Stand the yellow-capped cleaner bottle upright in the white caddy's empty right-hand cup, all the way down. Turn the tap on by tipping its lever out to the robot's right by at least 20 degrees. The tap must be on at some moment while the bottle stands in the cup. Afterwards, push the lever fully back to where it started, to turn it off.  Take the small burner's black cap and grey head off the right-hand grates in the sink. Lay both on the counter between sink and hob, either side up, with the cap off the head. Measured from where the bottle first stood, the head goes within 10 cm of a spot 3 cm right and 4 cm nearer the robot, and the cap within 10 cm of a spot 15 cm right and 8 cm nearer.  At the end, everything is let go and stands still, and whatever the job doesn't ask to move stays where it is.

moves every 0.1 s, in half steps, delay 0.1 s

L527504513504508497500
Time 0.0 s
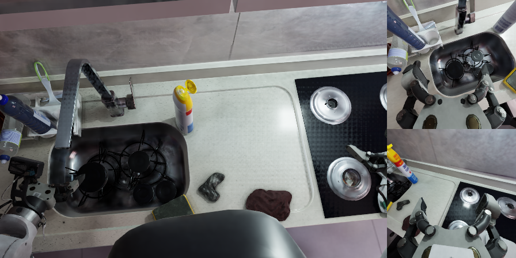C573 R609681307457528586590503544121e593700198 L413703289516557581598501480121e432693168

L553510527509518493500
L587518543515528490495
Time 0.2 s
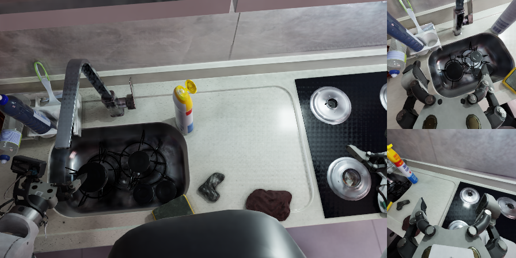C573 R609681307457528586590503544121e593700198 L416704290520555581597500476121e432693168

L606522552518532488495
L622524558518536486493
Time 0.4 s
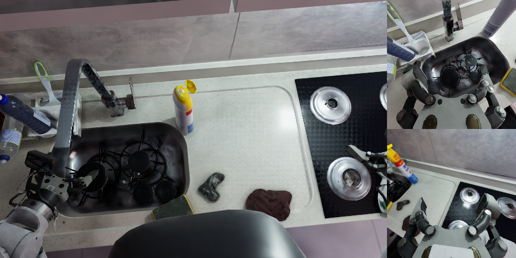C573 R609681307457528586590503544121e593700198 L426705295530549582594499466119e432695171

L625524560520538484500e478512548
L625524562520540484494e467510554
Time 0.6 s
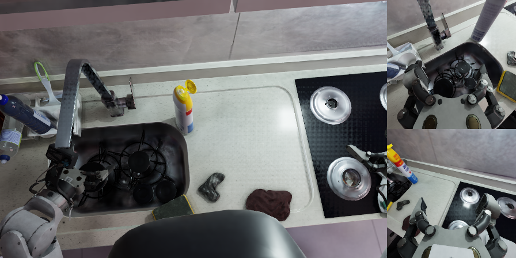C573 R609681307457528586590503544121e593700198 L438707301543541581589498454115e432696175

L624530556518540488500
L620524558518536488495
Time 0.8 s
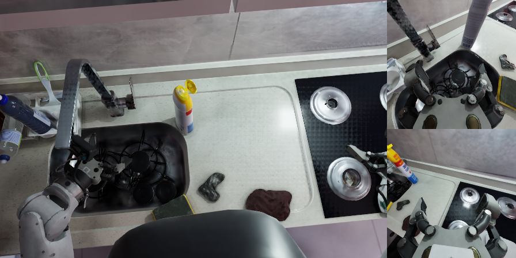C573 R609681307457528586590503544121e593700198 L451710307556533576581497442112e430698181

L620520558518532488500e479508584
L608518554513526492500e472500577
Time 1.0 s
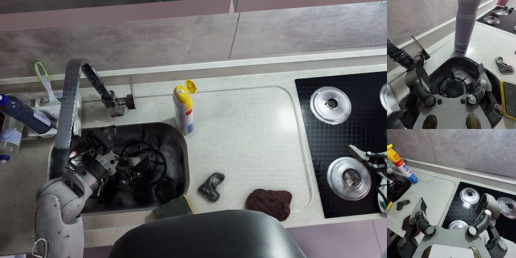C573 R609681307457528586590503544121e593700198 L463711313566525571573498432109e430699189

L595522544509520495500
L572512533504512497500
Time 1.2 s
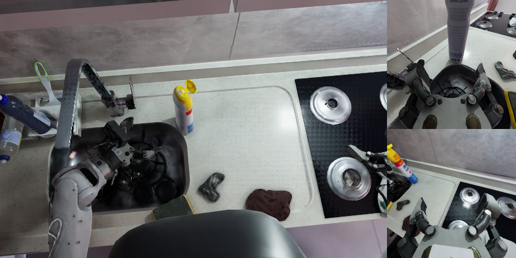C573 R609681307457528586590503544121e593700198 L475714319573519565566500425108e428699197

L556506523e487496537
L527502513e478494517
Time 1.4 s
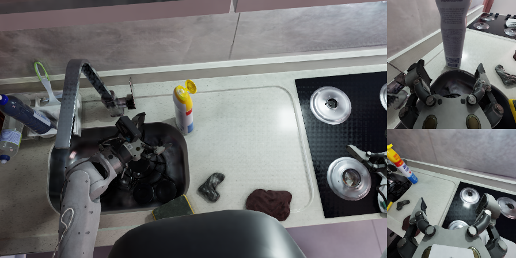C573 R609681307457528586590503544121e593700198 L481714322574518564565500424108e428699201

L510504499
hold
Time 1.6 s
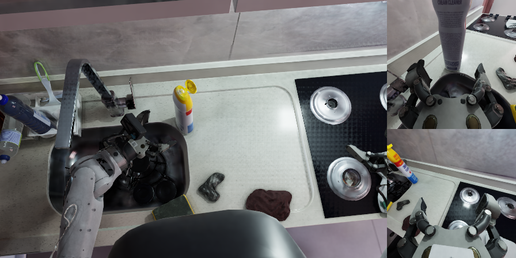C573 R609681307457528586590503544121e593700198 L482714322575518563565500424108e426699202

hold
hold
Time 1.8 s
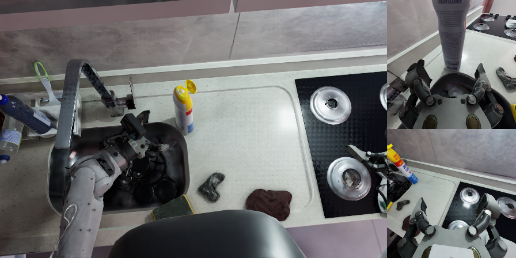C573 R609681307457528586590503544121e593700198 L482714322575518563565500424108e426699203

L513502510
L526502519
L544500534500500500493
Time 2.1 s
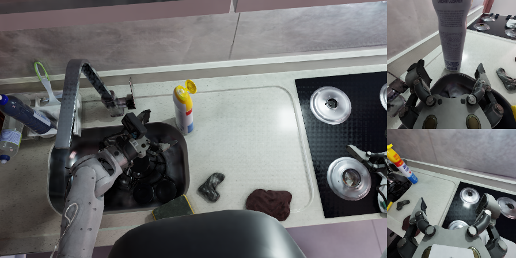C573 R609681307457528586590503544121e593700198 L484715323575518564565500424108e427699204

L553500541500500500494e508496549
L555498541500502498493e506494551
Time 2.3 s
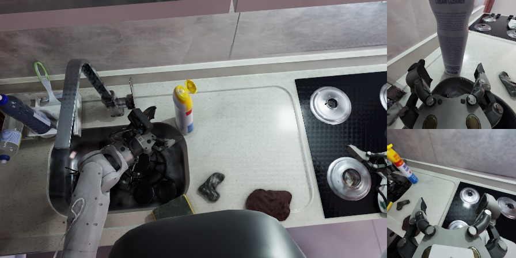C573 R609681307457528586590503544121e593700198 L489715328574518564565500424103e429699209

L550500537
L538500531
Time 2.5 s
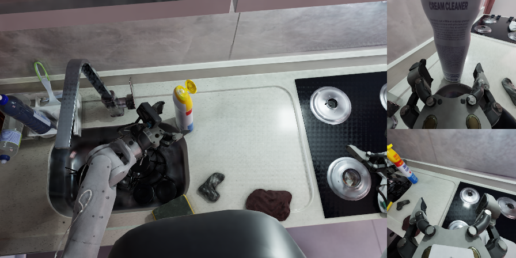C573 R609681307457528586590503544121e593700198 L493715331575518563564499424101e430698212

L531496524
L515498512500500500460
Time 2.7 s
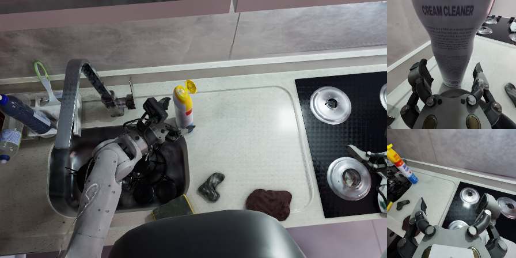C573 R609681307457528586590503544121e593700198 L497715334575518563564499423100e432698216

L505498505500500500460
L500500500500500500460
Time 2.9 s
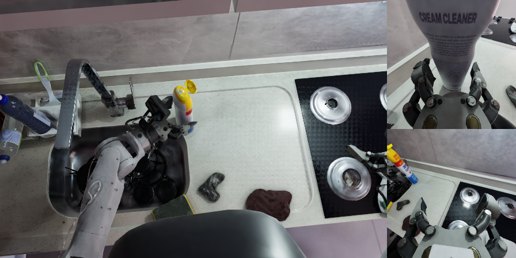C573 R609681307457528586590503544121e593700198 L498714335576518563564499423073e432698217

L500500500500500500460
L500488500500500500460
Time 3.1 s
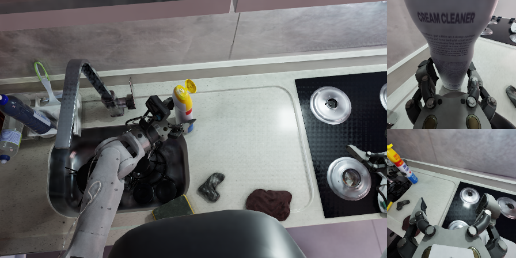C573 R609681307457528586590503544121e593700198 L498714335576518563564499423073e432698217

L500476500500500500460e488498500
L500460502e488496500
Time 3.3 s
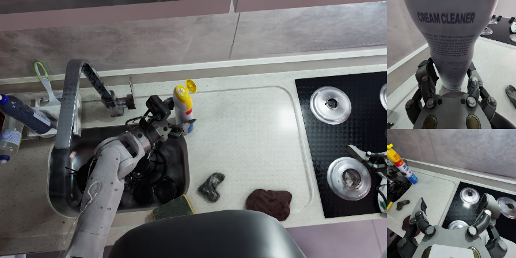C573 R609681307457528586590503544121e593700198 L498714334575519563564499423073e432698217

L502448502
L504448502
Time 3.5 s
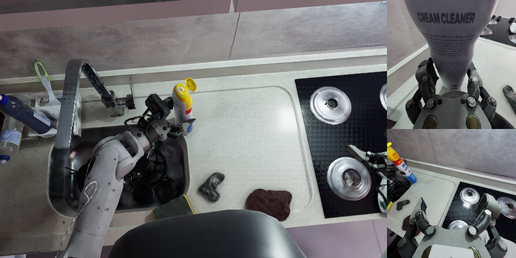C573 R609681307457528586590503544121e593700198 L498710334576520562564499423073e431698217

L499458504
L499474504
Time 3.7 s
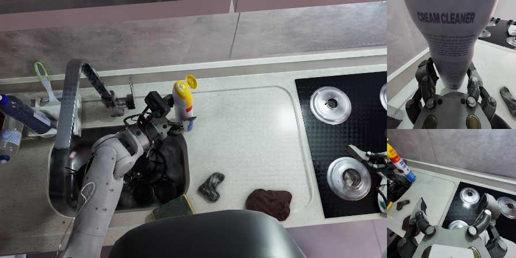C573 R609681307457528586590503544121e593700198 L498708334576520563564499423073e431698217

L499482504
L499488504
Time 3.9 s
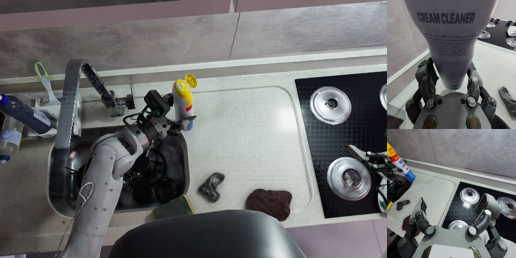C573 R609681307457528586590503544121e593700198 L498707334575519563564499423073e431698217

L500488502
L500488502
L500488502
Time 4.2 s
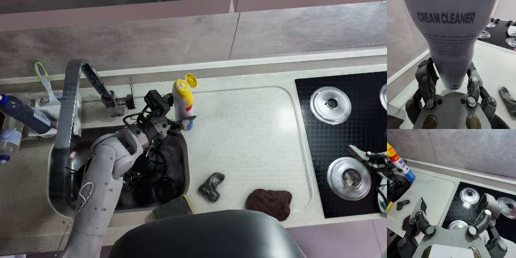C573 R609681307457528586590503544121e593700198 L498706334575519563564499423073e431698217

L500490502
L500494502
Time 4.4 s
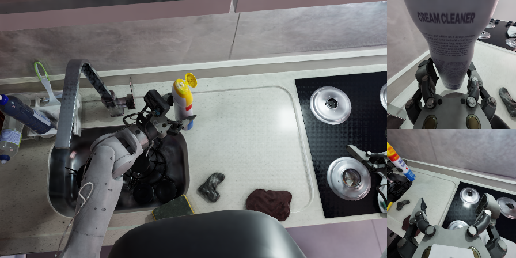C573 R609681307457528586590503544121e593700198 L498706334575519563564499423073e431698217

L500496502
hold
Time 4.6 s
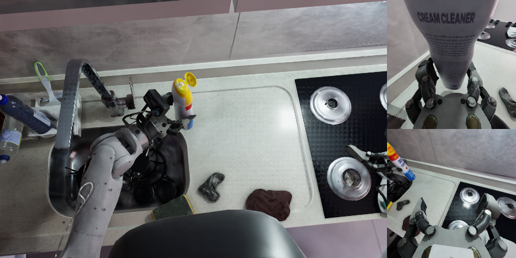C573 R609681307457528586590503544121e593700198 L498705335576518563564499423073e431698217

hold
R470502510498494498493 L481496494500494500490
R441504519497490496493 L459494487500488500490
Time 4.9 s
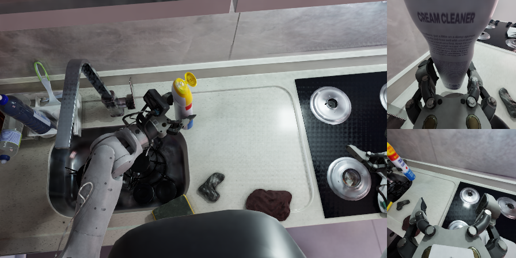C573 R608681307457529585590503544120e593700199 L497705335575518564565500424073e431698216

R401504532495482493484e522490499 L430494479500478502490
R378506539493476493488e536486505 L415494473500472502490
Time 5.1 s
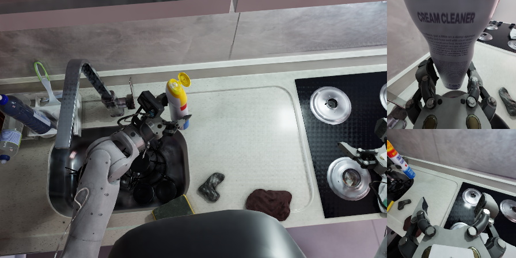C573 R599681311453531583587502549111e595699199 L490703333569518570571500429073e429699211

R362514537491474489481 L407492470500468500490
R360510539491476489487 L405494470498466500490
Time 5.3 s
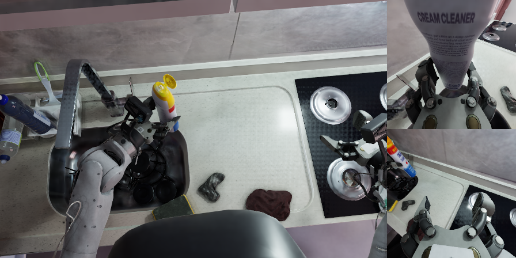C573 R586684315447536577583501556100e597699201 L481702331561517577579500438073e428699203

R356506540493478491481e516496550 L403496472498462502490
R358508538495480491488e513496556 L403494474500458502490
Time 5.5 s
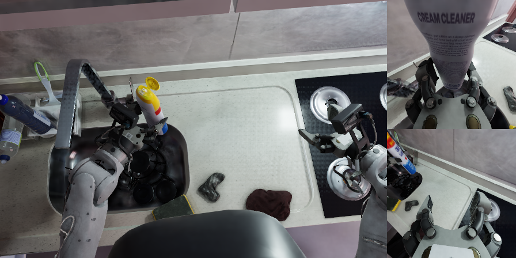C573 R572685319443540572579501562089e598699206 L470701328549518585586500450073e428699196

R357514532495484491483 L409494474500458500490
R355510532495488493489 L414494475498458500490
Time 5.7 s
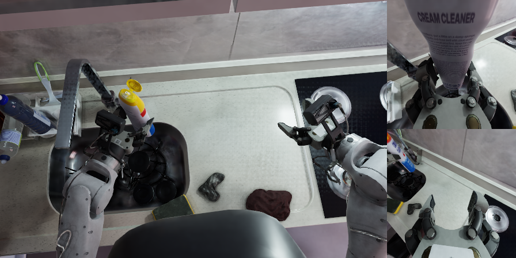C573 R558687323442544568576500565079e597699212 L460700326535518592593500464073e430699189

R353510530495490495485 L418494478498458500490
R351512528496492498490 L420494480500458500490
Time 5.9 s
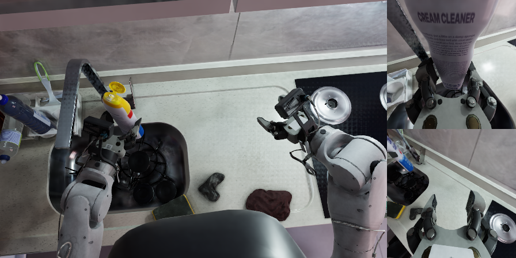C573 R544688326441547566574499567070e594700219 L451699324520518596598500479073e433699184

R352518524496498498487e448508558 L419494484500458500490
R352518522496500498492e441506555 L421494486498458500490
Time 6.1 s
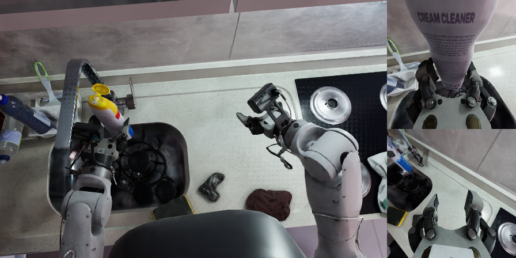C573 R530691329442549565574500567062e588701224 L442698323505518598600500495073e436699181

R353522518497500496489 L420494492498458500490
R351522517494504497492 L422494498500460500490
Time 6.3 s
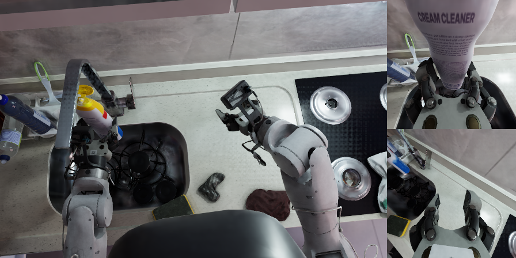C573 R517694331444551565575499566056e581702229 L433698321489519598599500511073e440699181

R349522515494504499489 L421492506500458500490
R347520515496504499492 L420494512500458500490e545510542
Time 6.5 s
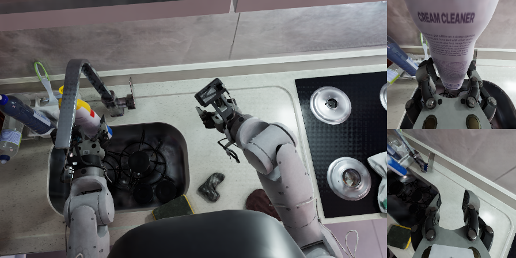C573 R503696333446553565577499564049e573702234 L424697322474518595596500526073e444700183

R354524520496506498490 L423494520500460500490
R356526520496506498493 L420498524500460500490
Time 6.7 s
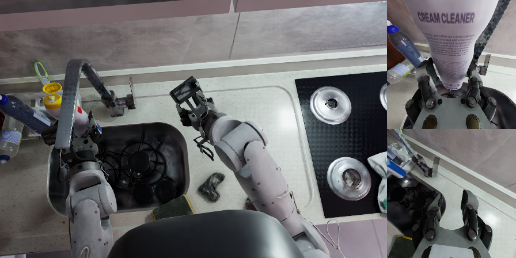C573 R492699335448554566579499562044e566701237 L418696323464518591593500537073e447701187

R369530530496512498492 L423496533500460500490
R377536535496514498495 L427496537498462500490
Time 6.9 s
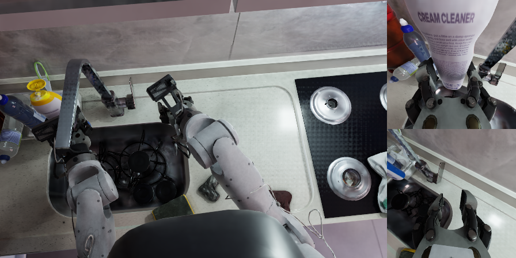C573 R479702338452556568581499559039e556699240 L410696325450518585586499551072e450701194

R396538539496516499500 L437494536500468500490
R412536541498516500500 L441494533500470502490
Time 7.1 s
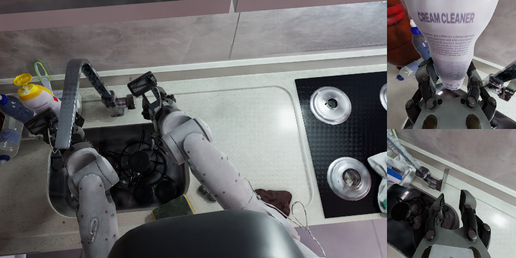C573 R466707343457557570585499552036e545694244 L401696329437519576577499564072e452701204

R441530535498514500500 L454496526500476502490
R459524525498512500500e468464530 L467496522500484500490e486494547
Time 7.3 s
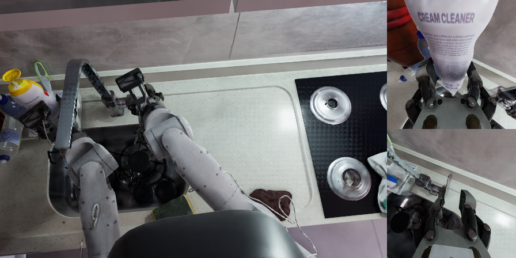C573 R461710346461557572588499548036e540691245 L396695330432518571572500570072e452701209

R480510516500506500500e491478523 L484498512500492500490e485498522
R493500507 L495498505
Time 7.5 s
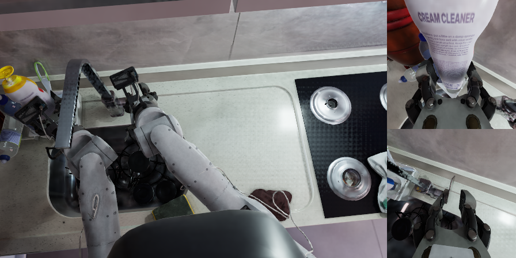C573 R458712348463557573589500545036e537688248 L393695332428519567568499573072e452700212

L504500502
hold
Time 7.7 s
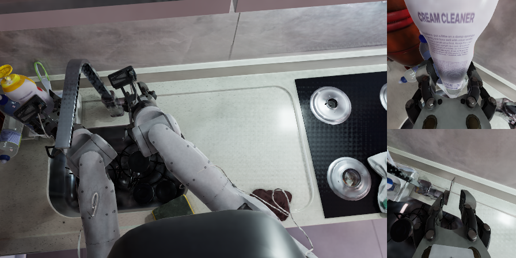C573 R458712348463557573589500545036e537687249 L393695332428519567568499574072e451700213

hold
R497506506 L503508504
R495510511 L503514506
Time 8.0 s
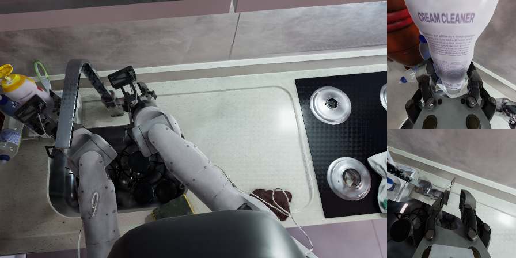C573 R457712349463557573589499545036e537687249 L393695332428518567568499573072e451700213

R490516519 L501530506
R487516523e495476526 L501542504
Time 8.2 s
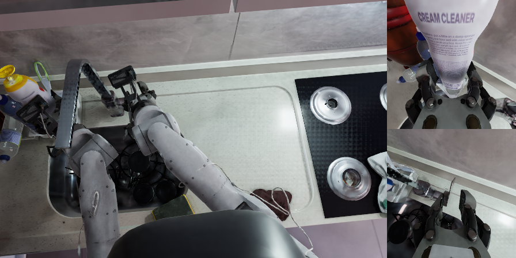C573 R457713350463557573589499545036e537686250 L394697333428518567568499573072e451700213

R487520525e496472530 L500556500
R492520529 L500560498
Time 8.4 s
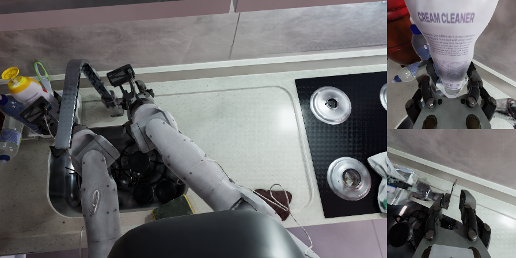C573 R455716353462557573589500545036e536683252 L394702334428518567568499573072e451700213

R493520527 L500558498
R487516523 L500550498
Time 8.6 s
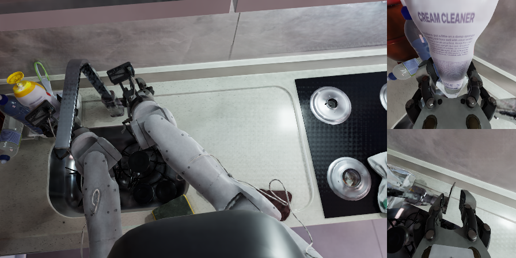C573 R454718356463557574589499545036e534681254 L394708334428518567568499573072e452700213

R490510517 L500538498
R493508511 L500530498
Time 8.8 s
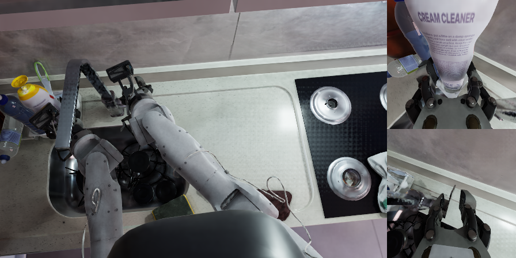C573 R453719358463557574589499545036e533678256 L394712333428518567568499573072e452700212

R495504505e500484514 L500516500
Re505490511 L500506500
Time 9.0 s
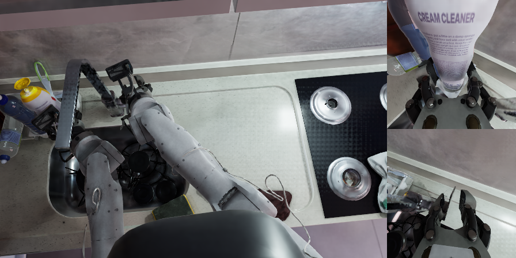C573 R452720358463557573589501545036e532677257 L394714333428518567568499573072e452700212

R503498504 L500504500
R504500502 L502504500
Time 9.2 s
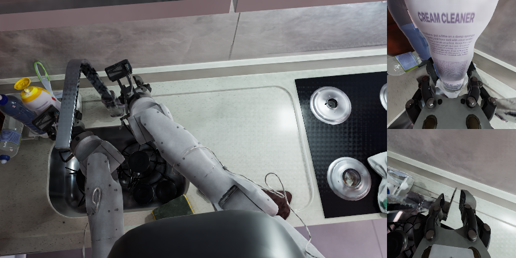C573 R452720358463557573589500545036e533677257 L394714333428518567568499573072e452700213

L502504500
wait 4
L500502500498500500519
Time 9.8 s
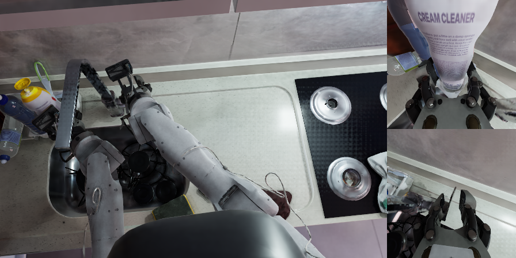C573 R453720358463557573589500545036e533677257 L394714333428518567568499573072e452700213

L500502500498500500519
R504500501 L514500486500500500517
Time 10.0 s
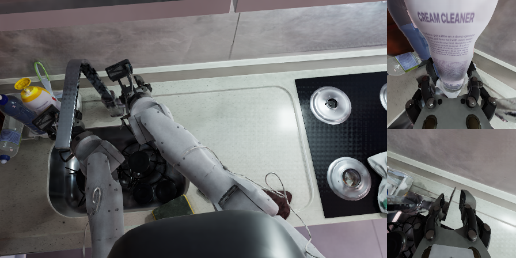C573 R453720358463557573589500545036e533677257 L394714334428518567568500573086e453700212

R510502499 L528496473500500500505
R516504498 L544494455498504500500
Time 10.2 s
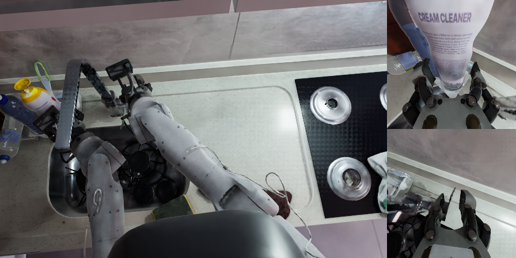C573 R453719359463557574589499545036e534677257 L396713331428518567568500573090e454700210

R521508497e527512507 L554492442
R522508499e531512508 L544490423492522497507
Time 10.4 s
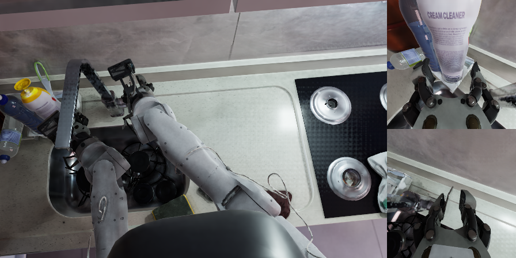C573 R455720358463557573589500545036e535678257 L400712327429518568569500572090e455701205

R526506501 L533488411487540494507
R528506504 L501482399482548496512
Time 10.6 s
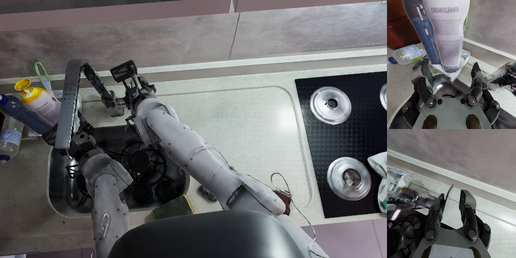C573 R456720358462557573589500546036e538679258 L405712321437522575577501564094e454701195

R530508504 L492482404479552493509
R524508503 L480478403480554496513
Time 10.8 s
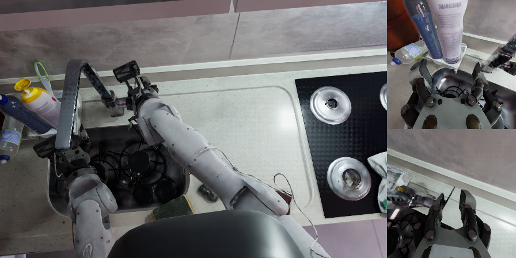C573 R458720357462557573589500546036e540681258 L407711312454529584588501548100e447699180

R520506504 L482478405480556496509e397438386
R514506504 L479482411480550497512e409434410
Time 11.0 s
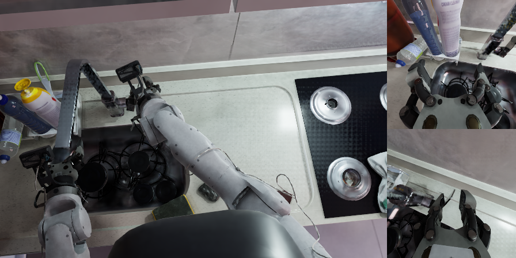C573 R460720358462557573589500546036e541682258 L406709301479538590597500523110e436693166

R510506503 L480482419482544500508
R508508501e511496509 L484488437486534500508
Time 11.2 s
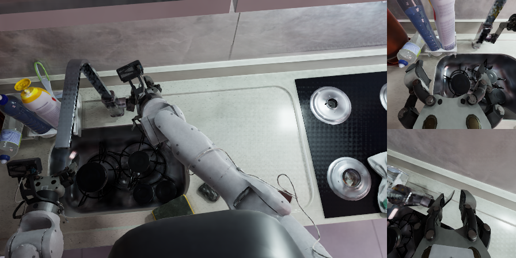C573 R460720358462557573589500546036e542682258 L406707293495543590600500506116e428687159

R508506501e511494511 L484492454490524501500
R508504503 L491496477494512501500
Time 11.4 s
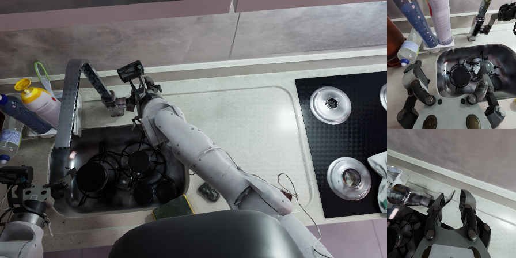C573 R460721357462557573589500546036e543682259 L405705289504546589600499496119e424683156

R506504503 L491502491
R504504501
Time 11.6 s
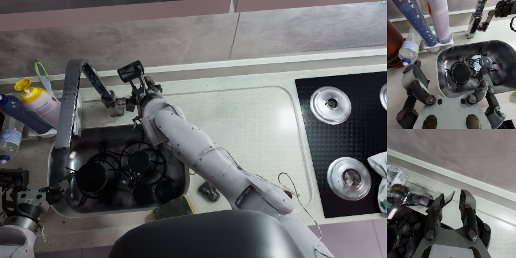C573 R460721358463557573589499546036e543681259 L404705288505547588600500495120e423682155

R502504500
R502504500
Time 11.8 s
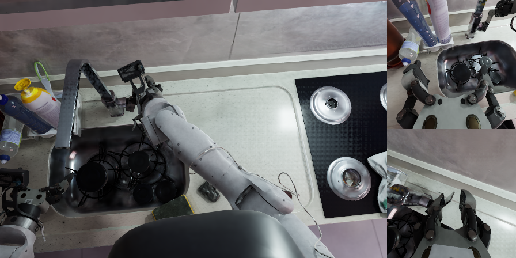C573 R461721358463557574589500545036e543681259 L404705288505547588600500495120e423682155

hold
hold
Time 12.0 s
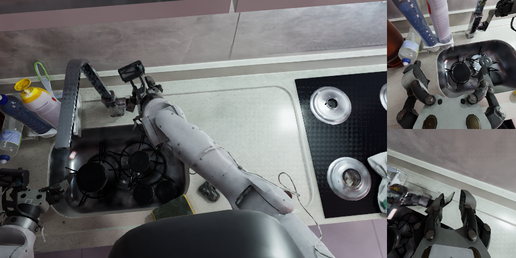C573 R461721358463557573589500545036e543681259 L404705288505547588600500495120e422682155

hold
R492500499
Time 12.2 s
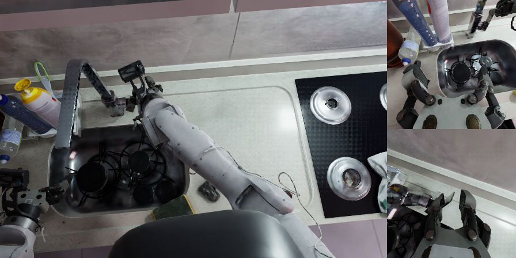C573 R461721358463557573589500545036e543681259 L404706287505547588600500495120e422682155

R482500498
R470496498
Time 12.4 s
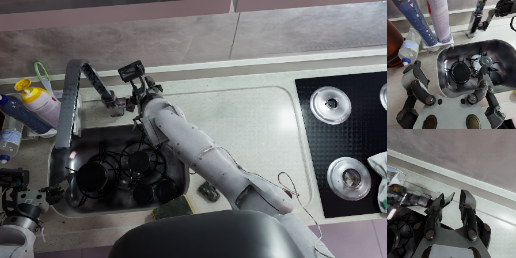C573 R461722358464558573590499545036e542681259 L404706287505548588600500495120e422682155

R458488499
R455478502
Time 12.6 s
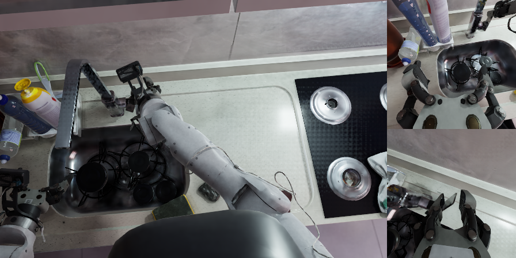C573 R458722358464558573590499544036e539679259 L404706287505548588600500495120e422682155

R457474507
R455476504
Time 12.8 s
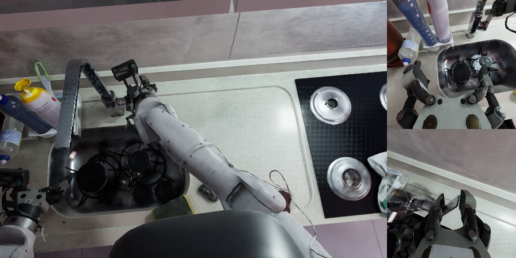C573 R456721360465558574590498544036e535675260 L404706287505548588600500495120e422682155

R454476500
R456480496
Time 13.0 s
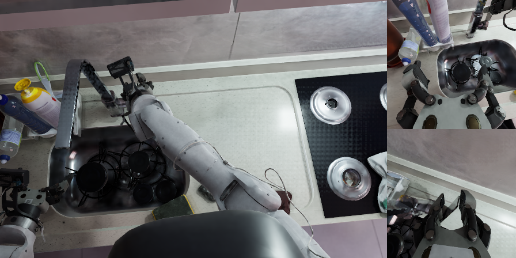C573 R453720361465557574590498543036e532672261 L404706287505548588600500495120e422682155

R456482496
R461484493
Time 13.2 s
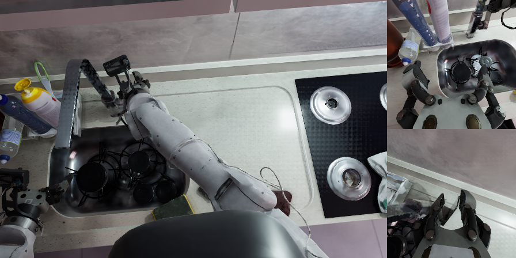C573 R450719362465557574590498544036e529669261 L404706287505548588600500495120e422682155

R467486492
R475490493
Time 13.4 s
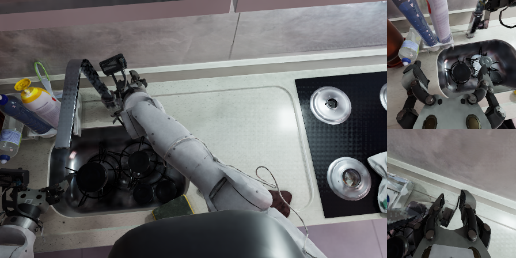C573 R449718362465557574590498544036e527666261 L404706287505548588600500495120e422682155

R481492492
R483492492
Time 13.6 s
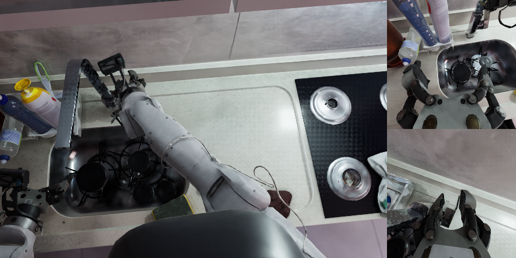C573 R448718362465557574590498544036e526665261 L404706287505548588600500495120e422682155

R483492492
R483492492
R483492492
R485492492
R485492492
R495488489
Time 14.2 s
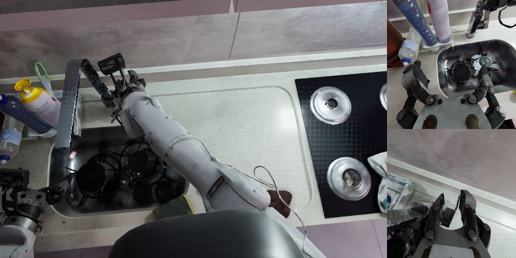C573 R448718362465558574590498544036e527666261 L404706287505548588600500495120e422682155

R506484487
R529466465
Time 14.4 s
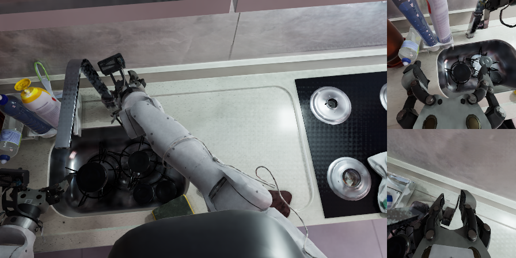C573 R449716360464558573589499545036e530670261 L404706287505548588600500495120e422682155

R551452446
R551470412493496495509
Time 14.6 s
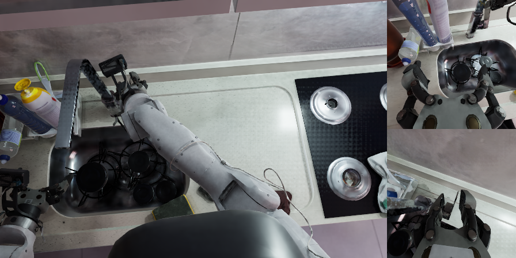C573 R452713357464558573589499545036e535675260 L404706287505548588600500495120e422682155

R541496386483494488509
R512532376472488482524e538520499
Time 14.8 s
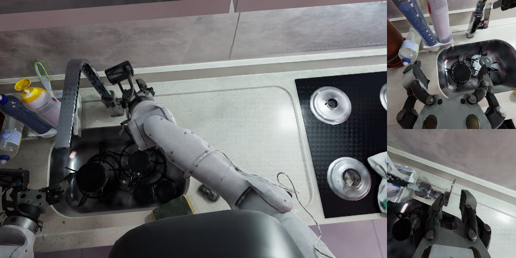C573 R458711344466565568589498546043e545682259 L404706287505548588600500495120e422682155

R495560380466486480520e508504501
R491574384463486475530
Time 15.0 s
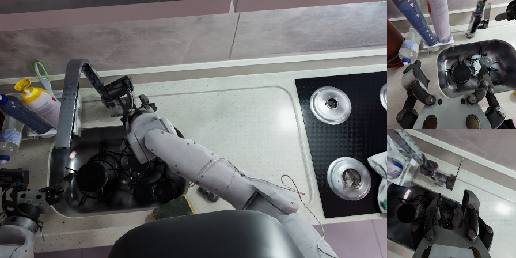C573 R458718331468576557586498550060e547683259 L404706287505548588600500495120e422682155

R487572383463488475521
R485566393467488478527
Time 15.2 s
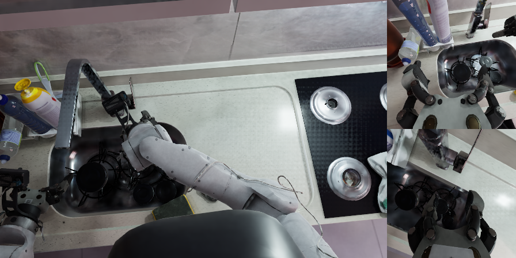C573 R458726319474585545584497554078e545683258 L404706287505548588600500495120e422682155

R486560401468488480517
R489548424476490485517
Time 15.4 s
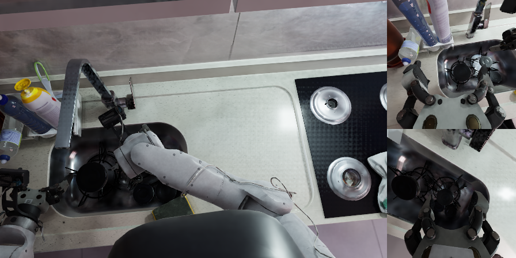C573 R457732309479592534582498558093e542682257 L404706287505548588600500495120e422682155

R489536442481494490509e485486506
R494518469491496495505e495488509
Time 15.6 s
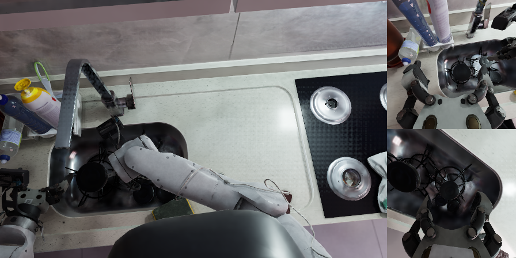C573 R456736304481594527580499560099e540682257 L404706287505548588600500495120e422682155

hold
R498496504
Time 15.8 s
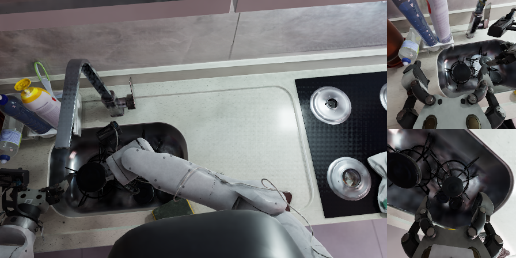C573 R456737302482595525580499560101e540681258 L404706287505548588600500495120e422682155

R498496502
R498496502
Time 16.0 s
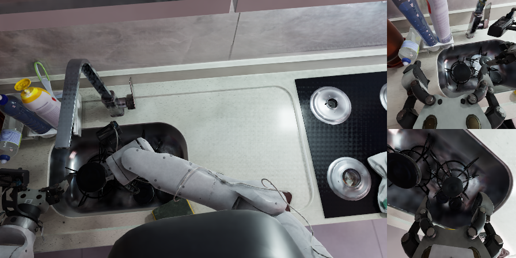C573 R456737302482595525580499561101e540681258 L404706287505548588600500495120e422682155

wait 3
R498514500
R500528498
R503552494
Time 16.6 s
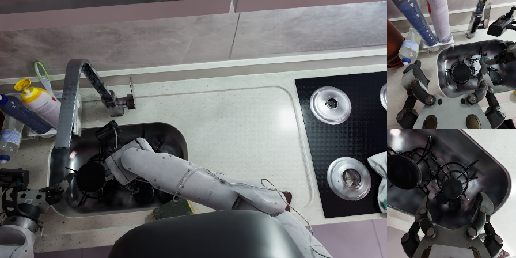C573 R455739303482595526579498561101e539681257 L404706287505548588600500495120e422682155

R503568494
R505570493496502499494e495506491
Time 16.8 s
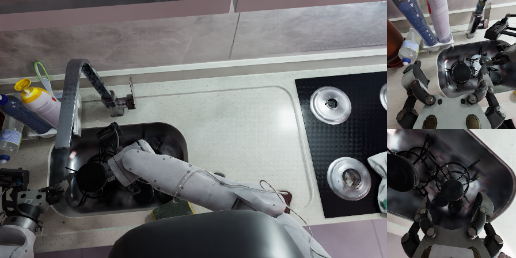C573 R455743303481595527579498561101e539682256 L404706287505548588600500495120e422682155

R505566491496502499494e495504493
R506548499500502498494
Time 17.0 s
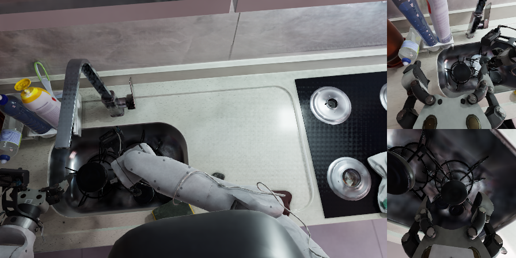C573 R455750302481595526579500561099e539683255 L404706287505548588600500495120e422682155

R504538497
R501520492498500500460
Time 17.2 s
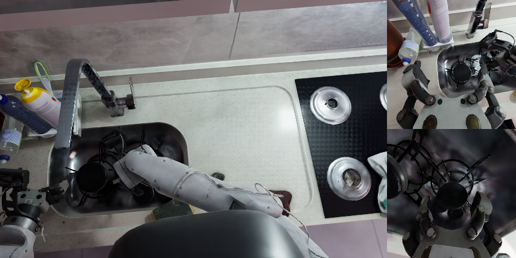C573 R455754303482595527580499560095e538683254 L404706287505548588600500495120e422682155

R503510494498500498460
R502504496498500500460
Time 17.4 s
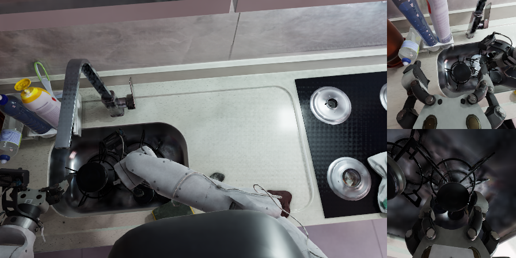C573 R455755302482595526580499560080e538683254 L404706287505548588600500495120e422682155

R502504496498500500466
R502504498498500500466
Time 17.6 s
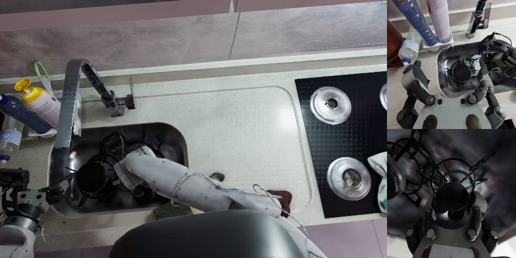C573 R455755302482595526580499560078e538683254 L404706287505548588600500495120e422682155

R502504498498500500466
R502504498
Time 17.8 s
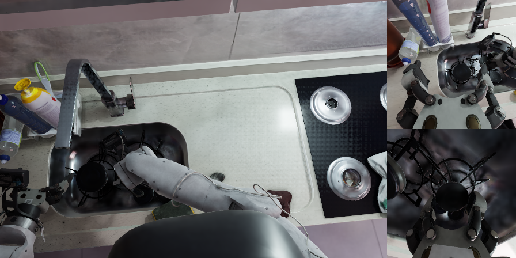C573 R455755302482595526580499561078e538683254 L404706287505548588600500495120e422682155

R502504498
R502504498
R502504498
R502480498
R502456498
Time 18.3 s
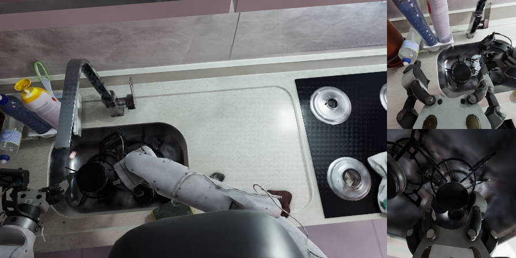C573 R456755301482595524580499560078e538683254 L404706287505548588600500495120e422682155

R503420504
R505396509
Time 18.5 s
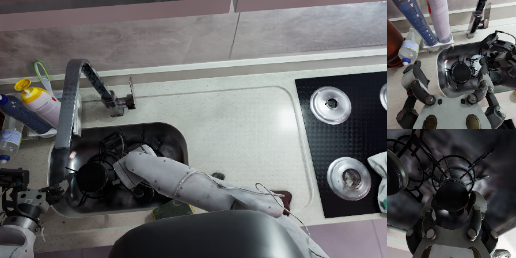C573 R456748300483596523580500560078e540682256 L404706287505548588600500495120e422682155

R547408514506502501490
R587430517506506501490
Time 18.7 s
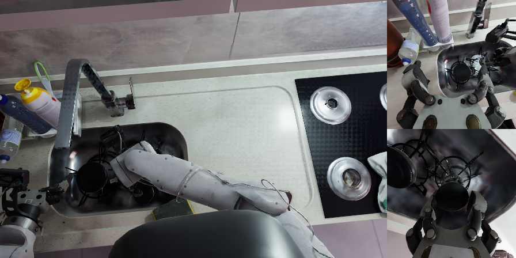C573 R458741300483596524580500560078e543682259 L404706287505548588600500495120e422682155

R623468520504508501490e622500536
R633486519502508500490e632498523
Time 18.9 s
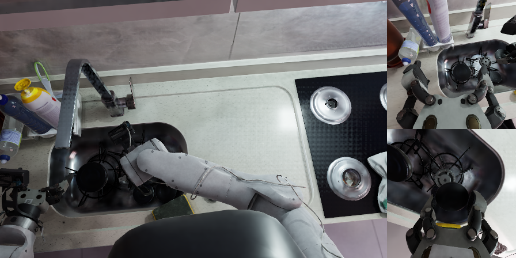C573 R467735301483595525581500558078e553682262 L404706287505548588600500495120e422682155

R641496520502508498490
R637496515502510500490
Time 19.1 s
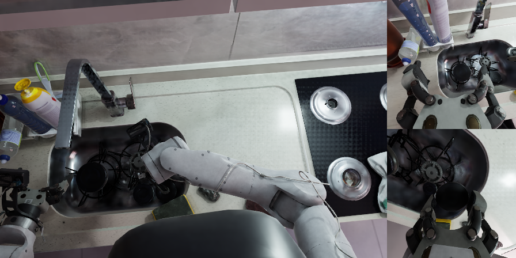C573 R484734303484595526583499556078e569682264 L404706287505548588600500495120e422682155

R638498511502510500490
R640498512502510500490e626482478
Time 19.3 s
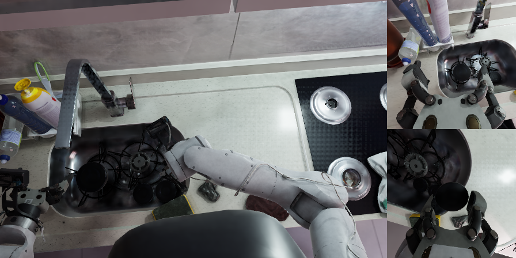C573 R497734304484595527585499553078e581682262 L404706287505548588600500495120e422682155

R638496511502510500490e622472473
R641494516502510498490
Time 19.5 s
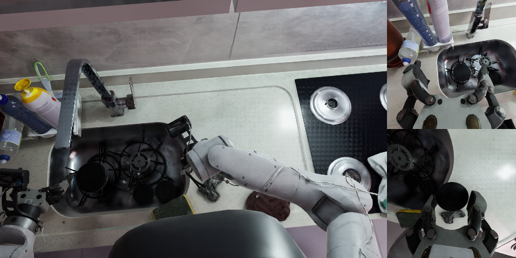C573 R510734304485595527587500550078e593680259 L404706287505548588600500495120e422682155

R631506513502508498490
R622520509502508498490
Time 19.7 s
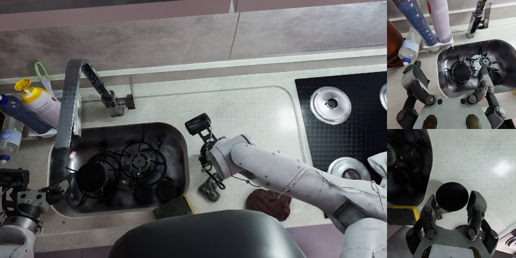C573 R523734306486595528588499548078e603677255 L404706287505548588600500495120e422682155

R578538504500506498490
R542548503
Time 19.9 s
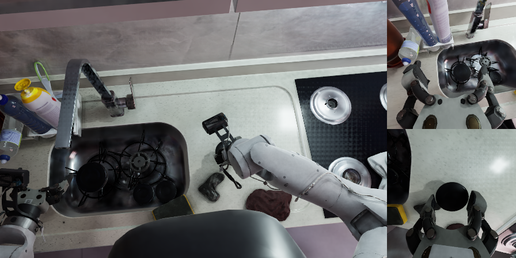C573 R532737307487595529589498546078e608677250 L404706287505548588600500495120e422682155

R512540498
R506530499e502498498
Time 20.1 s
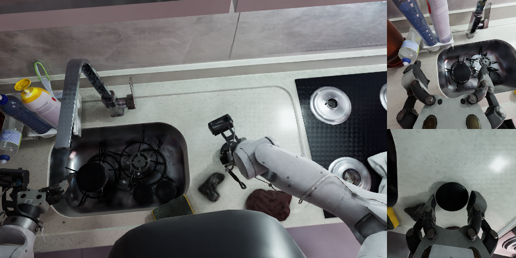C573 R534741306487595528589499546078e609677249 L404706287505548588600500495120e422682155

R500514500500500500515e501492504
R501502504500500500515
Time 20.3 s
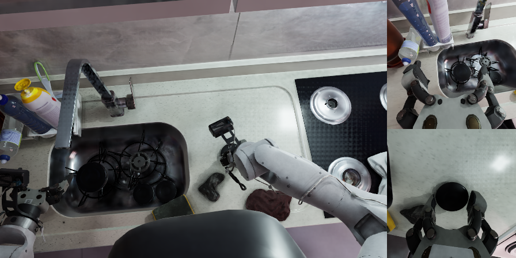C573 R534744305487595527589499546078e609677249 L404706287505548588600500495120e422682155

R499496506502500500513
R499498504
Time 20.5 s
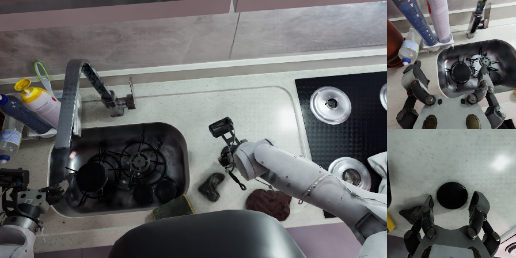C573 R534744306487595527589499546089e610677249 L404706287505548588600500495120e422682155

R499496504
R499496504
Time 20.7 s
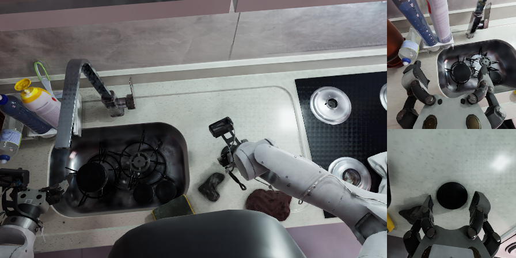C573 R534744306487595528589499546091e610677249 L404706287505548588600500495120e422682155

R499498504
hold
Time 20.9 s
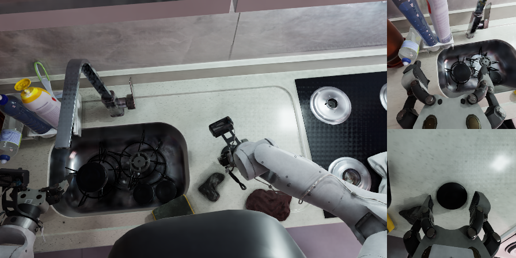C573 R534744306487595528589499546091e610677249 L404706287505548588600500495120e422682155

hold
R498476500500500500506
R496452499500500500506
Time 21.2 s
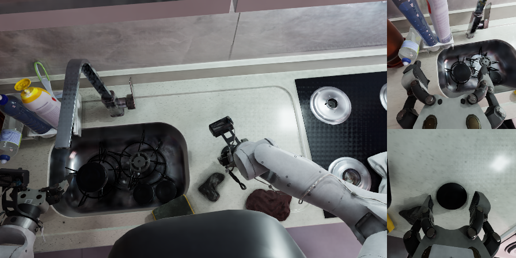C573 R534743306487595527589499545093e610676250 L404706287505548588600500495120e422682155

R458442501502498502508
R422444498502496502505
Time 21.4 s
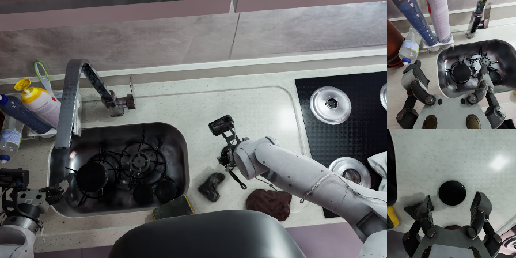C573 R532737306488595528589498545098e608675252 L404706287505548588600500495120e422682155

R382468493502490502500
R366490493502488502500
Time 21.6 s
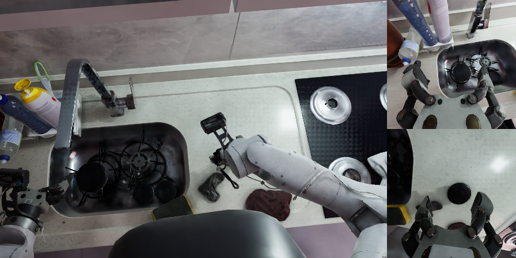C573 R525734306487595528589498546100e604676255 L404706287505548588600500495120e422682155

R360504488498490500500e392506557
R360504488498490500500e387500550
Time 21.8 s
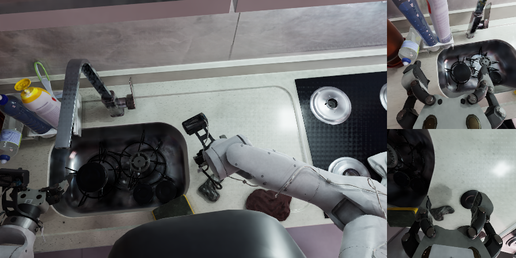C573 R509734305486595527587499550100e591677262 L404706287505548588600500495120e422682155

R360502490500488500500
R362504491500490502500
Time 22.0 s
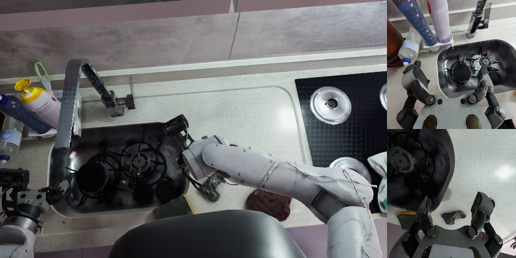C573 R495734304485595527585498553100e580677266 L404706287505548588600500495120e422682155

R360504488500490502500
R360502488500490500500
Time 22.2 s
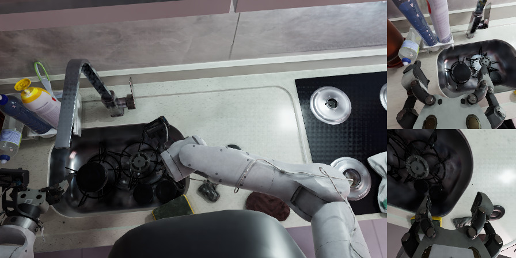C573 R482735304484595526583499555100e568677267 L404706287505548588600500495120e422682155

R371502486500490500500
R383500487500492500500
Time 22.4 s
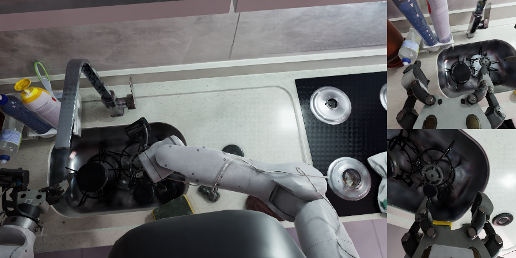C573 R469735303483595526582499558100e556676267 L404706287505548588600500495120e422682155

R410502491
R431500491500496500500
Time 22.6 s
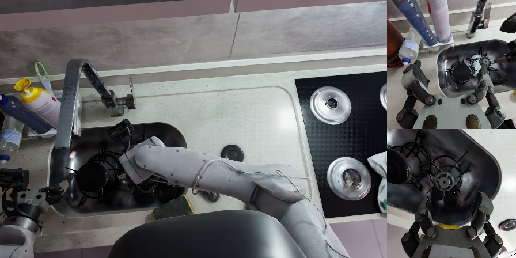C573 R462736303483595526581498559100e549675266 L404706287505548588600500495120e422682155

R465500493
R487500494
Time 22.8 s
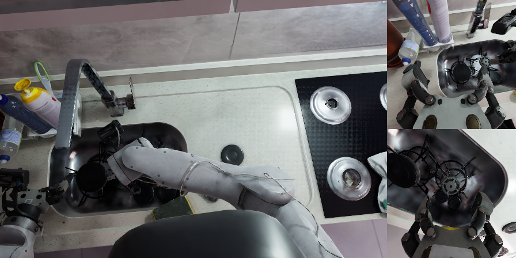C573 R456736302483595526580498560100e543674265 L404706287505548588600500495120e422682155

hold
hold
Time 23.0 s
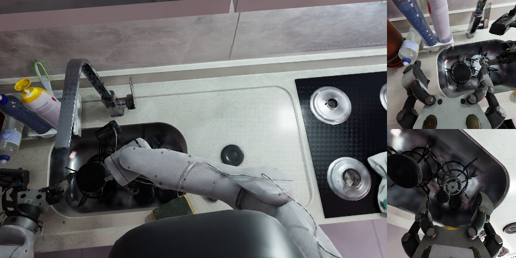C573 R456736302483595526580498560100e542674265 L404706287505548588600500495120e422682155

R498518498
R498534500
R501556496498500500496
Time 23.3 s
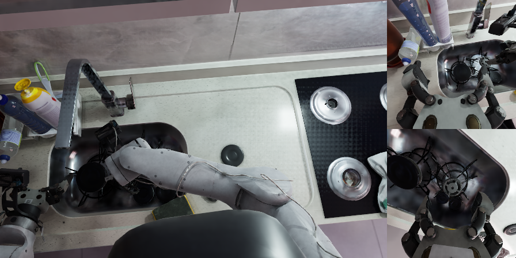C573 R455737302482595527580498560100e542675264 L404706287505548588600500495120e422682155

R501570494
R501574492496500499494
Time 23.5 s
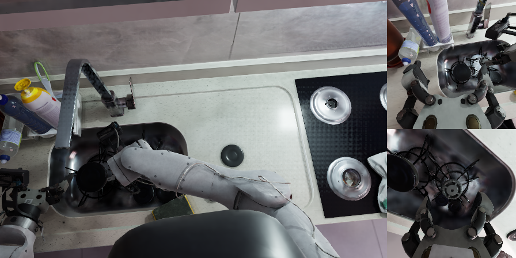C573 R455743303482595527580498560099e541676262 L404706287505548588600500495120e422682155

R501568492
R501552492
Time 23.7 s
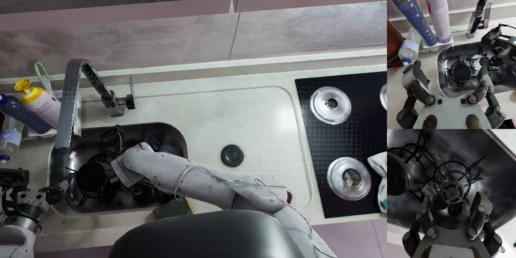C573 R455750303482595526580498560095e540678260 L404706287505548588600500495120e422682155

R501540492
R499520494498500500460
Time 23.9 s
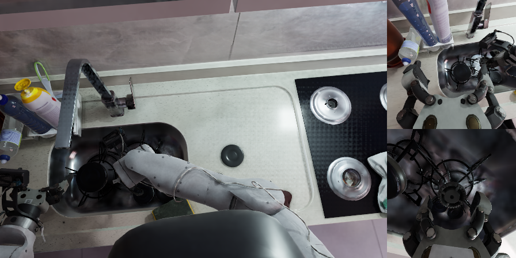C573 R456755303482595526580498560094e539680258 L404706287505548588600500495120e422682155

R499508494498500500460
R497502496500500500461
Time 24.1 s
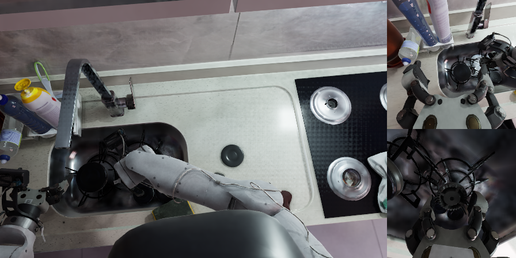C573 R456756302482595526580498560073e538680258 L404706287505548588600500495120e422682155

R499502496500500500471
R499502496500500500471
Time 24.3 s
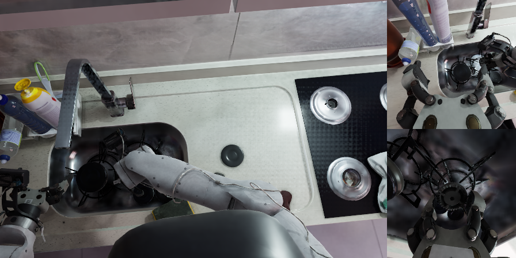C573 R455756302482595526580498560073e538680258 L404706287505548588600500495120e422682155

R500502498500500500471
R500478498
R500454498
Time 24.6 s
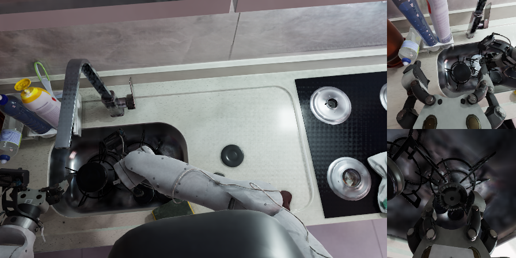C573 R456755301483595525580499560073e539680258 L404706287505548588600500495120e422682155

R499418506
R501396510
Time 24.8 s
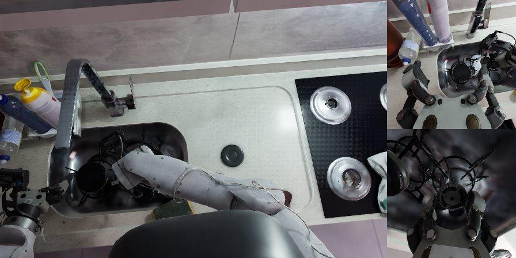C573 R456750300483595524580499560073e540679260 L404706287505548588600500495120e422682155

R531398528
R563410542504502502490
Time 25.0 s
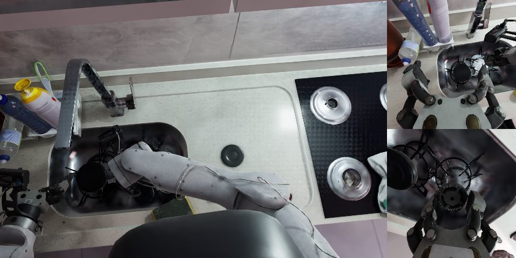C573 R457738301482595524579499561073e544676264 L404706287505548588600500495120e422682155

R603450559502506500490
R619478563502506500490
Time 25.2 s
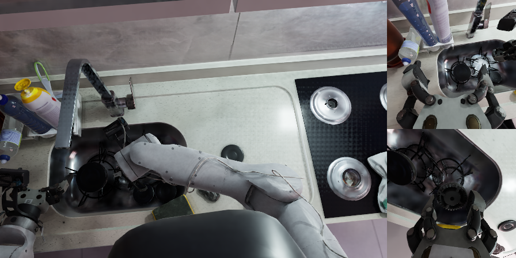C573 R466732306482595525580499560073e553674268 L404706287505548588600500495120e422682155

R631494565502508500490
R629494565502506500490
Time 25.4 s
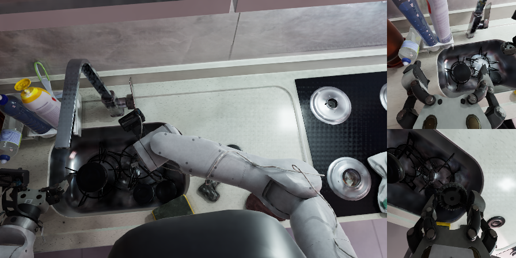C573 R478732312483595526582499558073e563674270 L404706287505548588600500495120e422682155

R629496563500506500490e606480507
R631496561500508500490e600474503
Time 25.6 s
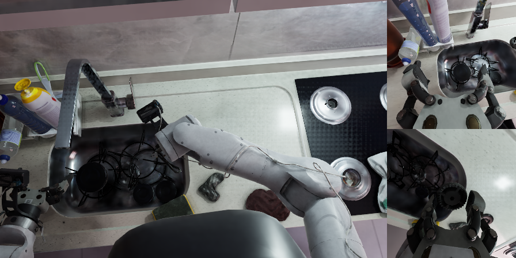C573 R490732317482595525582500557073e573673270 L404706287505548588600500495120e422682155

R627500564504508499490
R617508559502506498490
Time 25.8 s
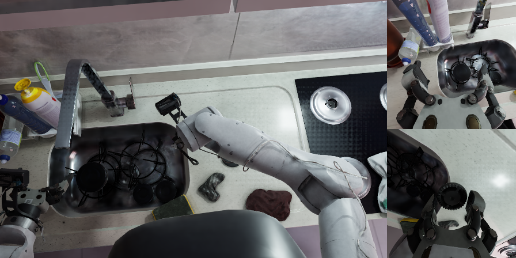C573 R503732324484595527584499555073e582671270 L404706287505548588600500495120e422682155

R578530538
R546548522
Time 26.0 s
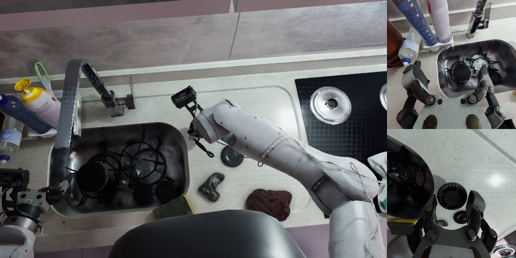C573 R510733327484595527584499555073e586671269 L404706287505548588600500495120e422682155

R518544504
R508532499
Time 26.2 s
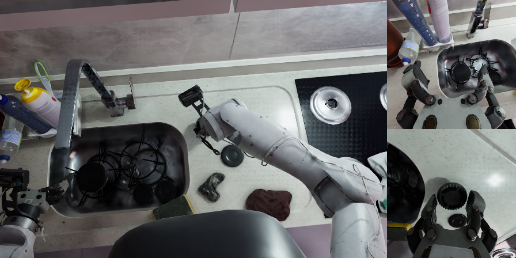C573 R514739329484595527584499554073e588673267 L404706287505548588600500495120e422682155

R502514500500502500520
R500504500500502500520
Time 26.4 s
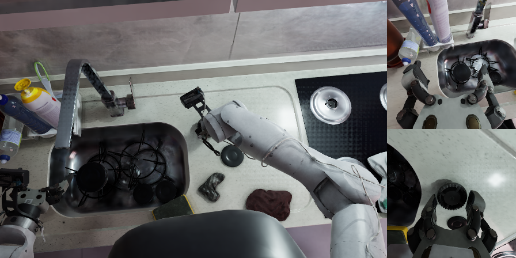C573 R514741328485595527585499553074e588673267 L404706287505548588600500495120e422682155

R498498502502500500517e503490506
Re503490506
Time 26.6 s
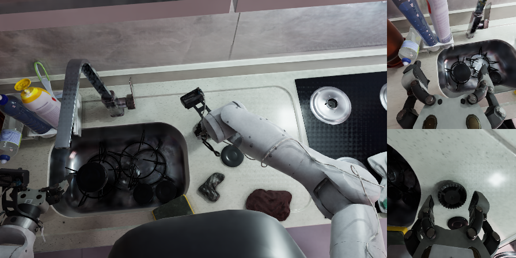C573 R513741328484595527585499553091e588673267 L404706287505548588600500495120e422682155

R503496504
R501496504
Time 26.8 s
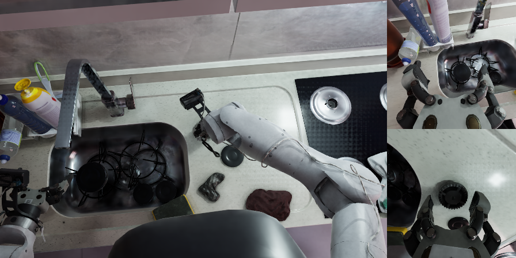C573 R514741328484595527585499553091e588672267 L404706287505548588600500495120e422682155

hold
hold
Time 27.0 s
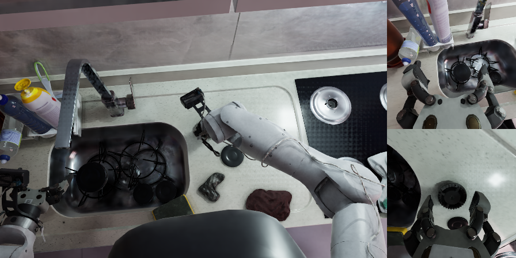C573 R514741329485595527585498553091e588672267 L404706287505548588600500495120e422682155

hold
R502472500500500500507
R504446499500500502507
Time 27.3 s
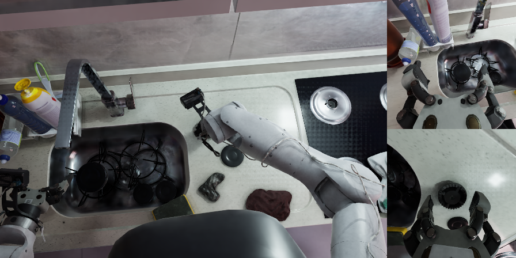C573 R514740328485595527585498553093e589671268 L404706287505548588600500495120e422682155

R525412493511500507516
R548394484521500513512
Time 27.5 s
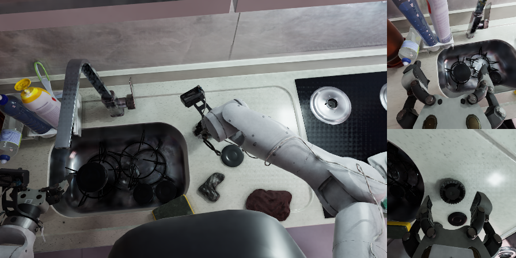C573 R514734328483595528584499553099e591670267 L404706287505548588600500495120e422682155

R572400473526500515515
R582414470530502518509
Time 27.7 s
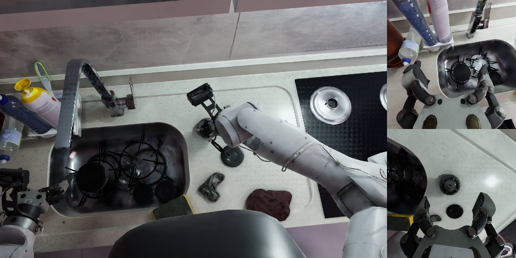C573 R521720326477589538584499554111e604667262 L404706287505548588600500495120e422682155

R572442469523502513510
R558458475517502510506
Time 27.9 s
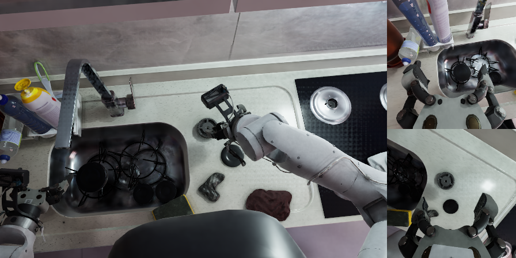C573 R528713323472584546585499553117e613665255 L404706287505548588600500495120e422682155

R530480486507500505500
R515498494
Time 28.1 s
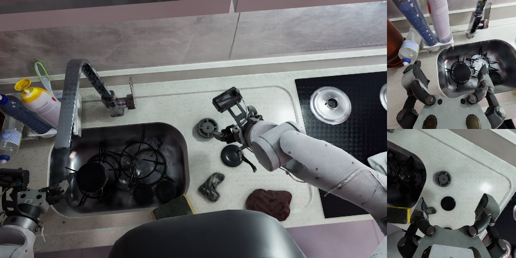C573 R532710321470581550585499553120e618663251 L404706287505548588600500495120e422682155

hold
hold
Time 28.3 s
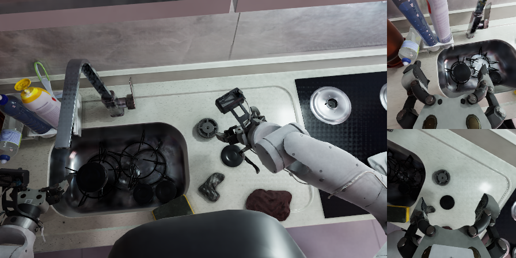C573 R532710321470582549585499553120e619663251 L404706287505548588600500495120e422682155

hold
hold
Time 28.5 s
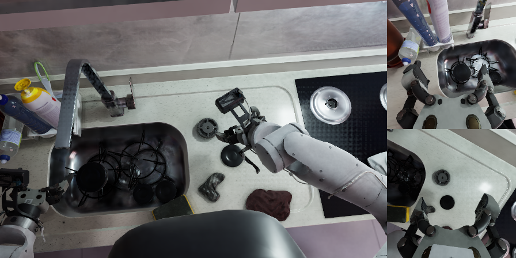C573 R532710321470582549585499553120e619663251 L404706287505548588600500495120e422682155

hold
hold
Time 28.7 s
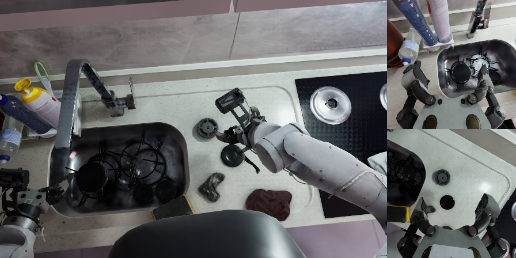C573 R532710321470582549585499553120e619663251 L404706287505548588600500495120e422682155

hold
hold
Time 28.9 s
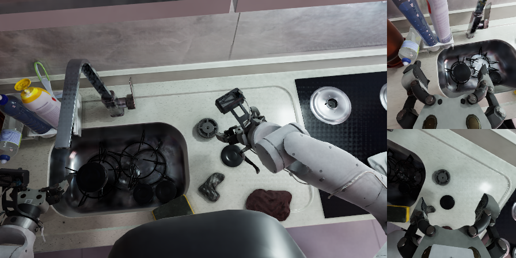C573 R532710321470582549585499553120e619663251 L404706287505548588600500495120e422682155

hold
hold
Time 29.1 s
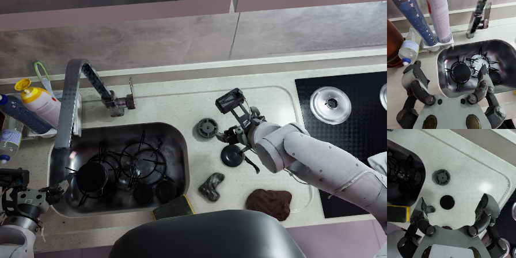C573 R532710321470582549585499553120e619663251 L404706287505548588600500495120e422682155

hold
hold
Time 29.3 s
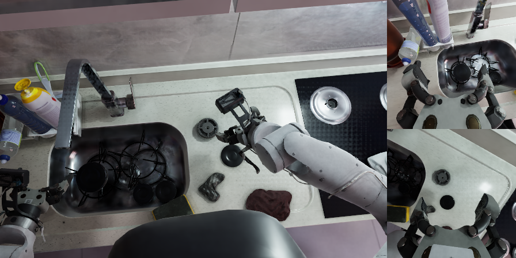C573 R532710321470582549585499553120e619663251 L404706287505548588600500495120e422682155

hold
hold
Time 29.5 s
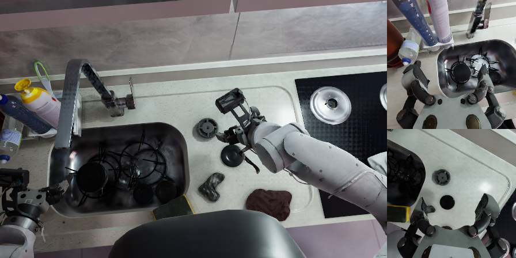C573 R532710321470582549585499553120e619663251 L404706287505548588600500495120e422682155

done
